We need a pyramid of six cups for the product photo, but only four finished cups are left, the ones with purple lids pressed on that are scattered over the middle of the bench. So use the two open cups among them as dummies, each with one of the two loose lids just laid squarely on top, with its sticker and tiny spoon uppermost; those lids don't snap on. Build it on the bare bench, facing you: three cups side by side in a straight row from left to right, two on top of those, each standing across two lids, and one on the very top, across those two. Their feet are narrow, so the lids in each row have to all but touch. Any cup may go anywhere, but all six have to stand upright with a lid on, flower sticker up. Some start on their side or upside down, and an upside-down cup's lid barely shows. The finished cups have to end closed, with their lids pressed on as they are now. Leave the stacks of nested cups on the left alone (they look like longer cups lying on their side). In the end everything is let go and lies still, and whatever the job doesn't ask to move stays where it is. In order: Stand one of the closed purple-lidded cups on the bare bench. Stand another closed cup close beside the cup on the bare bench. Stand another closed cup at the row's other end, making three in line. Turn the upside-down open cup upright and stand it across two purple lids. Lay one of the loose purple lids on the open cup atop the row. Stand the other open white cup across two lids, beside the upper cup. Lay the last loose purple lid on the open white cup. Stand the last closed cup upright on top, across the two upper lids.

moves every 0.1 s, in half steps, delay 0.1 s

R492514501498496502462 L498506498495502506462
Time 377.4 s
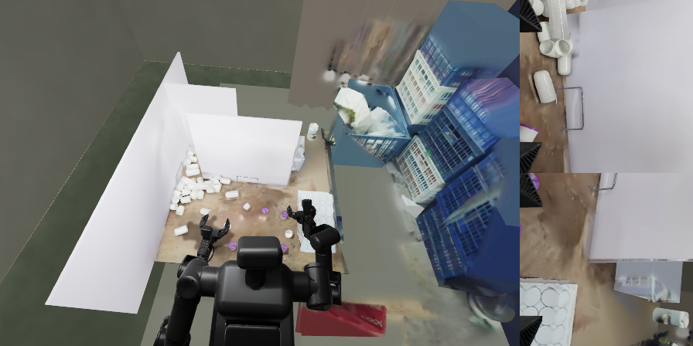C557 R570812396492559580599499511108e588801279 L456807378518524595598503481108e429785233

R484530502494492503462 L495512493491506509462
R474552501487482507466 L491516491486512519466e434484517
R465562504485476511482e566470507 L489520487481516526482e417482530
R484540502491486505500e556474504 L493508493488512517500
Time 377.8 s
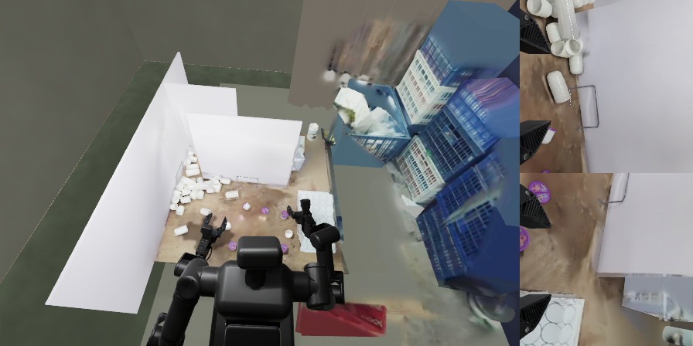C557 R565819397482563576598504520072e592799279 L455810376521534592596510475072e423783235

R490540501490484503500 L494508495488512515500
R474550501487476507500 L491520489482518522500
R476554504484474502500 L489516489481524526500
R478550504484474498500 L489516491481524524500
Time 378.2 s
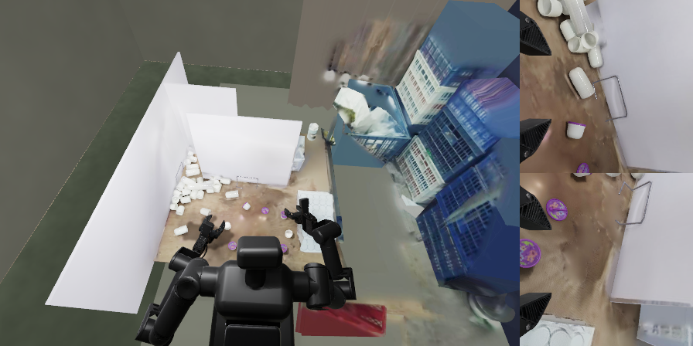C557 R559830397466569564593512536070e603793284 L453815373526551582589520459071e410781243

R481542506483474492500e540460560 L489516493482526522500
R483540504483474488500e533458568 L489514493482528522500
R485534505484478482500 L486512495484528522500
R489532505484480478500 L488512495484530520500
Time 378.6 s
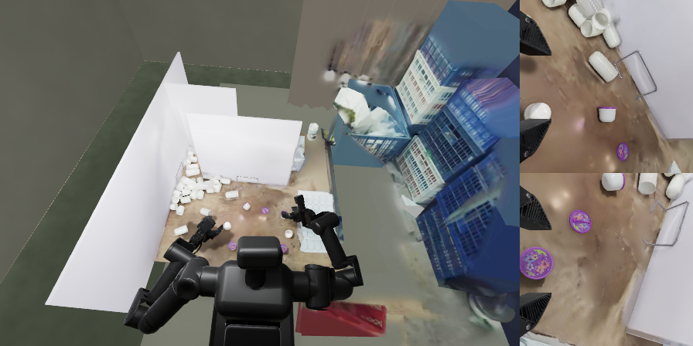C557 R556838397461577551587512549070e608787294 L451819371531564570577525442071e398777253

R485526507484480478500 L488516495482530518500
R489524507484482476500 L488516495482530516500
R487520505484484476500e488462577 L488514495482532514500e445432565
R487518505484484476500e484458577 L488514497485534512500e449428565
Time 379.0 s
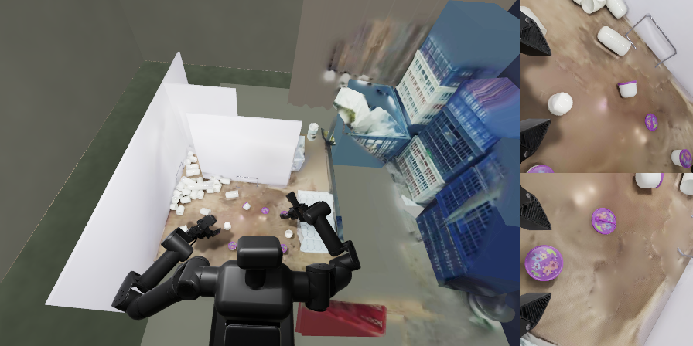C557 R553845397470589534580505560070e606781310 L450823368538578550556523421071e385766268

R497516508490488481500 L488514499485534512500
R497514508493492487500 L488518495483534510500
R498512500497496494500 L492514495485536507500
L490514497485536507500
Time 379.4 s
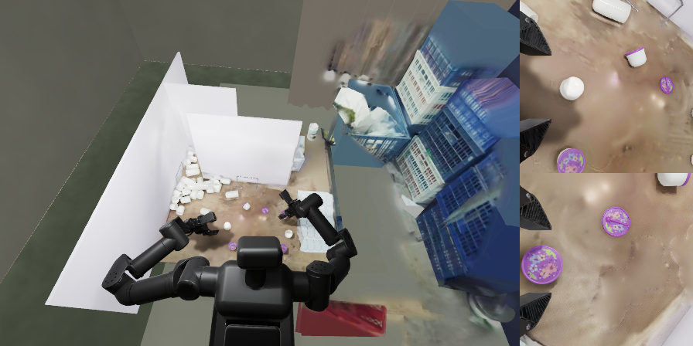C557 R553848398477594527577500564070e604776318 L449825367544585530532516407071e378751281

Re513478509 L490516497485536505500
Re515474512 L490514499486536503500
R510498505 L490514497486536501500
R504498504 L480514500486536501500
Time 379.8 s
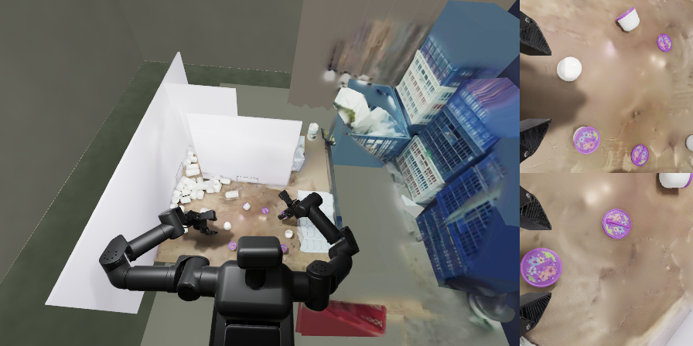C557 R552848397477594527576500565070e605773320 L448827366549587509506507400071e377735296

L490520495488528501500
L490522495492518501500
Re509482507 L496510496496508500500
Re509482507 L496504498
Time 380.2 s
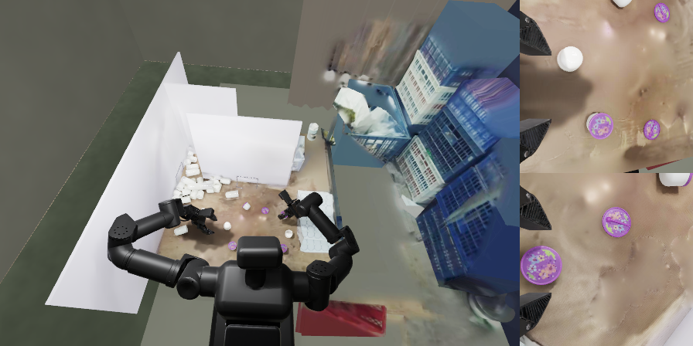C557 R551848397476593527576501565070e606773320 L447830366550587497491501400071e380723308

R510500503
R504500500
hold
hold
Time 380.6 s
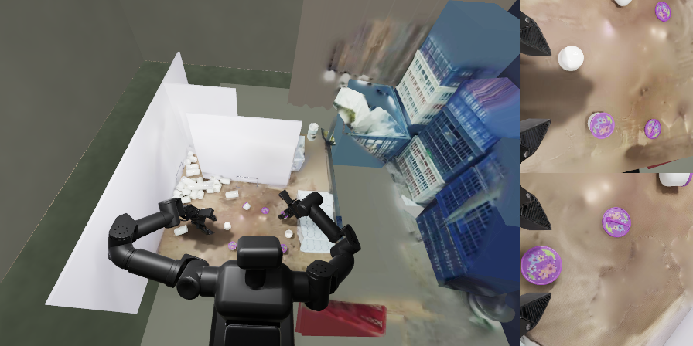C557 R553848398477594527576500564070e607771321 L447830366550587497491501400071e380723309

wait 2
R502512498 L513508491500502502500
R502522498 L524514482501504506500
R502530496 L539520468503506512500
R502532496 L548524461505508515500
R502526498498500500491e501490506 L553524457504512517500
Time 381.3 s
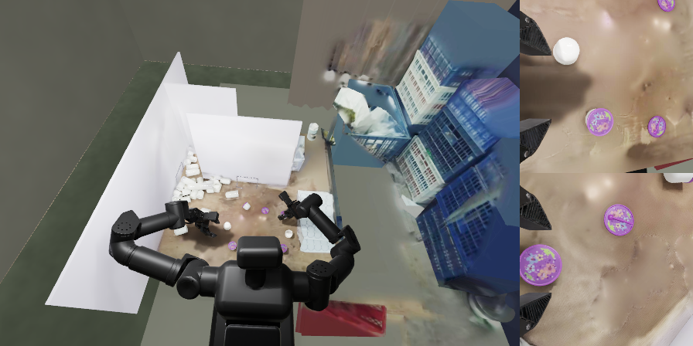C557 R553852398477593528576500564070e607771320 L453834361543590498489503401071e383720314

R500520498498500500491e503488508 L548524459504512519500
R506508503500500498470 L546520463504512517500
R504502502500500498474 L542520464502512516500
R502500502500500500481 L537520470502510518500
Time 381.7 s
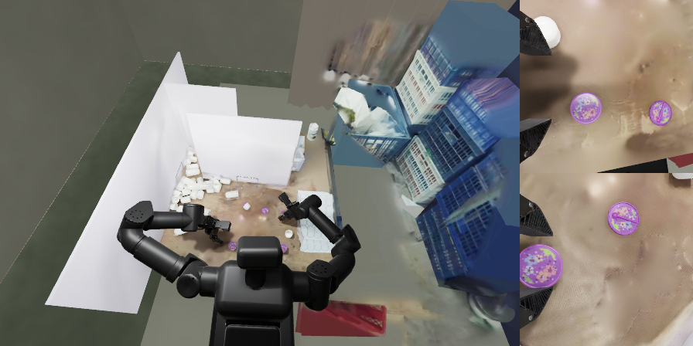C557 R553855397477594527576500565052e607770321 L461838355532595498482504402071e390717324

R502500500500500500492 L535518471502512518500
R500492500500500500492 L533518473502512516500
R500482500500500500492 L529518477502512516500
R484472496e501486510 L526516481502512516500
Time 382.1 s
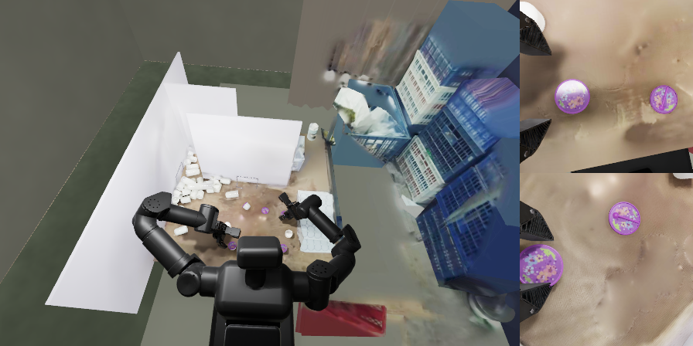C557 R553854397477594526576501565047e607770321 L467842349517598499475503403071e403716338

R469466491e497488514 L526516483502512516500
R451472483 L522516486502510518500
R440480478 L519516488502510518500
R436488475 L517518494503508512500
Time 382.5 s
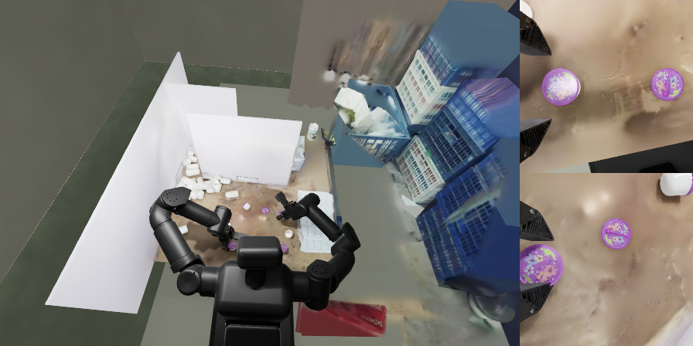C557 R547849394478594527577499564047e606770322 L470845346506600499468501405071e414718347

R440494476 L513518495501506506500
R446496478e485500512 L506512497
R450496481e490494515 L504504498
R465498486
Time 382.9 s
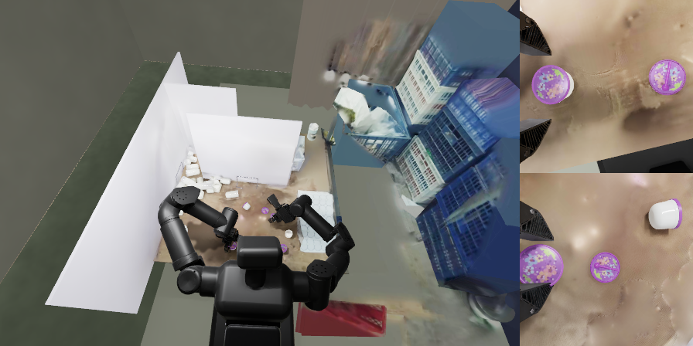C557 R534847389477594527576500564047e601773324 L471847345501600500465500406071e421721351

R463500486
R465504486
R471504489e495494510
R481502494e503486510
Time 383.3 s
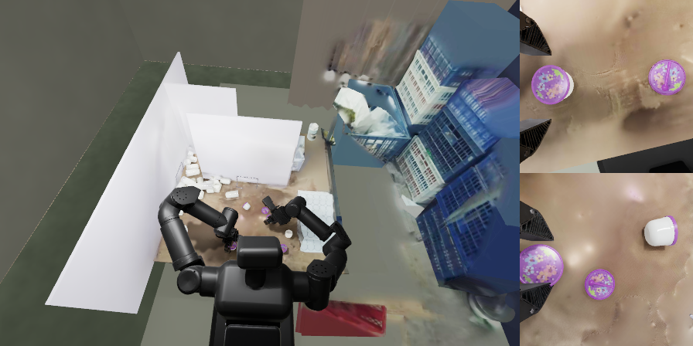C557 R527847386476594526576501564047e599774325 L471847345501600500465500406071e421721351

R490502497
R490504497
R486506495
R490506495
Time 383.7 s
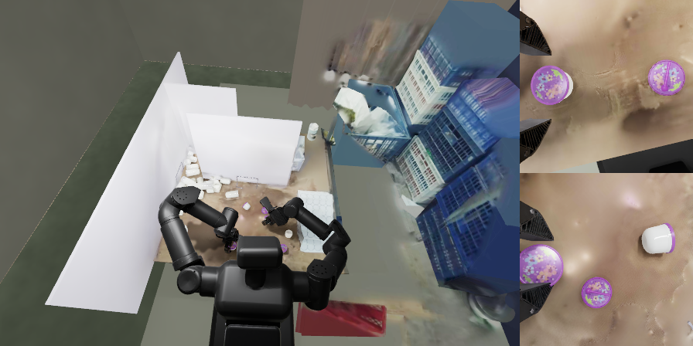C557 R525848386477594527576500565047e598773326 L472847346501600500465501406071e421721351

R492508495
R492512497e502494504
R492512497e502494504
R498506498
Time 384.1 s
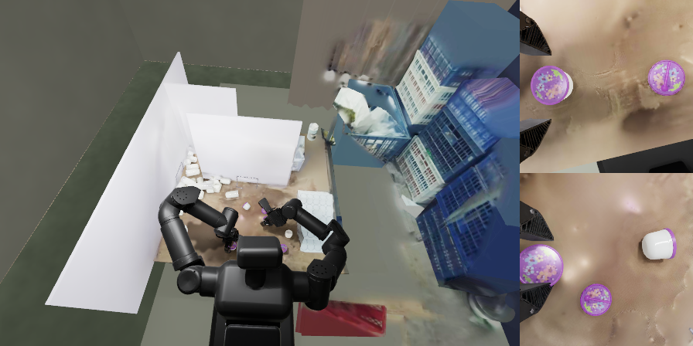C557 R524849385477594527576500565047e598773327 L472847346501600500465501406071e421721351

hold
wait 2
R502510502
R502520502
R500524498
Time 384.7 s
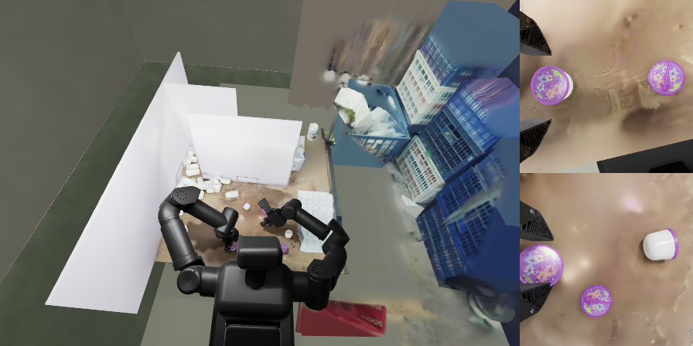C557 R524851385477594527576500565047e598773327 L472847346501600500465501406071e421721351

R498522496
R498514498 L500522502
R498508498 L500544504
R498504500502500502514 L498538498498500502492
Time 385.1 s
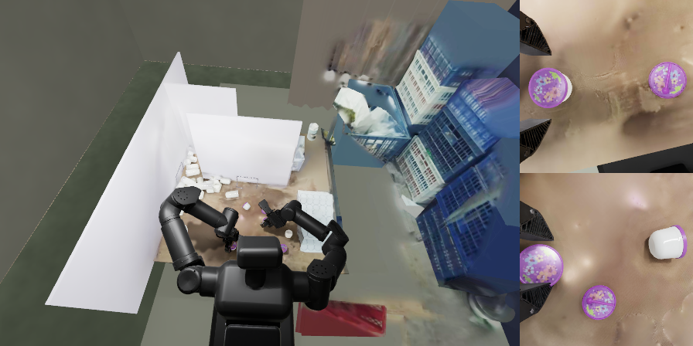C557 R524854385477594527576500565047e597774326 L472850346501600501465501406071e422722351

R498504500502500502507 L498522496498500502492
R500502496500500500510 L500510500500500500470
R498500498500500500506 L500506498500500500473
R498488498500500500505 L500502498500500500481
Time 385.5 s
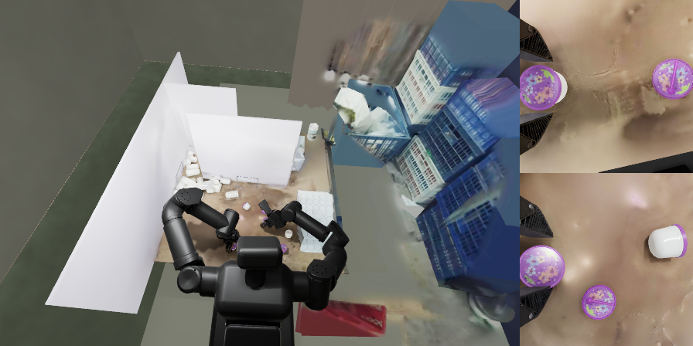C557 R524855385477593528577500564057e598774326 L472854346500600500465500406047e423726352

R498478498 L500500498500500500492
R507470487500496500500 L500492498500500500492
R517468474500494502500 L500484500500500500492
R529474457502490502500 L511478511
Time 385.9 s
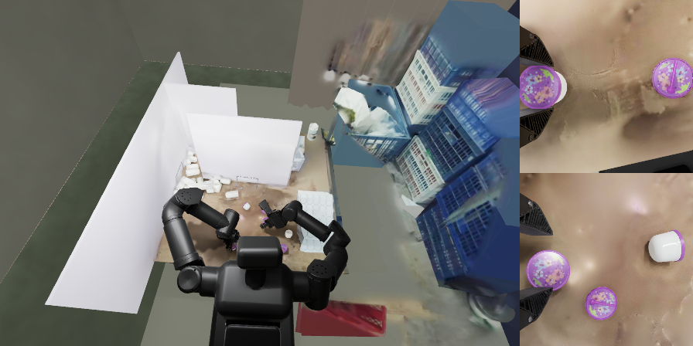C557 R525851382476593527576501565059e600773325 L472853346500600500465500406047e423726352

R536482443502486502500 L520476522
R529490451500488502500 L518480522
R529492457502490502510 L529486535
R529492451502488502510 L541488546
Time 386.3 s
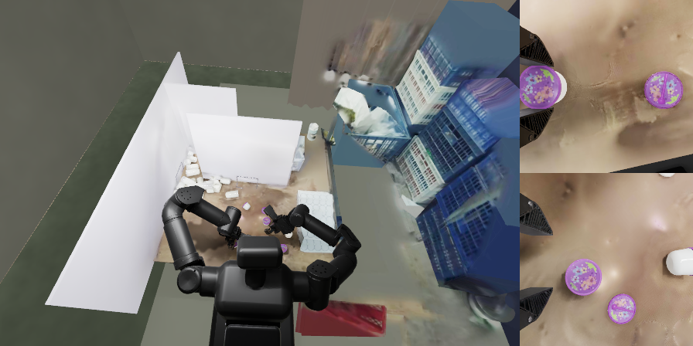C557 R531847373472593525570502571060e610770319 L475850349500600500465500406047e425723353

R525496456502490502508 L542488544
R522494460502488502500 L540492544
R525494454502486504500 L545494551
R520498464502490502500 L540494542
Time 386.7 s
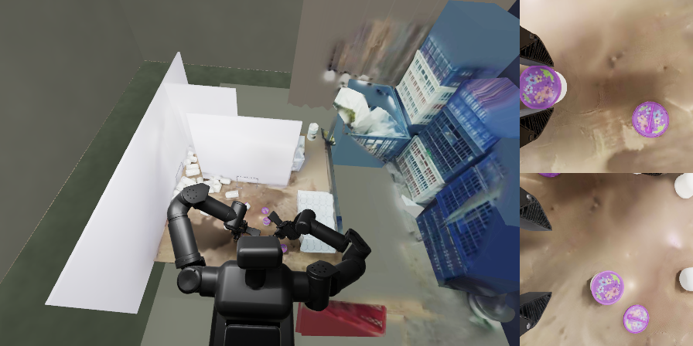C557 R536846363468591524563502578069e619765311 L484848360500600500465500406047e432722355

R520500462502490502500 L538496538
R521498456502484504500 L542498542
R527500454502484504500 L547496549
R525500456502484504500 L543498547
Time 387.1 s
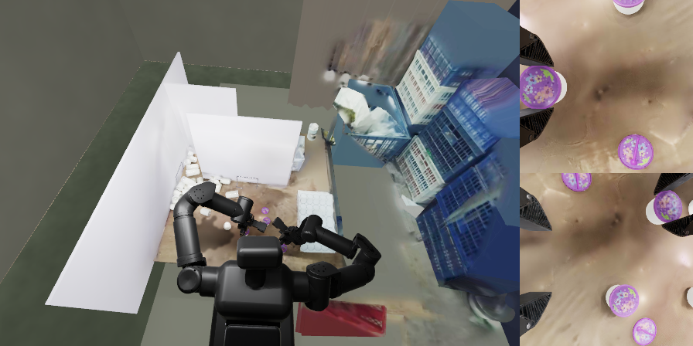C557 R540845357464590523557502582069e625761304 L491847367500600500465500406047e438723356

R522500460502484504500 L538498540e522522504
R520502462504484502500 L534500538e518526504
R518504466504484502500 L533502530
R514504465502484504500 L531502529
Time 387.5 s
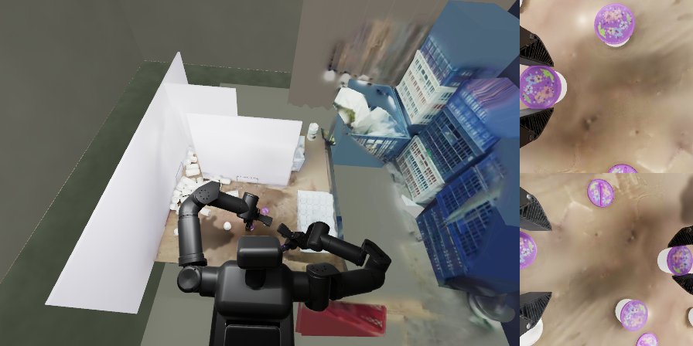C557 R544845351459589521547501588069e631754296 L498847375500600500465500406047e444726357

R513506471504484504500 L527502527
R513508473504484504500 L523502527e512524501
R511512475502488504500 L520502522e508528501
R508514481500492502500 L519504514
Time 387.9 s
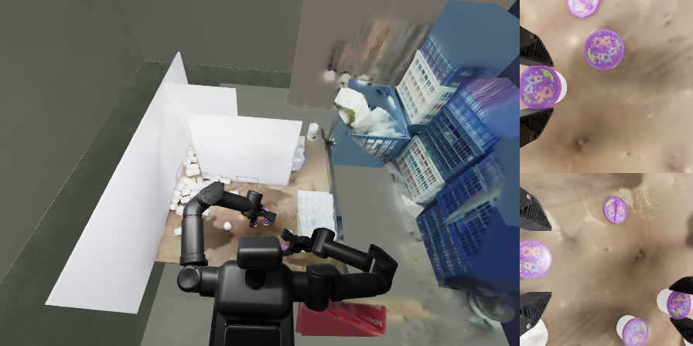C557 R546846346453586519536500593069e634749291 L504847381500600501465501406047e448729357

R507512487 L511504511
R505506494 L511504509
L509504509
L509504509e500526500
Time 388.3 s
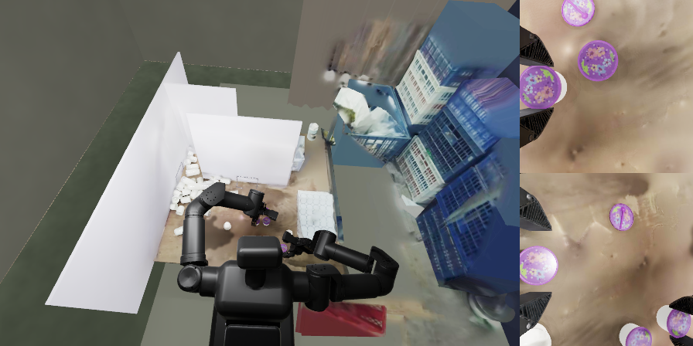C557 R547847344452586517534500594069e634748289 L507848384500600500465501406047e449732357

L507508509e498532500
L508512503
L504510504
L504504502
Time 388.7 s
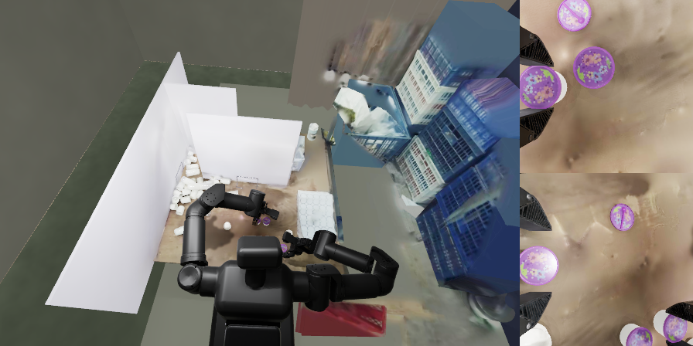C557 R547848344452586517534500594069e634748289 L508849385500600501465501406047e450735357

hold
hold
hold
R500522500 L506510503
R500544500 L511522507500500502490
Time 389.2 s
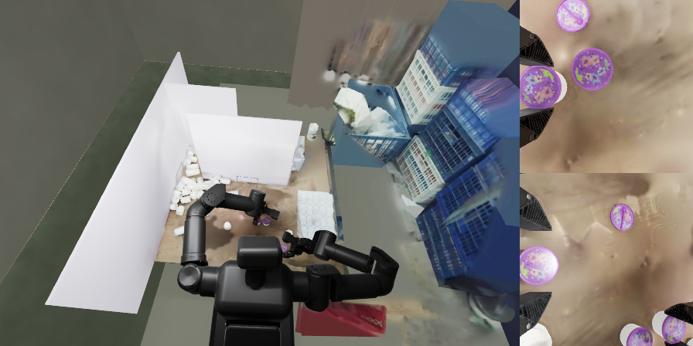C557 R548849345453586518534499594069e634749289 L509850386501600501465501406047e451736357

R498538496498500502493 L508524505
R498522496500500502493 L504520502
R498508500500500500470 L500514502e492528497
R496504498500500500474 L500510500e488528497
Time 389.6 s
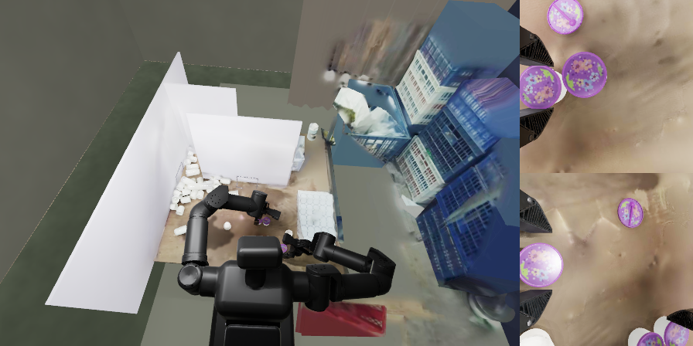C557 R548855344452586517534500594057e633751290 L510854387499600501465501407047e453739357

R496500502500500500481 L500506496500498498514
R498500502500500500492 L500502498500500500508
R498490502500500500492 L498502498500500500511
R500482502500500500492 L498500500500500500506
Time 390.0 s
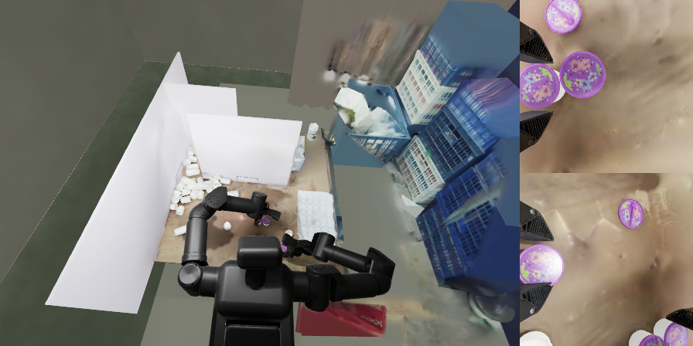C557 R547855344452586517534500594047e633751290 L510854387500600501465501406055e452742357

R497466514 L498488500500500500505e486508499
R494458523 L498478500e484504500
R485460549 L484476494
R481468566 L465474492500502500500
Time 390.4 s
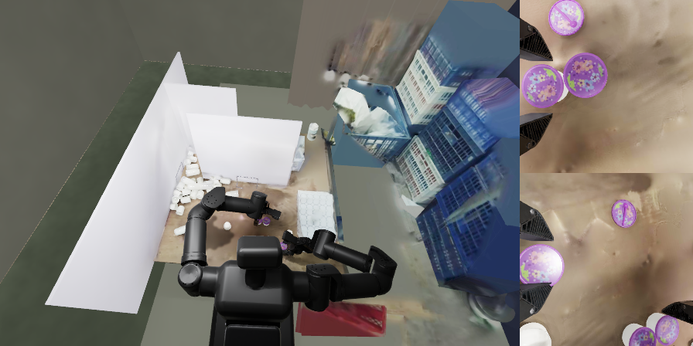C557 R547849346452586516534501594047e633750291 L510852386500600501465501406059e450742356

R484480555 L468480499
R487488549 L458488496500504500500
R487494549 L439492490500506500500
R487492549 L436492495e437490491
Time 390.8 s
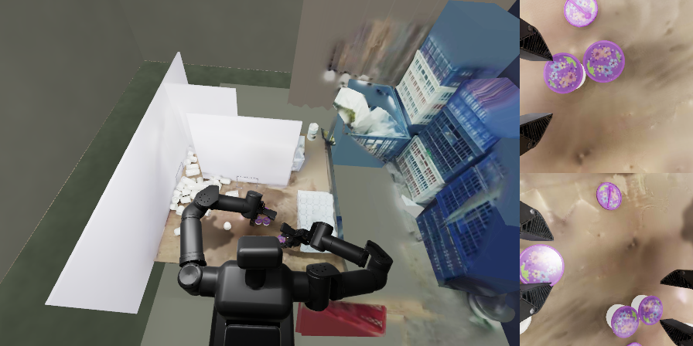C557 R544846357452586516534501594047e630754297 L500849385500600501462500407059e440739356

R487494547 L441492492500506500511e439490490
R487498551 L435494485498508500511
R490496541 L447496491500504500508
R490496539 L448496493500504500500
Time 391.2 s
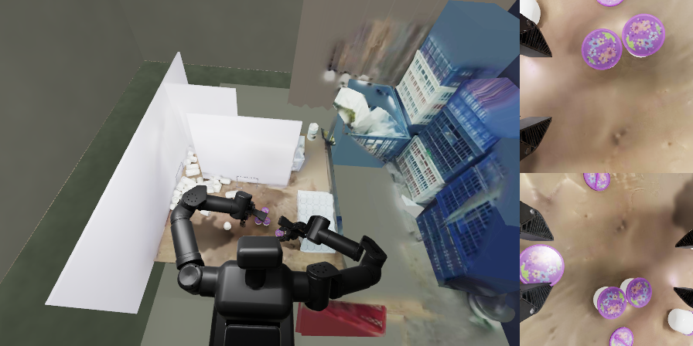C557 R542846366452586517534501594047e627757303 L488847383500600500459500409069e428736354

R490498543e480522520 L443498490500508500500
R487498549e477524524 L433498491500506502500
R486500543 L441498488500508500500
R488502537 L449498491500508500500
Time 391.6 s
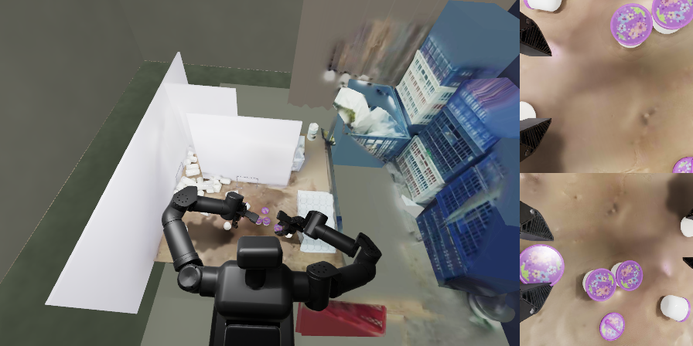C557 R540847373452586516534501594047e624760307 L478847381500600501453501412069e420733351

R490502537 L449500491500508500500
R491504533 L457502492500508500500
R491504529 L459502492500506500500
R491504525 L465502492500508500500
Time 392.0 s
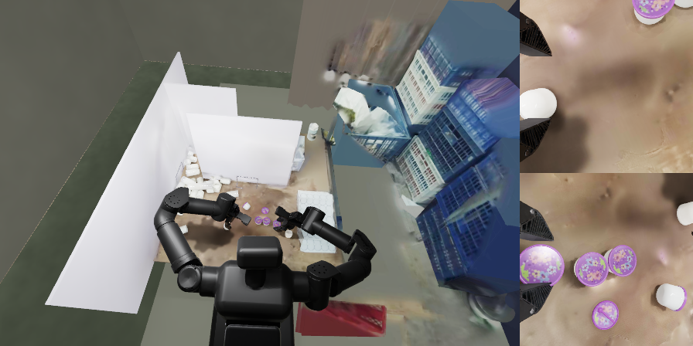C557 R539848380452586517534500594047e621762311 L469848380500600501448501414069e413730347

R492504521 L468502495498506500500
R495502514 L480502496
R495504510 L482502500500504500500
R495506510 L484504498
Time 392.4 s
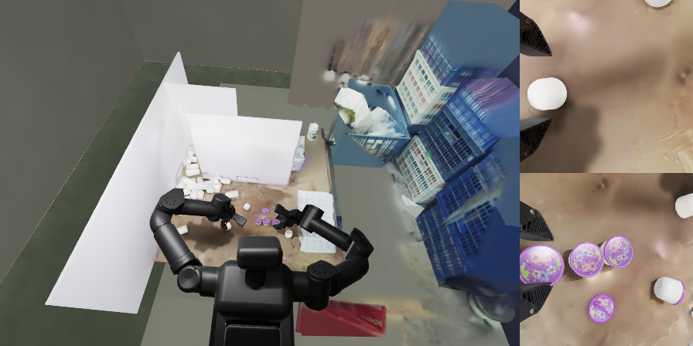C557 R538849383452586517534500594047e619763313 L465848379501600500445500416069e410729345

R493508507 L480504498500504502500
R495504506 L488502499
R496500502 L490504501
L490508501500502500500
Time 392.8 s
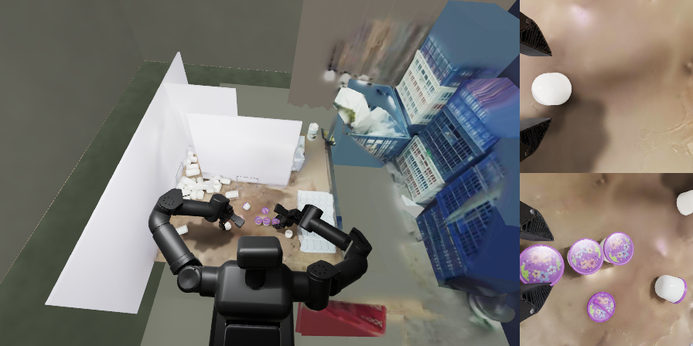C557 R538850384452586517534500594047e618764313 L462849378500600500443500418069e408729345

L488510499
L492506497
L496502500
hold
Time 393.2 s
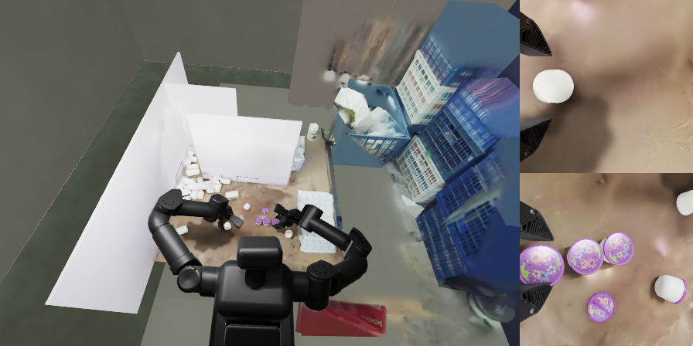C557 R537850384452586517534500594047e618764314 L461850378500600500442500419069e408730344

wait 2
R496508504 L498512502
R489518507 L498524502
R491524505 L500530500
R496522502 L500530498
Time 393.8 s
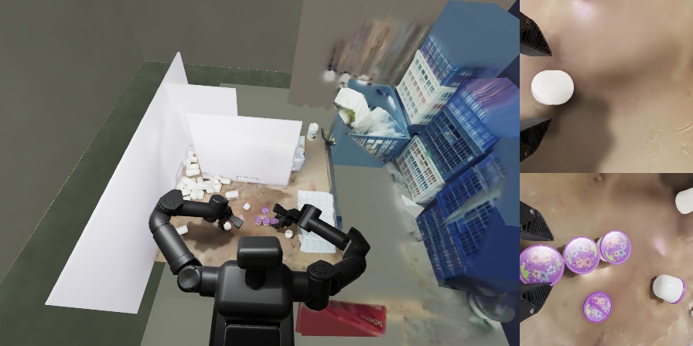C557 R536852385452586517534500594047e617765314 L461853379500600500442500418069e408731345

R500516500 L500522498500500498493
R502510500 L500516498500500498493
R502506500500502500514 L500510500500500500460
R502506500500502500508 L500506500500500502463
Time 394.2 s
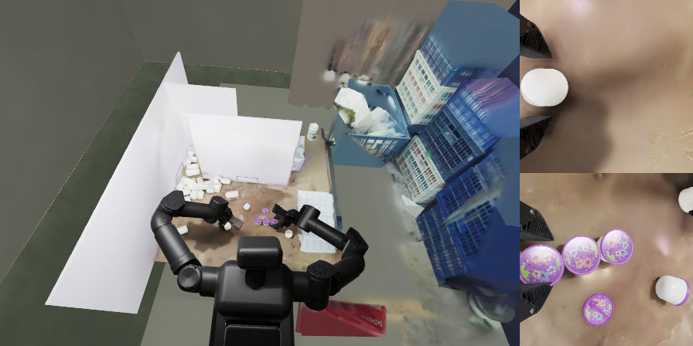C557 R535854385452586517534500594047e616766315 L461857379501600500442501418061e409734345

R500504498500500500511 L502502498500500500473
R502500500500500500506 L500500500500500500488
R502490500 L500492500500500500488
R502480500 L500482500500500500488
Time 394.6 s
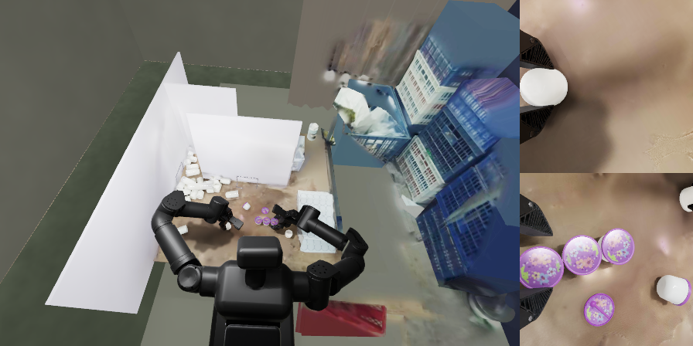C557 R535854384452586517534500594059e616766314 L461857379501600500442500418041e409733345

R498460496497498508500 L511468493503502494490
R497446492495496514500 L523460490503502486490
R496434481490494523500 L544450480507502475490
R489426469487492531500 L563442474512504465490
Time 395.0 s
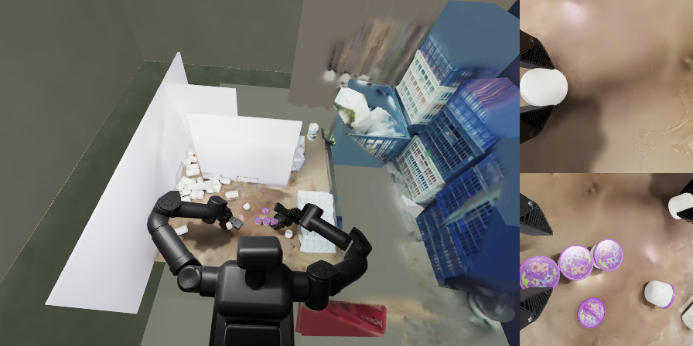C557 R534846382445583512531506595059e619763313 L464851377508600502442506419041e405731342

R492434465487492533510 L574440465512504461490
R490444461484490535510 L578440464510504461490
R494458465485492533508 L572446467510504465490
R497466472485494529500 L561452472511504467490
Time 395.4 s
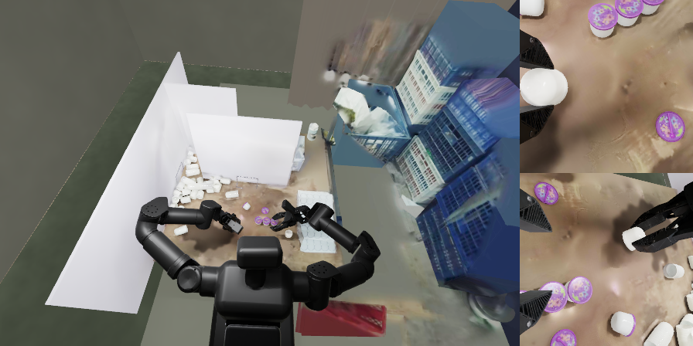C557 R530831373424565498519525595068e624760308 L481839370537592510445531422041e395731333

R500478478490496521500 L540468480508504477490
R498478482490496523500 L538472478507502475490
R493472475487494531500 L551466475509504467490
R493474475484494535500 L551466471510504463490
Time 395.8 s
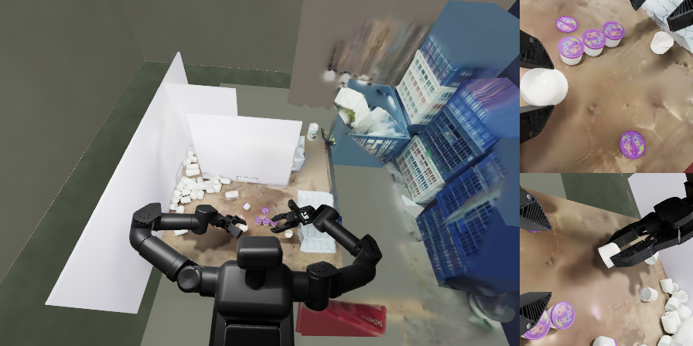C557 R528825368413548489508536593069e624762305 L491831366556581516451548427041e389733326

R493478475484492537500 L547470475512502463490
R492482479484492537500e481542494 L541476476512502463490
R490484483484494535500 L537478474510504463490
R488484485484496537500 L530482481510502465490
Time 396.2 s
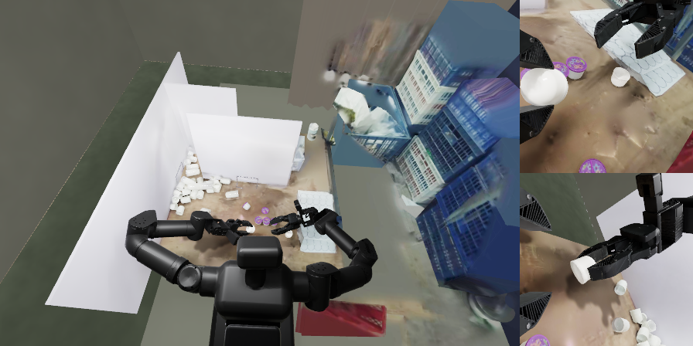C557 R525820363405522479491546588069e621768304 L501824362577560521466567434041e386737322

R489488487486494537500 L528484485512502465490
R489494489489496527500 L528488485512502465490
R485498492492500517500 L526492485512502465490
R492498497497500510500 L524492486512502465490
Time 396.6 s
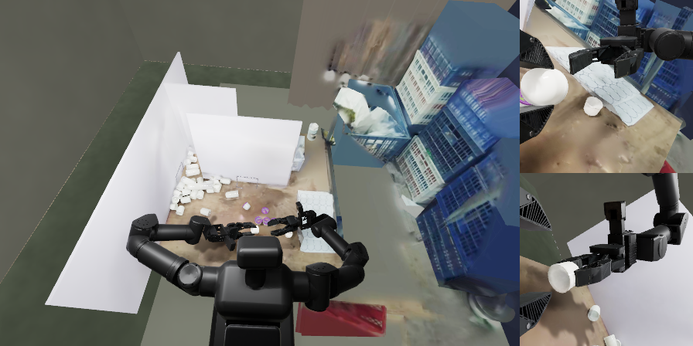C557 R522817360403502475479549584069e616774305 L506820360589538525483579441041e387742321

L519494490509502469490
L513500493506502481490
L513500495506500483490
L514492497508500477490
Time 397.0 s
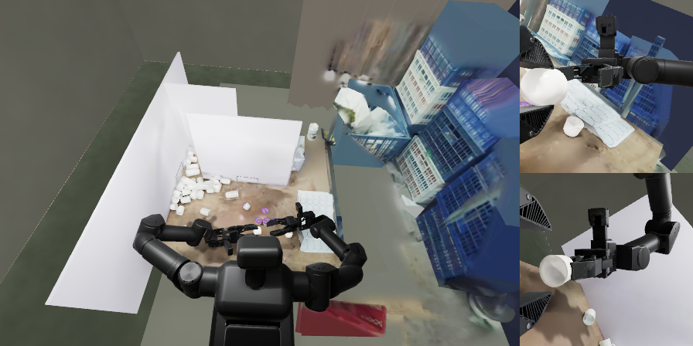C557 R522817360403499475478549584069e615775305 L510818359595516526500585447041e391749325

L515496493508502477490
L515500495508500483490
L516500498505500488490
L514498499503500492490
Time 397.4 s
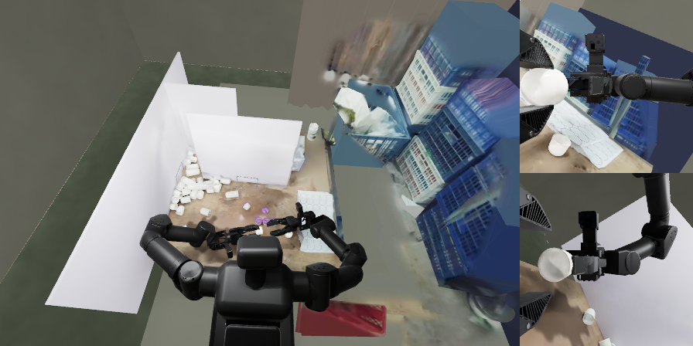C557 R522817360403499475478549584069e615776305 L513817358596502526511587452041e395753328

L506498501
hold
hold
hold
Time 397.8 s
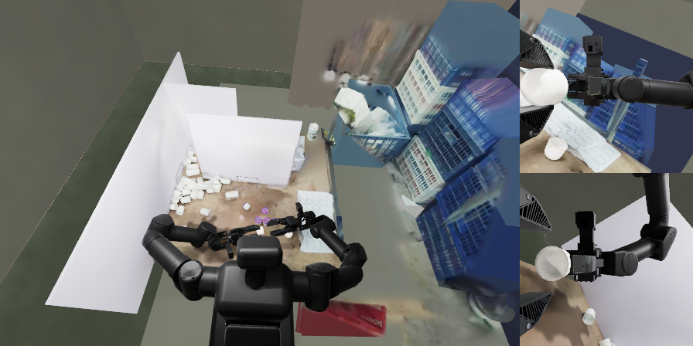C557 R522817360403499475478549584069e615776305 L514817358596500526513587452041e396755329

R485500492
R471502487
R461500484498498502500
R461502484
R471502487500498500493
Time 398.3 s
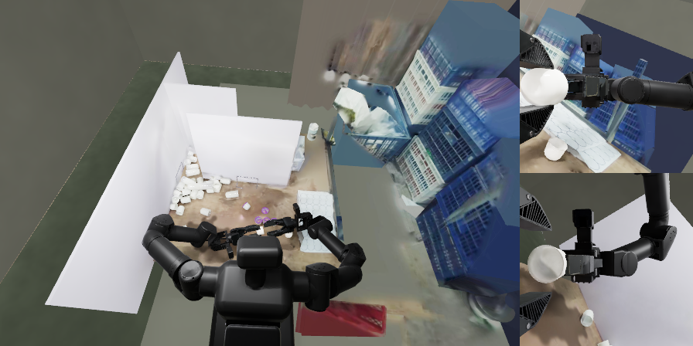C557 R516817358403498475477550584069e614777305 L514817358596500526513587453041e396755329

R481502490500498500493
R489502493500498498467
R492502495500498498470
R496502498500500500478
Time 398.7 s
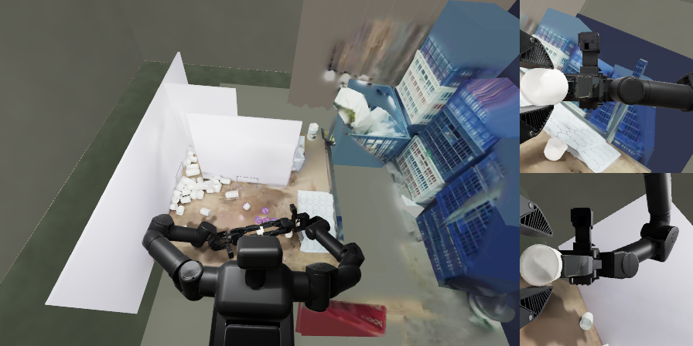C557 R513817357403498474477549584044e613777305 L514817358596500526513587453041e396755329

R498502498500500500491
R498502498500500500491 L502500500500500500520
R498502500500500500491 L502500500500500500520
R500502500 L496500500500500500516
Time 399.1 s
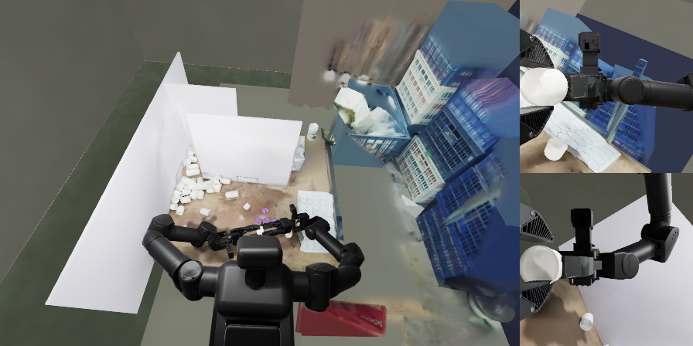C557 R513817357403498474477549584044e613778305 L514817358597500526513587453054e396755329

L492500499500500500506
R510502501 L478500496
R518502504 L469502493
R523506514503500492490 L469512489497500508500
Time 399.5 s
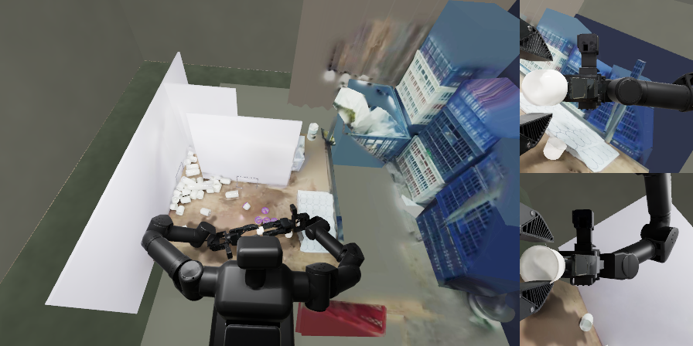C557 R514818357404498474476549584044e613777305 L512816357597499526513587453059e395754328

R522510522505500486490 L475520485497500514500
R514520536511500473490 L484534478496498524500
R508528543514500463490 L491548471494498536500
R502522542516498463490 L497546470492500537511
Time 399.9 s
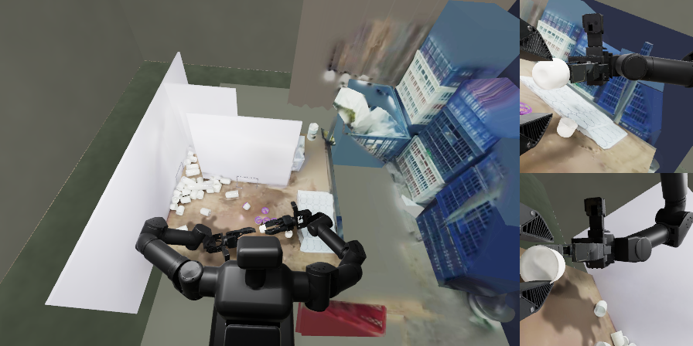C557 R518822362404513474483548586044e614774308 L508823353596514526501587450059e391751324

R500522540516498463490 L499540472490500537511
R496522536516498463490 L500538476492500537508
R494518536516498463490 L502536476492500537500
R493516531514496463490 L504534478492500537500
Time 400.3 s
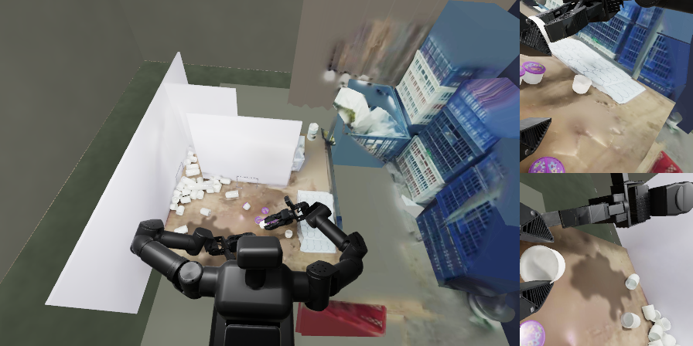C557 R518827371411540477495542591044e614769314 L507833347588542524476580445069e389748322

R493516529514496461490 L506532477492502535500
R493514527516496461490 L506528479492502535500
R493514525516494463490e476486536 L506528481492502537500
R494514523516494463490e470488539 L508522483492502537500
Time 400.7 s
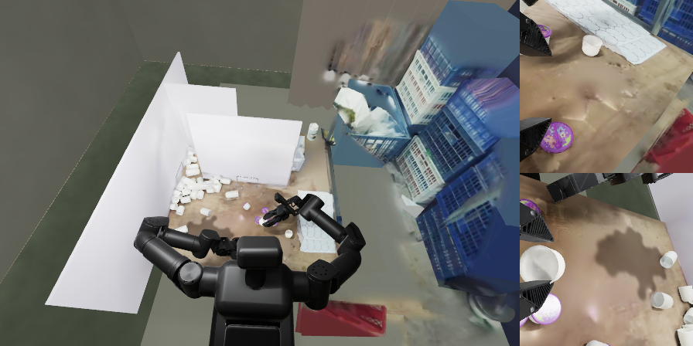C557 R519832377429568481505532595044e610764323 L507842342570569519453564440069e394748328

R490512521514496463490 L508520485492502535500
R492510519514494463490 L507518487492502535500
R494510519514494463490 L505518486490502537500
R496512518514494461490 L507518487490504537500
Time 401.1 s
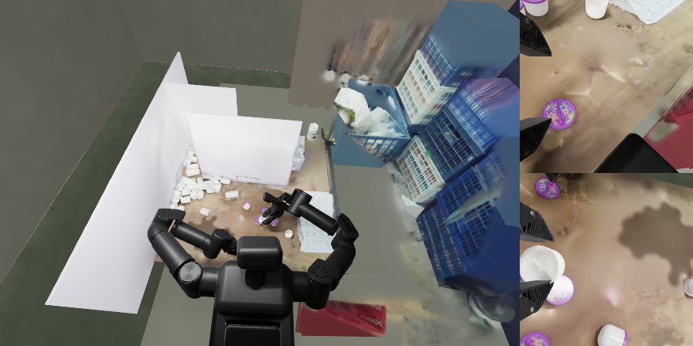C557 R518835382451586486510521597044e603761331 L507847339548587513437544436069e406749340

R496510516514494461490 L507516491492504535500
R497510514514494461490 L505516494492502535500
R497510512514494465490 L504514496493502533500
R497506508508494477490 L504508500496502522500
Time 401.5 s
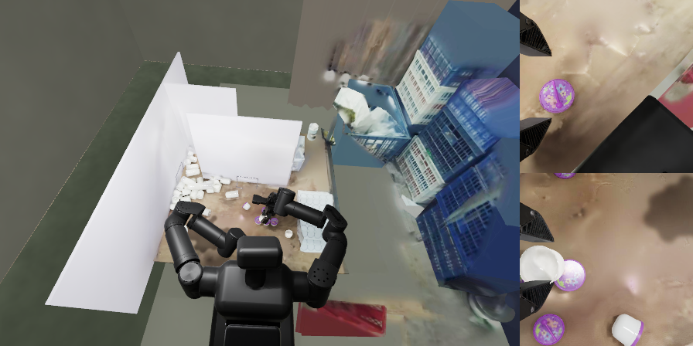C557 R518838384473596492511511599044e593757339 L507850337526596506427524436069e422751349

R501506508508496477490 L502508502496502522500
R507510513509498469490 L496514502493500531500
R499506508508496477490 L504508504498500522500
R501506506506496483490 L503508506499500514500
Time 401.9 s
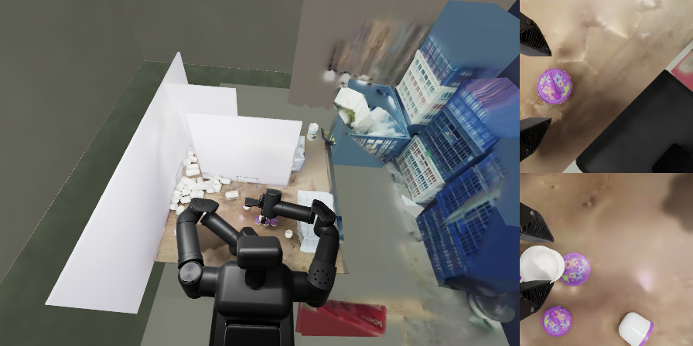C557 R517839385492600497509503600044e582754344 L508852336508600502423507436069e436751353

R505512509506498483490 L496512502496500516500
R502508504503500490490 L500508504499500510500
R502502502 L498502504
R506500505 L494502503
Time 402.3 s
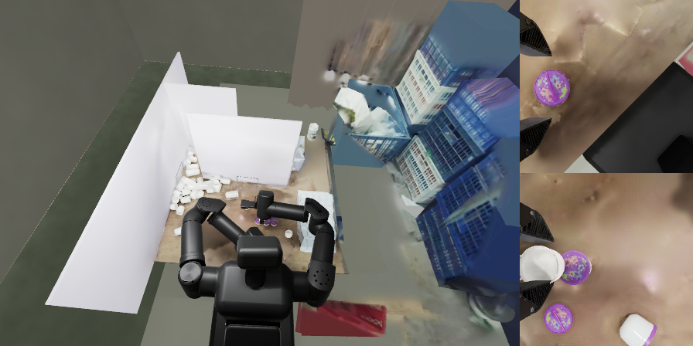C557 R517841386498600499508501600044e577753346 L508854336502600500423501437069e442751354

R506500505 L494502501
R504500502 L494500501
R504500502 L496500502
R504500502 L496500502
R504500502 L496500502
R504500502 L496500502
R504500502 L496500502
L496500502
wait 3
R500508502
R500516502
R500520500 L500514502
R500520498 L500528502
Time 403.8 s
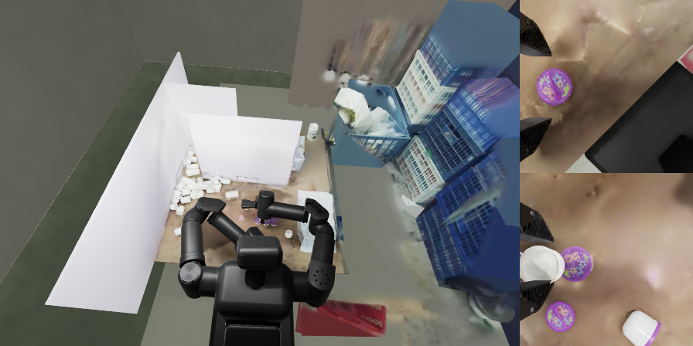C557 R518842387499600500509500600044e577754346 L507854336501600500423501436069e442751354

R500514498 L500534500
R498510500 L502534498
R498504500500498502514 L504524498
R498502500500498502510e502488504 L504516498e495520493
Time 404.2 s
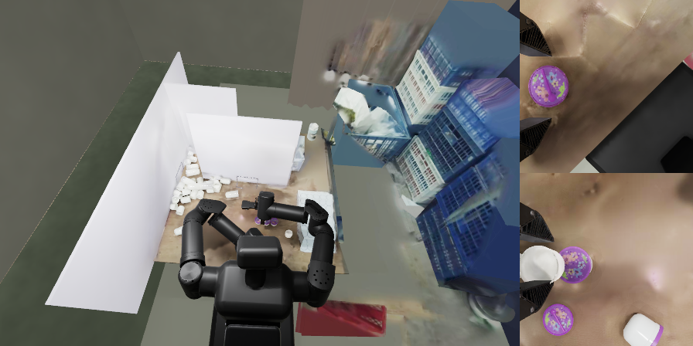C557 R518845387498600500509501600046e577755345 L506860337500600500423500436069e442754353

R500502500500500500513e500486504 L504508498500502498489e493516493
R502498504500500498508 L500506496498500500489
R500488502500500500505 L502502500500500500472
R498478500 L502500500500500500477
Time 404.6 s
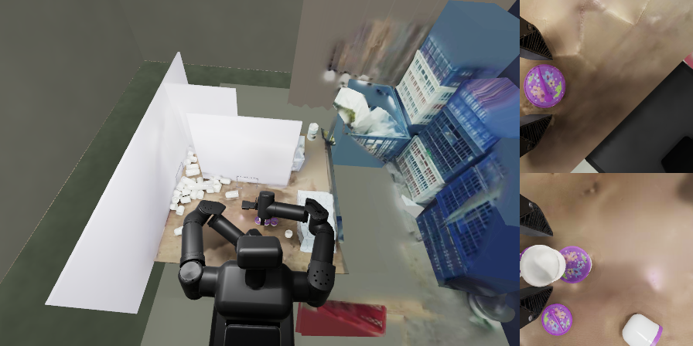C557 R518845387498600500509500600058e577754346 L507861337500600500423500436059e442756353

R515474491500500504500 L502498498500500498484
R530476483501500508500 L502500500500500498493e492508495
R553488477501500512500 L502492500500500500493
R560498468500500518500e603496460 L502484498500500500493
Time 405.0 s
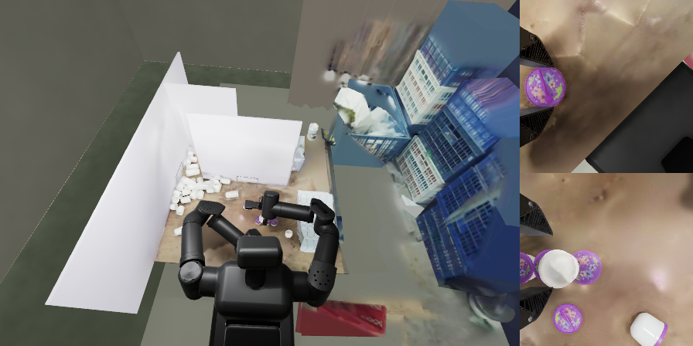C557 R524840384493600500508500600058e587752343 L506860337500600500423500436046e441755353

R547502475501500514500 L504484500
R547502477501500514511 L505474511
R549504471502500518511 L506460521
R559510470500502518508 L514452542
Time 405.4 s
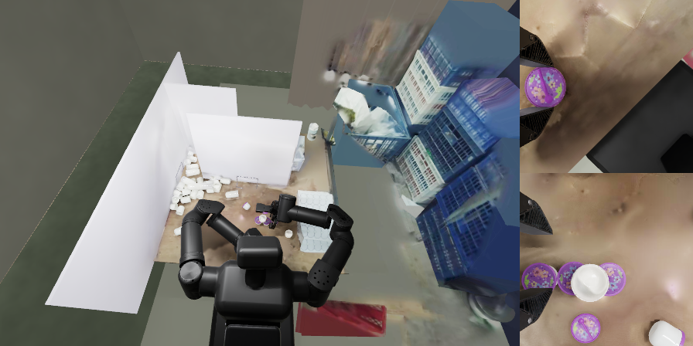C557 R535841379482598502508500600066e604751334 L506855338500600500423500436046e440753353

R547508473500500518500 L514452556
R534506481501500514500 L512462556e485474505
R532506483501500514500 L514468558e488480503
R530506481500500516500 L514470560
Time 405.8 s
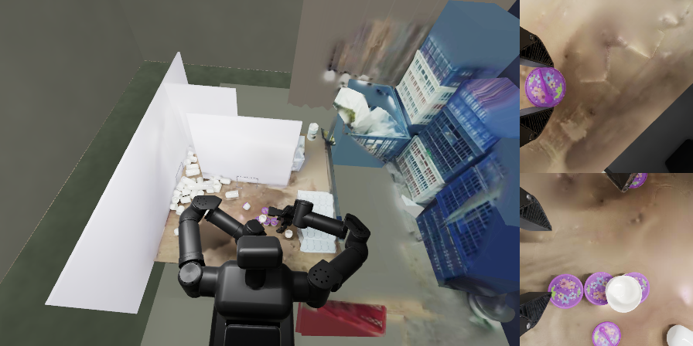C557 R541842375471596502508500600068e616751324 L508848346500600500423500437046e439747355

R532506483501502512500 L514472560
R528506483501500514500 L512474560
R530506485502500520500 L514474564
R527508489499502512500 L511480547
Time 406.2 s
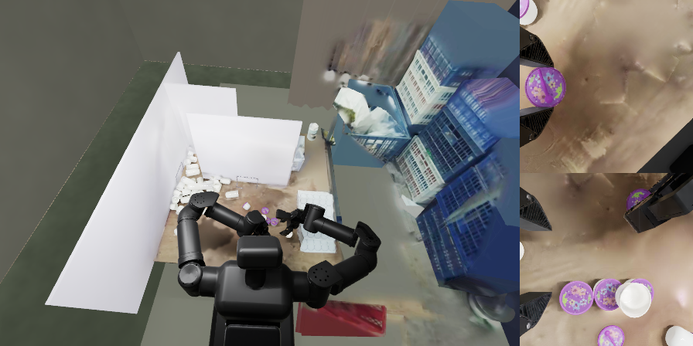C557 R547843372458591504508499600068e625750313 L511842359500600500423500437046e438742356

R527510489499502512500 L510482543
R521506488502498518500 L511482545
R536514486500502518500 L514478560
R530514485500502520500 L515480554
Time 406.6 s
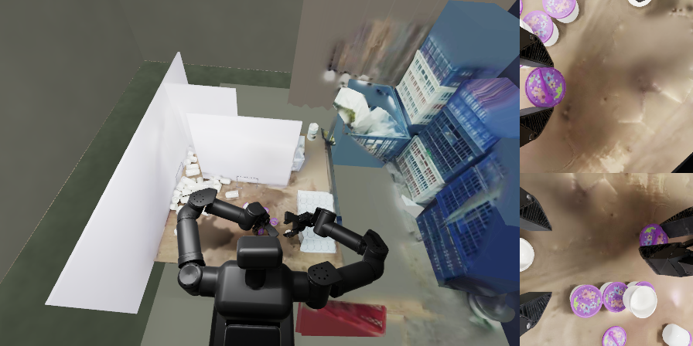C557 R551844370450586505508499600068e629749305 L512839367500600500423500436046e438739356

R526516485500502520500 L511484547
R526518485500502520500 L512486543
R519520488498500516500 L510486539
R517522490497500510500 L510488535
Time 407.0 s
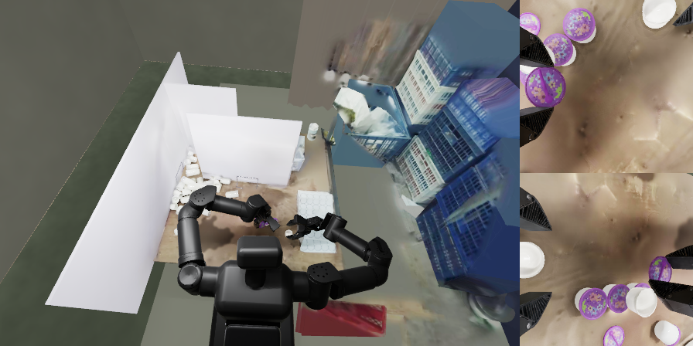C557 R556846368437577506508499600068e631749299 L514836377500600500423500436046e440738356

R507512495 L511490531e506508501
R500506496 L509492527e506512501
L508498517
L507500513
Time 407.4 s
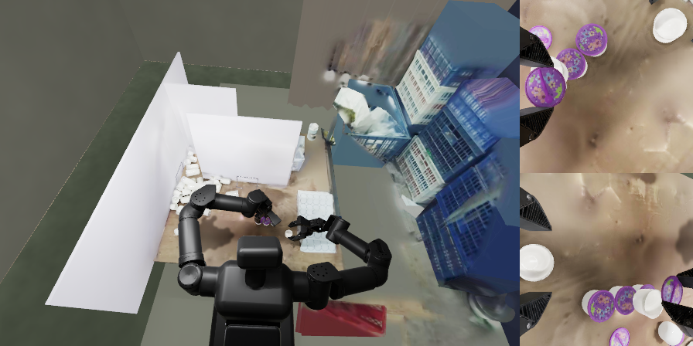C557 R557848368436576506508500600068e631750299 L515835382500600500423501436046e441738356

L507500513
L507498515
L507498509
L507502509
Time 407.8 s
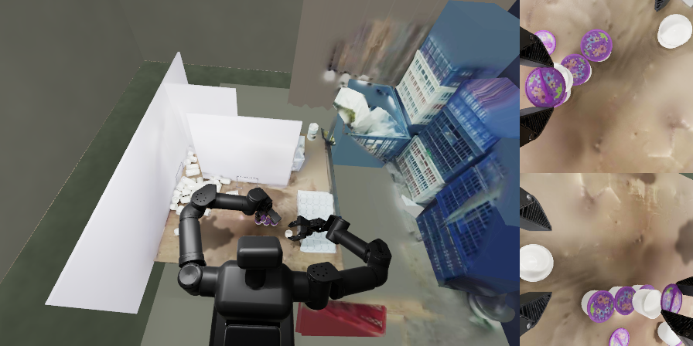C557 R557848367435576505508500600068e631750299 L515834385500600500423501436046e442739357

L507506511
L505508509e502518498
L504504502e500516498
L504502496
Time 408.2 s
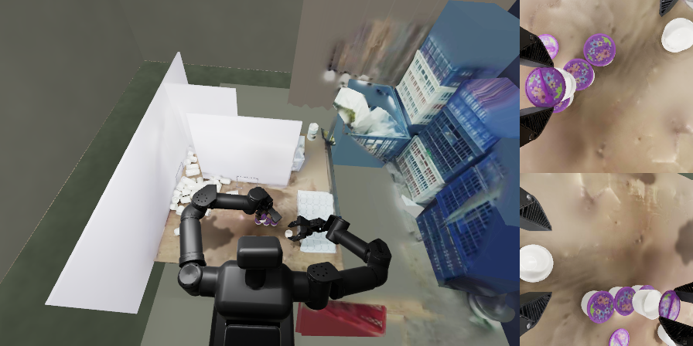C557 R557848367435576505508500600068e631750299 L516836386500600500423501436046e443740356

hold
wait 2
R500510498 L500516504
R500522496 L499532506
R502530496 L500532504
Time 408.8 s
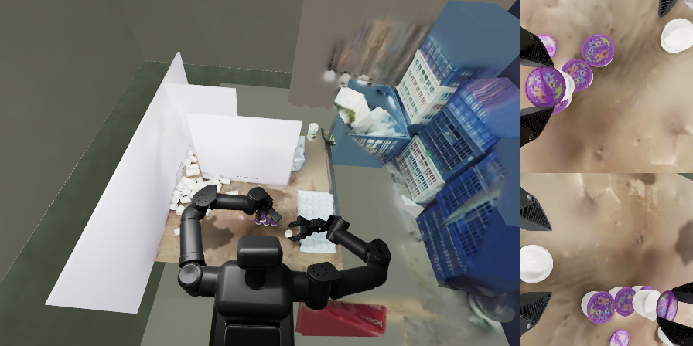C557 R556850367435576505508500600068e631751299 L516838387501600501423501436046e443742356

R502530496 L500524500
R500522498502502498493 L502514502
R500516500502502500493 L502510500
R500510500500500500467 L502504498500500500514
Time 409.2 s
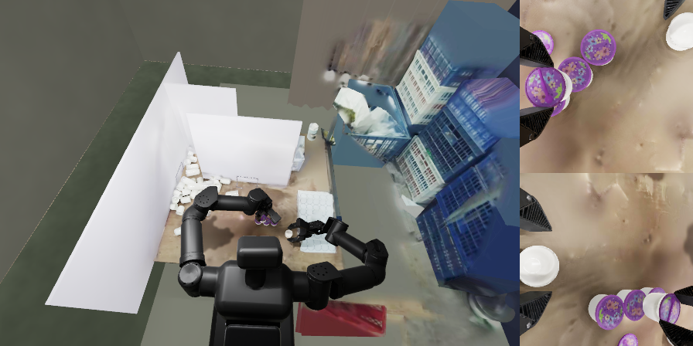C557 R557854367435576506509500600066e630752300 L516841387501600500423501436046e444744356

R502506500500500500471 L502502498500500500509e496514498
R502502500500500498479 L502502500500500500512e496516498
R502500500500500498491 L500502498498500500507
R502492500500500498491 L500490500500500500505
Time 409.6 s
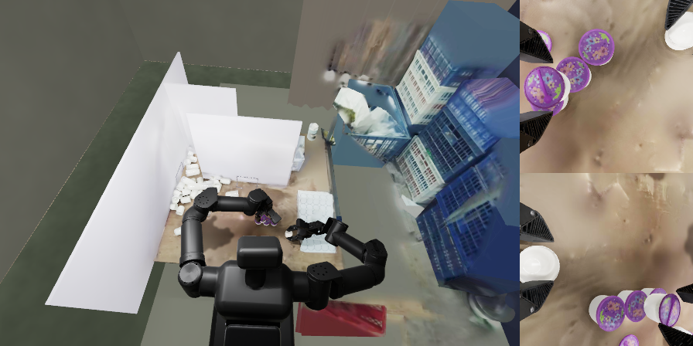C557 R556855366435576506509500600044e630753300 L516842387500600500423500436057e443745356

R502484500500500500491 L500478502
R491470511 L487472511
R480460520 L472472521500498498500
R465458531 L455480532498496496500
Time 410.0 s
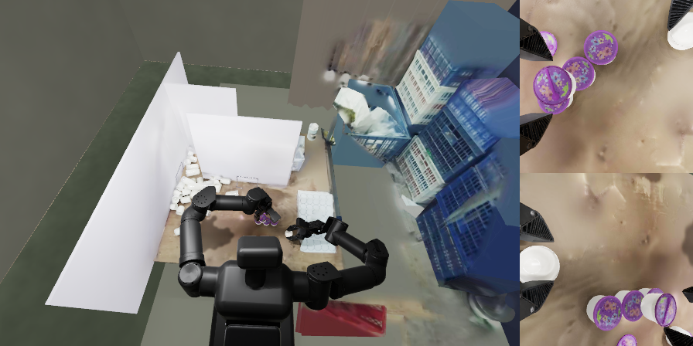C557 R556852367435576505509501600044e630752300 L514838388501600500423500436059e441744356

R458464534 L446486539496496496500
R465472527 L455492532
R465474525 L454494534498494498511
R465478529 L450494535498496496510
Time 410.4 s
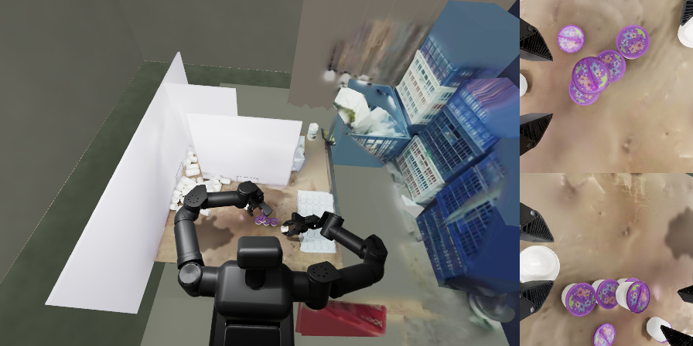C557 R549846372435576505509501600044e629752304 L504836394503600498424501435062e433742354

R467478525 L454496534498496498508
R471480523 L461496530498496498500
R467482525 L455498532498496496500
R461478528 L444498538498492496500
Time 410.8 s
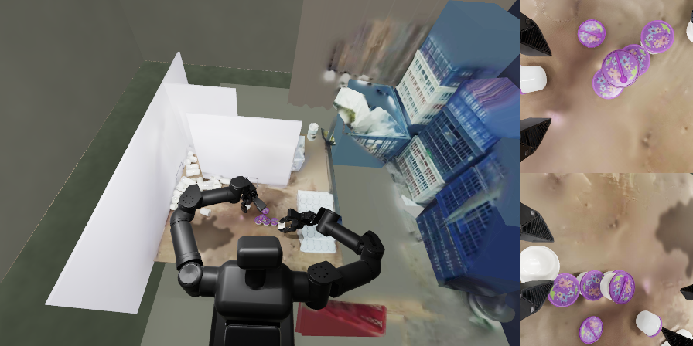C557 R543843376435576505509501600044e627753308 L496835400505600496426501433069e429742353

R465480527 L450500535496494496500
R471484527 L459500530496494498500
R475486526 L459502528496494498500
R477488524e486514515 L463502524496494496500
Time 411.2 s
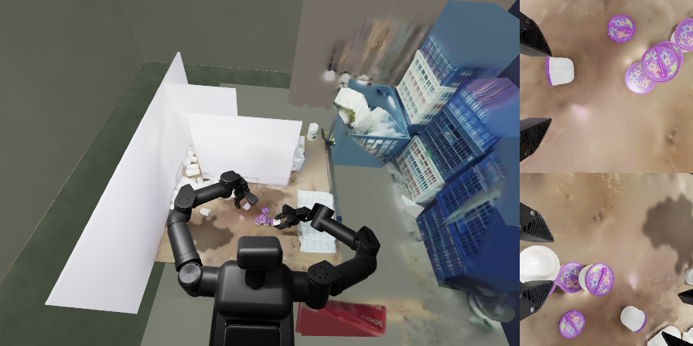C557 R536841380435576505508501600044e624754312 L486835407507600494428501430069e425742352

R477490524e487514513 L464504522496494496500
R480494518 L470504519496494496500
R482498516 L474504517494494497500
R486502515 L476504518494494497500
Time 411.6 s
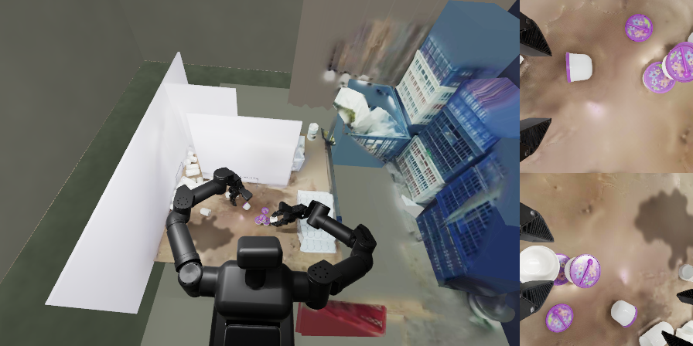C557 R532839384435576505509501600044e621756315 L479836411510599492431501428069e424743352

R491506513 L482504516496496496500
R497504510 L489504509
R499502506 L491504505498498498500
L493504505498496498500
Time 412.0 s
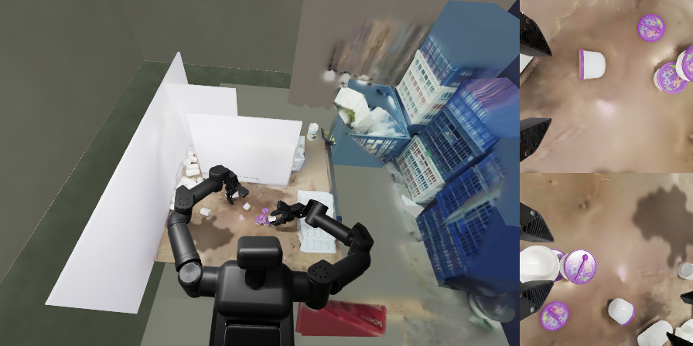C557 R530840385435576505509501600044e619757317 L475837414513599490433501426069e425745352

L491506507
L495508506498498498500
L495510506
L498510504
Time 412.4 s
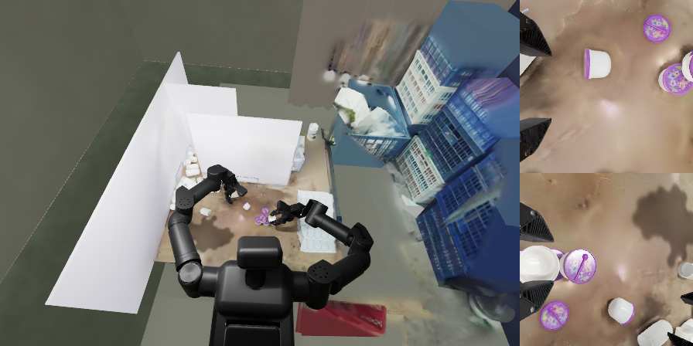C557 R530840385435576505509500600044e619757317 L473838415514598489434501425069e426745352

L502506502
L504502500
hold
hold
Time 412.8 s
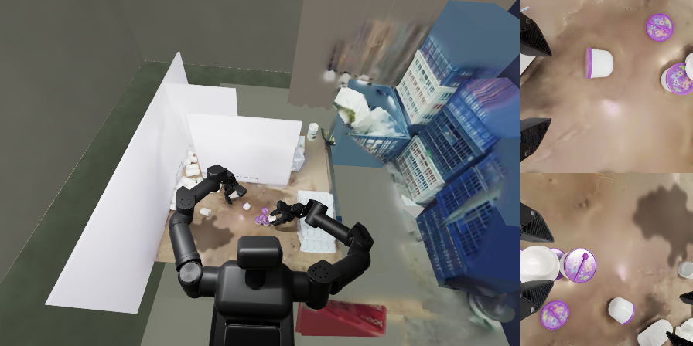C557 R530840385435576506509500600044e619757317 L472839415514598489435501424069e427746352

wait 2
R494508501
R490516501
R490520499
R494520497
R496514496
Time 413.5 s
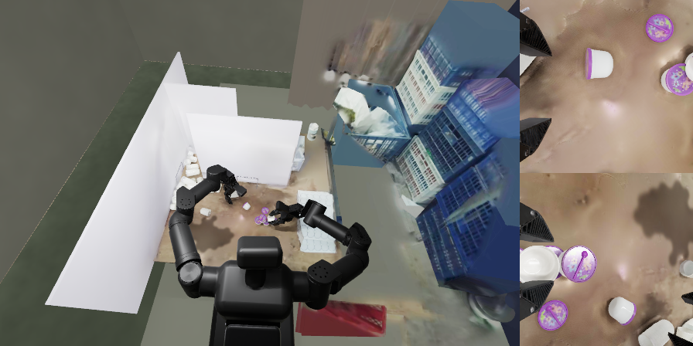C557 R528843386435576506509500600044e618759318 L473839415514598489435501424069e427746352

R498510496
R498506498500498500514
R500504498500498500510
R500502496500500500513
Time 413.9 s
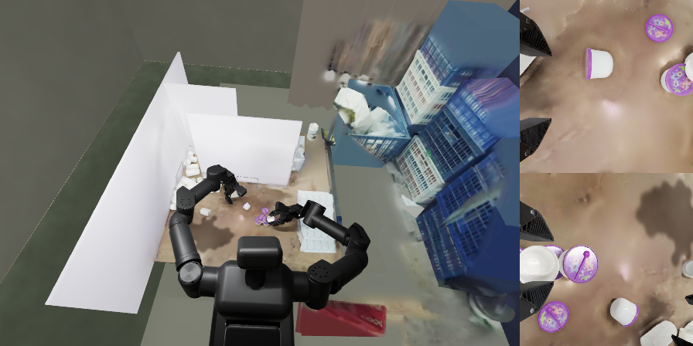C557 R528845386435576506509499600052e617759318 L473839415514598489435501424069e427746352

R500500496498500500508
R500490496498500500505
R498478498
R498462502505494494500
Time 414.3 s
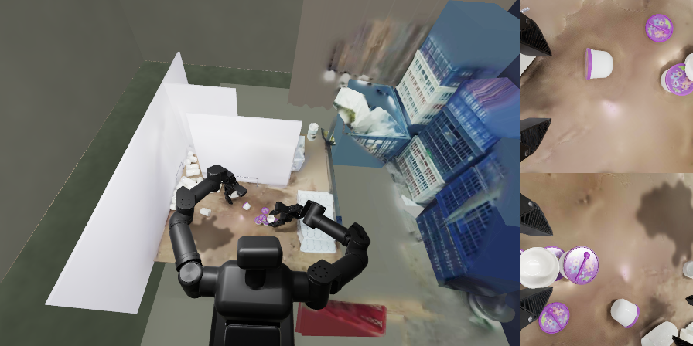C557 R528843386435576506509500600059e617758319 L473839415514598489435501424069e427746352

R497454506507488487500
R491452527512480479500
R483456547515476475500
R476468560515474473511
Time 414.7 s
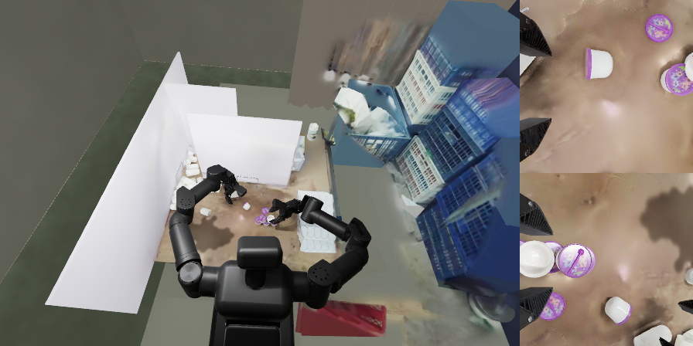C557 R528836389444583504498494600059e615754323 L473839415514598489435501424069e427746352

R477482566513474471511
R480494560511472471508
R482498556511472473500
R488518541509472473500
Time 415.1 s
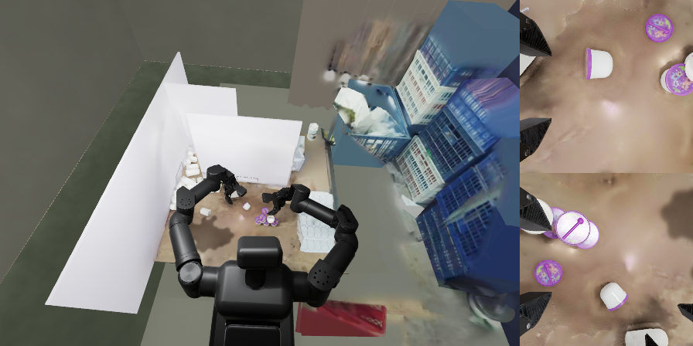C557 R523833403463593503474487596069e602750336 L473839415514598489435501424069e427746352

R493534527507472473500
R499542512505470472500
R501540508503470472500
R502538504501470472500
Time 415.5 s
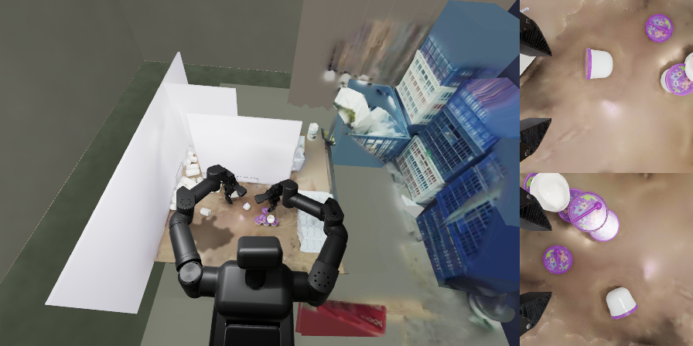C557 R522839407479598501455489589069e591749343 L473839415514598489435501424069e427746352

R502536504501470472500
R502532502500476476500
R502528502500482482500
R502526500499490490500e474520501
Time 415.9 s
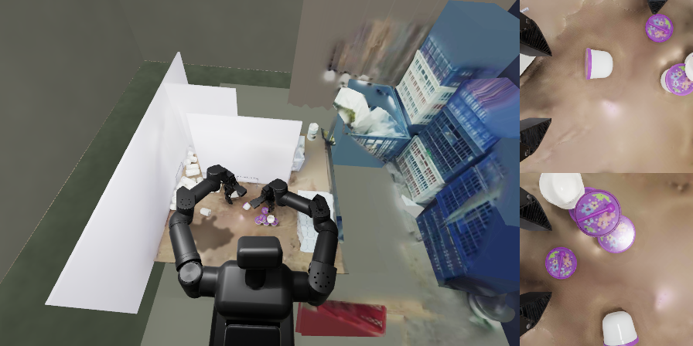C557 R522846408496600500438498578069e580749346 L473839415514598489435501424069e427746352

R504524500e488522497
R500518496
R498512498
R498512500
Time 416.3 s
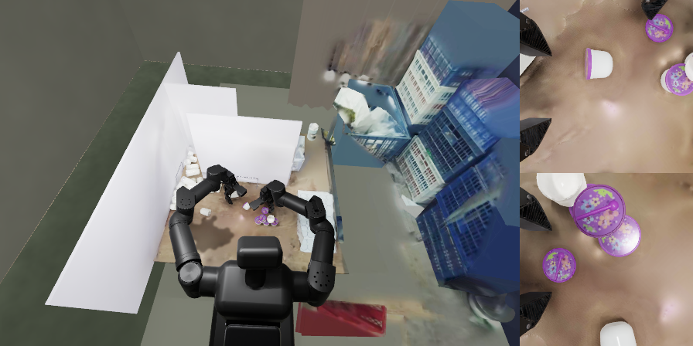C557 R522850408500600499436500576069e576752346 L473839415514598489435501424069e427746352

R500514498
R500516498
R500516498
R502514498
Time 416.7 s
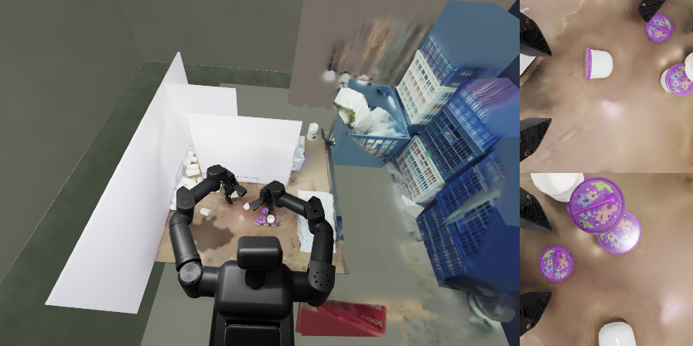C557 R522853408499600500436500576069e575753346 L473839415514598489435501424069e427746352

R502508498
hold
hold
hold
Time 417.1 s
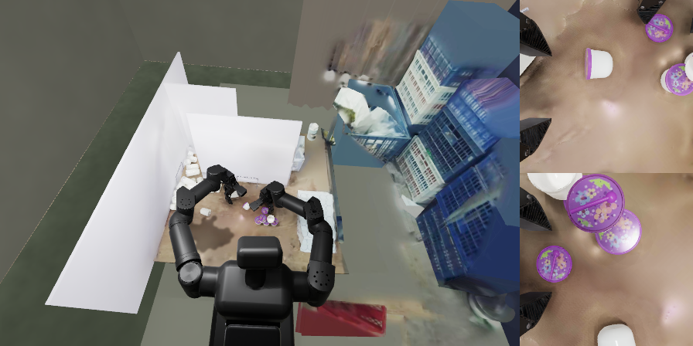C557 R522854408500600499435500576069e574754346 L473839415514598489435501424069e427746352

hold
R502514498
R502526498
R502534496
R502534498
R502524498
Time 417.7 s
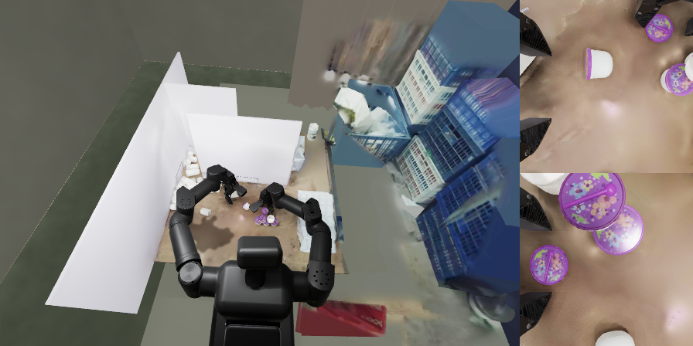C557 R522859408499600500435500576069e573756346 L473839415514598489435501424069e427746352

R502514498
R500506500500500500489
R500504500500500500489
R500502500500500500472
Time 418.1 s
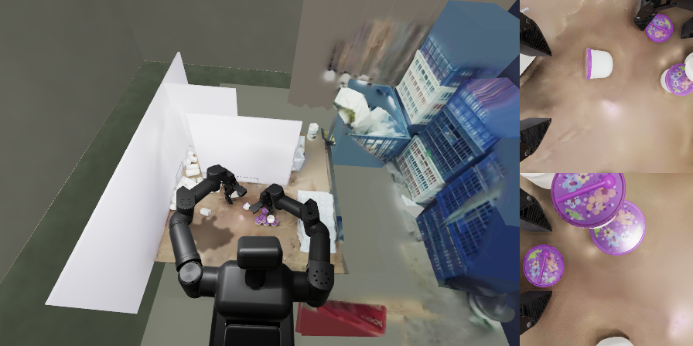C557 R522861408500600499435500576061e571758345 L473839415514598489435501424069e427746352

R500502500500500500477
R500502500500500500484
R500504498500500500492
R500504498500500500493
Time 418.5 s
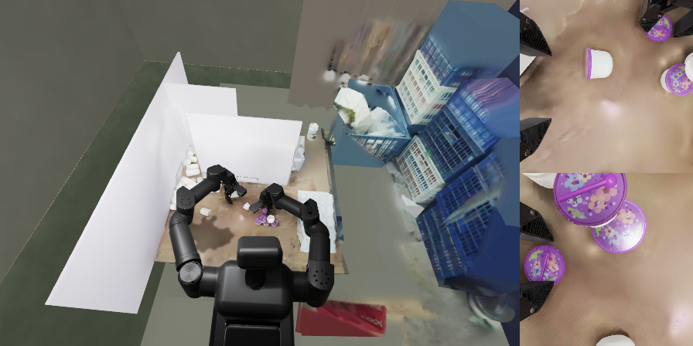C557 R522861408500600499435500576045e571757345 L473839415514598489435501424069e427746352

R500504496500500500493
R500504496
R500504498
R500504498
R500496496
R500486496e514504497
R502468498e522494498
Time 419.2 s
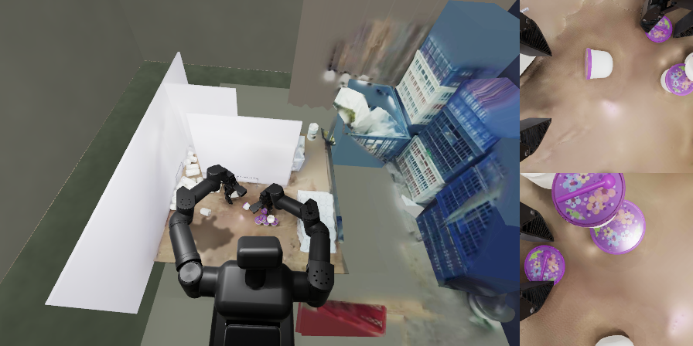C557 R523860408501600500435501576045e572757345 L473839415514598489435501424069e427746352

R498452500500504502490
R498436500500506502490
R498424498500508502504
R500446500
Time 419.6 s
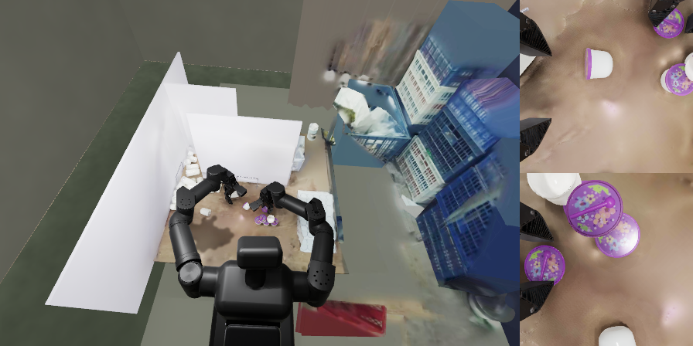C557 R523849407500600499438501579045e577754346 L473839415514598489435501424069e427746352

R500450496502506500490
R505442486500508500490
R506440479500508502504
R511450471500508502500
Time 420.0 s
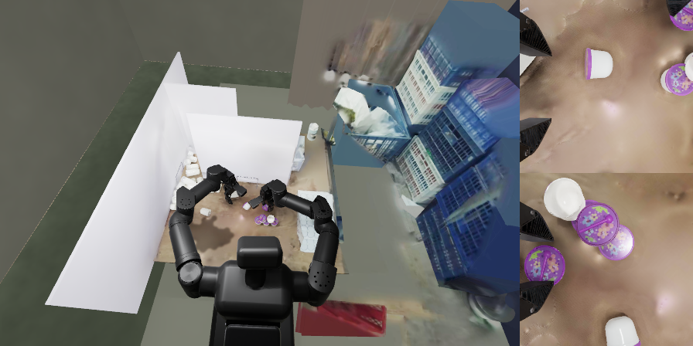C557 R524840405500600499442500581045e583750345 L473839415514598489435501424069e427746352

R512470459500506500490 L514504499
R512482457500506500490 L526510499
R514488459500508500504 L534514498
R516490461500508500500 L532516499
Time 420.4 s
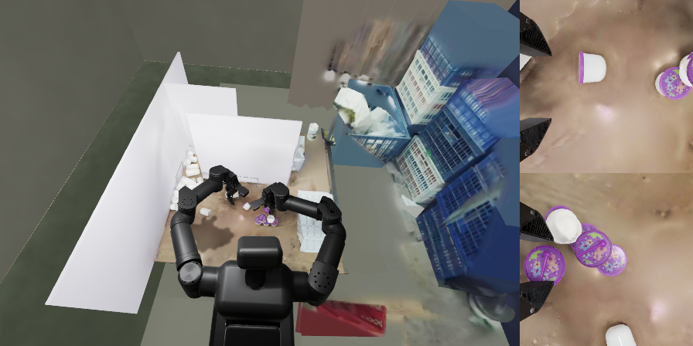C557 R527835397500600500447500585045e591747343 L477840415514598489434501425069e429747353

R512492465500508500490 L530516499
R509492467500508500490 L528514499
R509496471500508502504 L524514500
R509498475500506502500 L520514500
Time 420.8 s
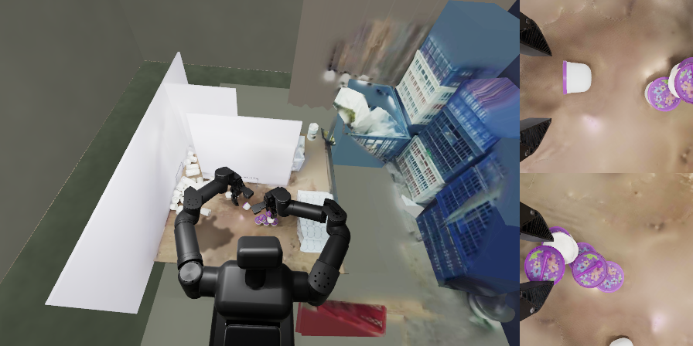C557 R529834391500600500451500587045e595747341 L483843414514598489434501425069e433749353

R506498483500504500490 L510510501
R501500486500504500490 L508508503
R503504488500506500504 L508508503
R505506486 L510510501
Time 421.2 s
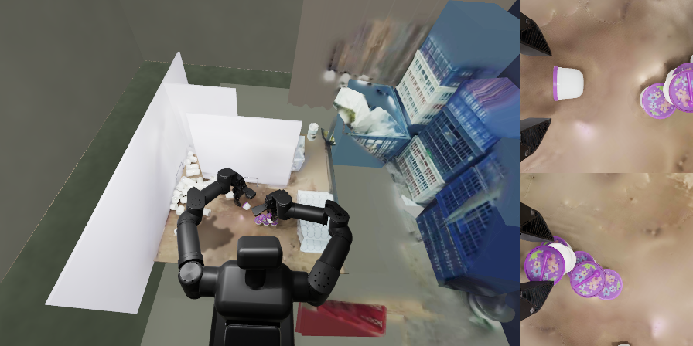C557 R530834387500600500455500589045e597747340 L487845414515598489434501425069e437750354

R505510490500504500490 L506512501
R503512494 L504514502
R503512494498502500504 L500512502
R500506496 L498506502
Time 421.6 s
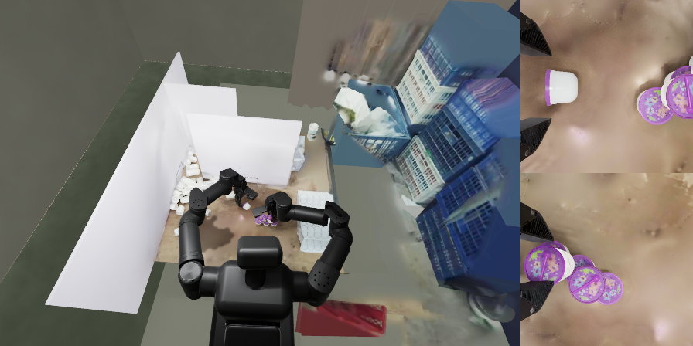C557 R530836386500600500457500590045e598749340 L488847414515598489434501425069e439752354

R500502498500502500490
Re502510496
R500500498500500500504
hold
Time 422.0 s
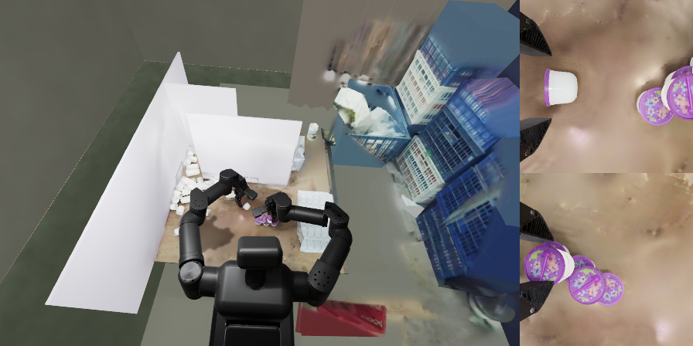C557 R530837386500600500457500591045e597749339 L488848414515598489434501424069e439752354

R500498498498500500490
hold
R500498500500500502504
hold
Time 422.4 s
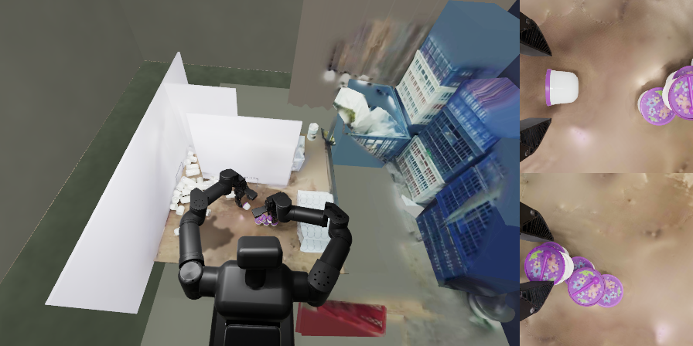C557 R531837386500600500457500590045e597750339 L488848414514598489435501424069e439752354

R500498500500500500490
hold
R498498498500500500504
hold
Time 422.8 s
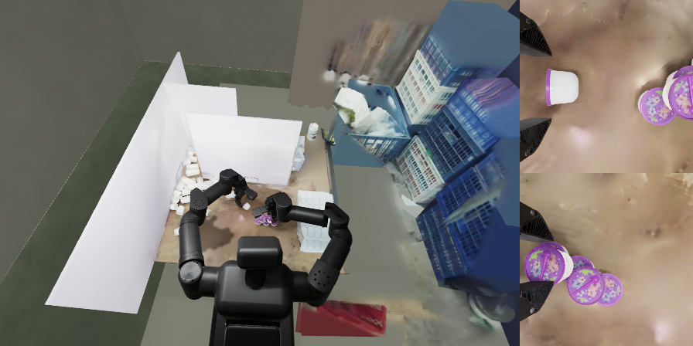C557 R530836386499600500457500590045e598750339 L488848414514598489435501424069e439752354

R500498498500500500490
hold
R502500500500500500504
R502510500 L500518500
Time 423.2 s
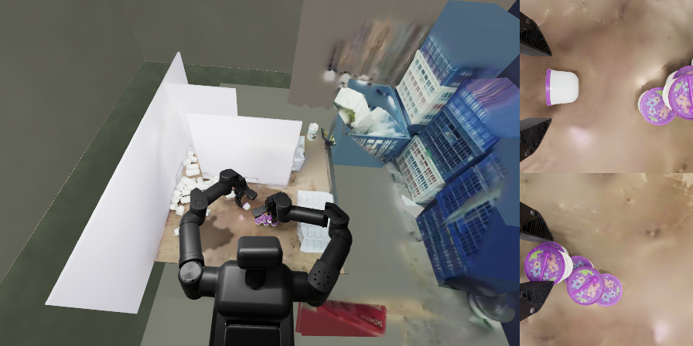C557 R530836386499600500457500590045e598750339 L488848414514598489435501424069e440753353

R504522502500500500490 L498534500498500500500
R504524500 L498546496
R502520500498500500504 L498546498
R500512500 L498534498500498500493
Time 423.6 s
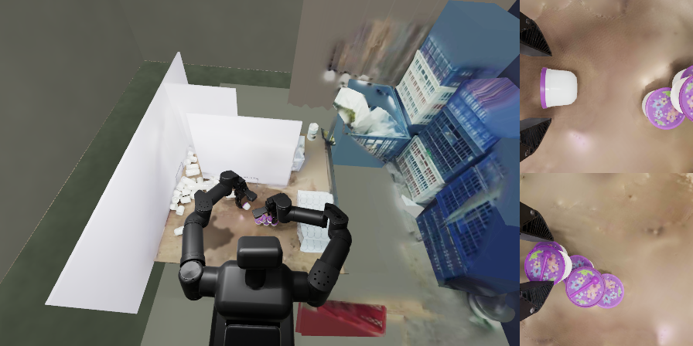C557 R531840386499600500457500590045e597752339 L488855414515598488434501425069e445756353

R500508500500500500490 L498520500500498500493
R500504498500500500514 L498510500500500500471
R500502498500500500509 L500504498500500500474
R500500500500500500512 L500502500500500500481
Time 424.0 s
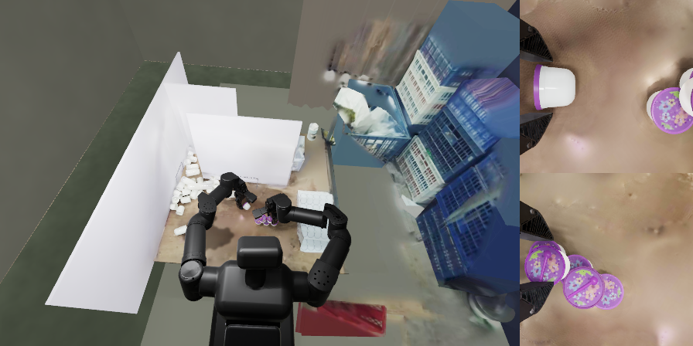C557 R531841386499600500457500590053e597752339 L488858414515598489434501424047e448759352

R500500500500500500507 L498500500500500500492e504504498
R500490500500500500505 L500492500500500500492
R500478500 L500484498498498500492
R516468498 L502470500504502498490
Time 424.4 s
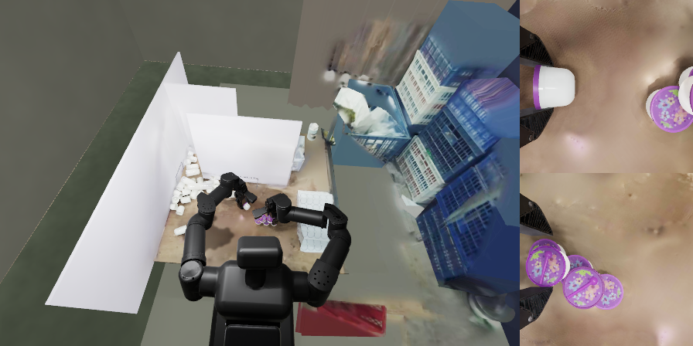C557 R531840386499600500457500590058e598752339 L487857414514598488434501425047e446758352

R533464495 L504460500510506499490
R553468491 L511450495518512500490
R564472488 L519446488524514498490
R549480491 L515460488518512498490
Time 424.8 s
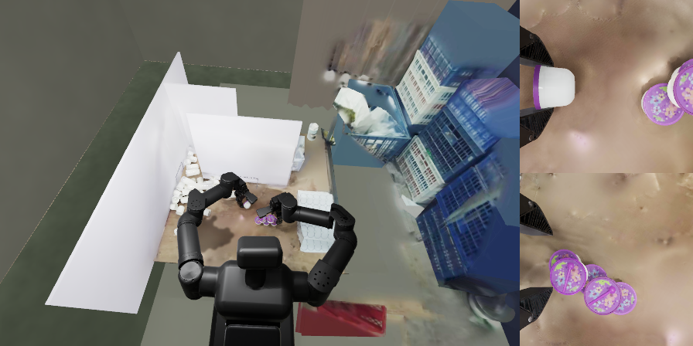C557 R540834385499600500457500590059e605748335 L489848413514599500430510429047e433751352

R547484491500502500511 L524462480520514500490
R558482486500500500511 L535456473528516503490
R568482487498500500508 L546452463530520503490
R562484488 L546458463530520503490
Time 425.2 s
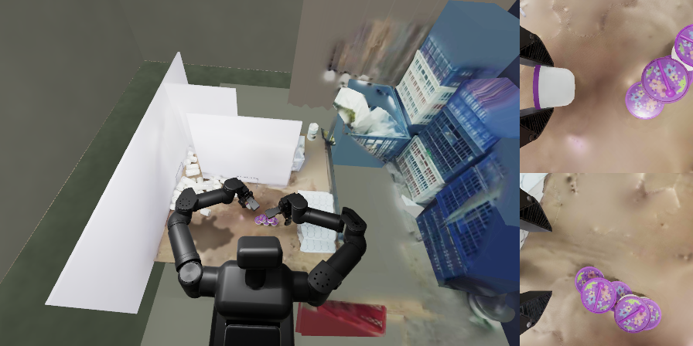C557 R551831383499600500457500590068e614745329 L496840409513598516422521440047e424746351

R556488488 L544466464530518505490
R550490487 L542472464530518505490
R545492489 L540478464530518505490
R543492490 L538482464529518507490
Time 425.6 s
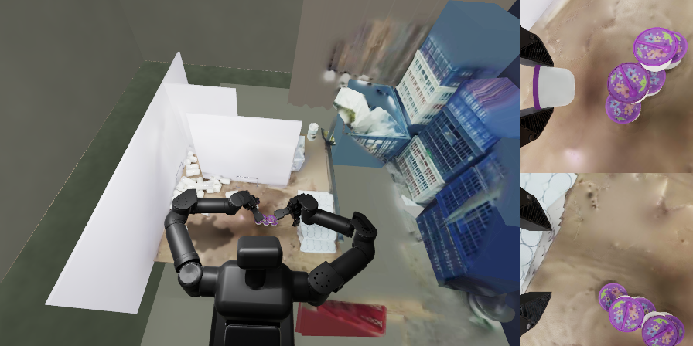C557 R561829381499600499457500590069e620742322 L504834404513592537415529456047e423743351

R539494492 L538484466529518509490e531484513
R535494492 L533486469529516511490e539484516
R531496493 L531486473531516511490
R531498493 L527492473529516513490
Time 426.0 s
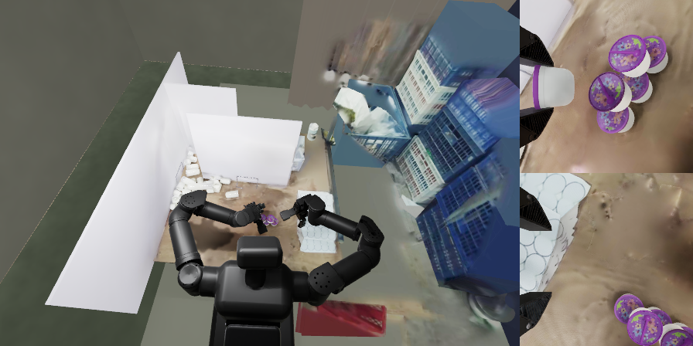C557 R567829379499600499457500590069e624741317 L510830399512584553409531472047e429741353

R527500495 L523494474527516513490
R524502496 L522492478529514513490
R520506498 L518494480529512515490
R518510498 L520496480528514517490
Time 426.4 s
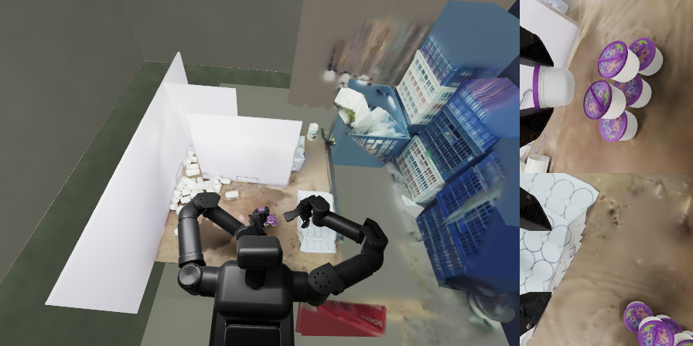C557 R572829378499600499457500590069e626740314 L516828395512571569405527488047e440741356

R510508497 L516496486530512517490
R506504499 L513496487530510517490e555530496
L513498489530510517490e543540492
L509506491526506517490
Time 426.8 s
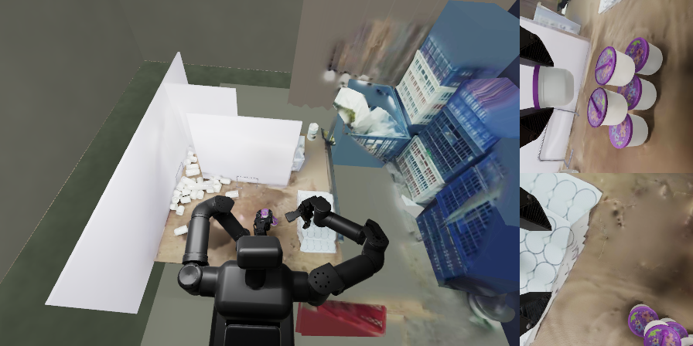C557 R573830378499600499457500590069e627740313 L520826392511555583401517501047e454743356

L509504491517504512490
L507504493515504510490e497540490
L507502493521504512490e493550487
L503506494515502510490
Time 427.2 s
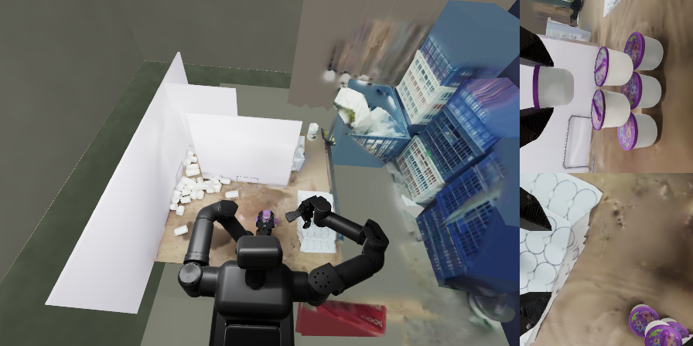C557 R574830378499600499457500590069e627740313 L522825390510543590401506508047e458750354

L505508494511500507490
L507508495511502507490e495536487
L505510494506500505490e491528491
L496506500
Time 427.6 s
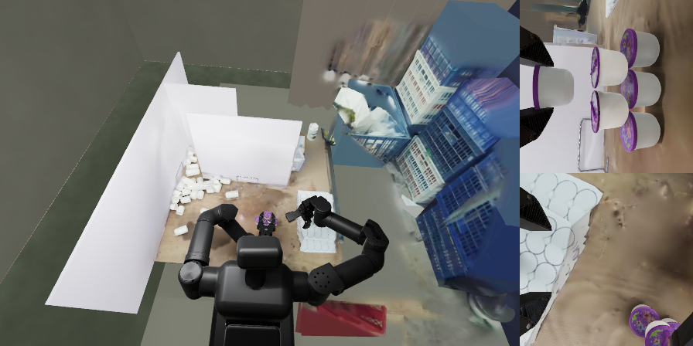C557 R574830378499600499457500590069e627740313 L523827389509535593400499510047e458757352

hold
hold
hold
L498508502
L498516504
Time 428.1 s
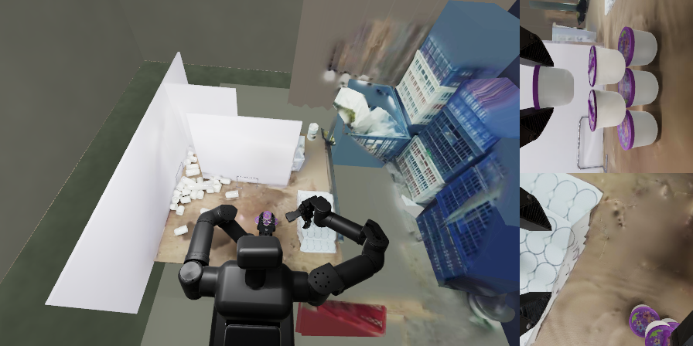C557 R574830378499600499457500590069e627740313 L523827389508535593400499509047e456759351

L500520502e475532487
L500520500e467538485
L496516500
L500508500
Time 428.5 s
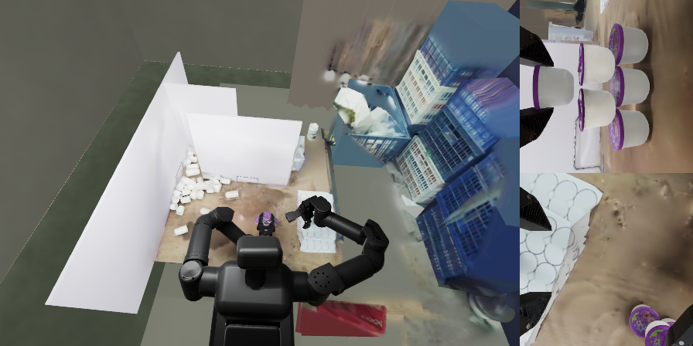C557 R574830378499600499457500590069e627740313 L523831390508534594400499509047e453764350

L500504500500500500514e475522489
L500502500500500500508e469526487
L496504498498500498511
L502500498498500498506
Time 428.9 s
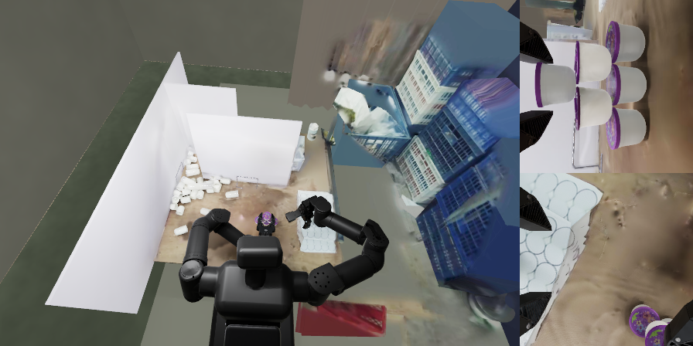C557 R574830378499600499457500590069e627740313 L523831390509534594400499509055e449768348

L501496492498500500509
L500490484500500500506e471524485
L499480470500502500510e464528482
L494482459496498498508
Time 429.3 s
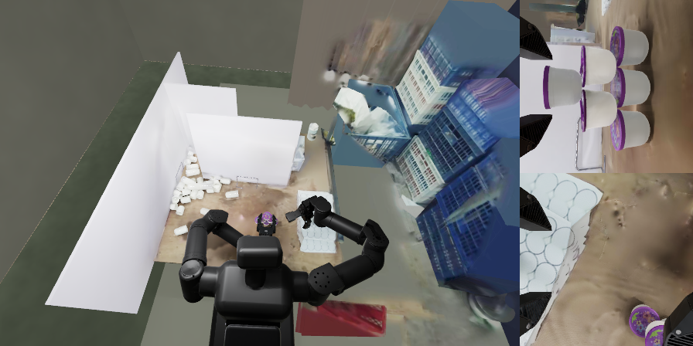C557 R574830378499600499457500590069e627740313 L522829387508534594400499509064e447770346

L499472450498500498506
L500468446
L499468448e454548459
L495472451e446568440
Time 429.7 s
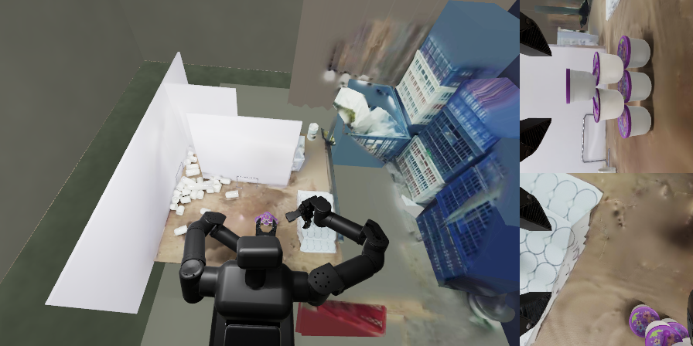C557 R574830378499600499457500590069e627740313 L522822377509533594401498510069e442774343

L494482457
L498482462
L499484472e480536460
L498490478e484530464
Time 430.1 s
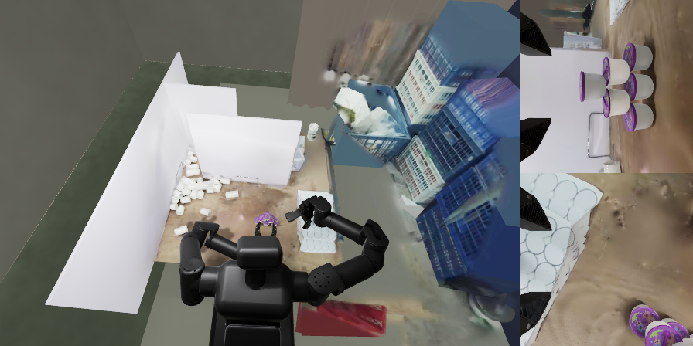C557 R574830378499600499457500590069e627740313 L521818370509534594400499510069e435783334

L499496488
L500500496
hold
hold
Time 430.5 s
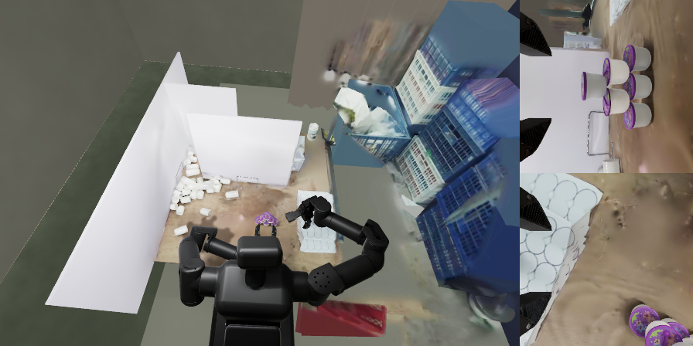C557 R574830378499600499457500590069e627740313 L521818368509535593400499509069e434786331

hold
hold
hold
hold
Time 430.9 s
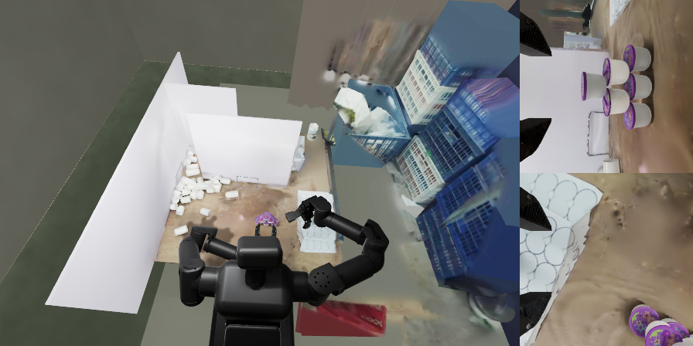C557 R574830378499600499457500590069e627740313 L521818369509535593400499509069e434786331

hold
hold
hold
hold
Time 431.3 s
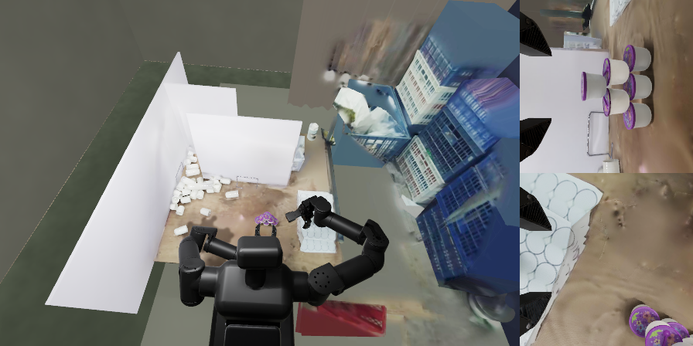C557 R574830378499600499457500590069e627740313 L521818369509535593400499509069e434786331

hold
hold
hold
hold
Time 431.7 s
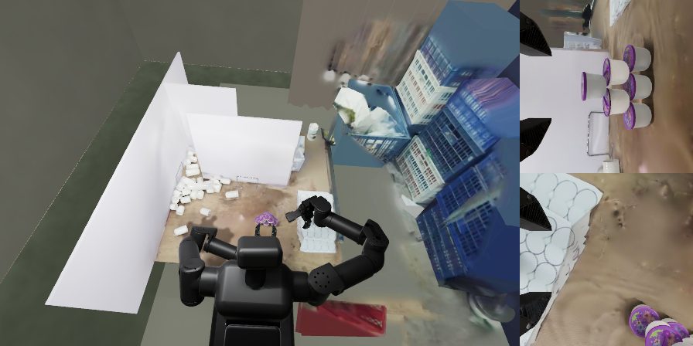C557 R574830378499600499457500590069e627740313 L521818369509535593400499510069e434786331

done
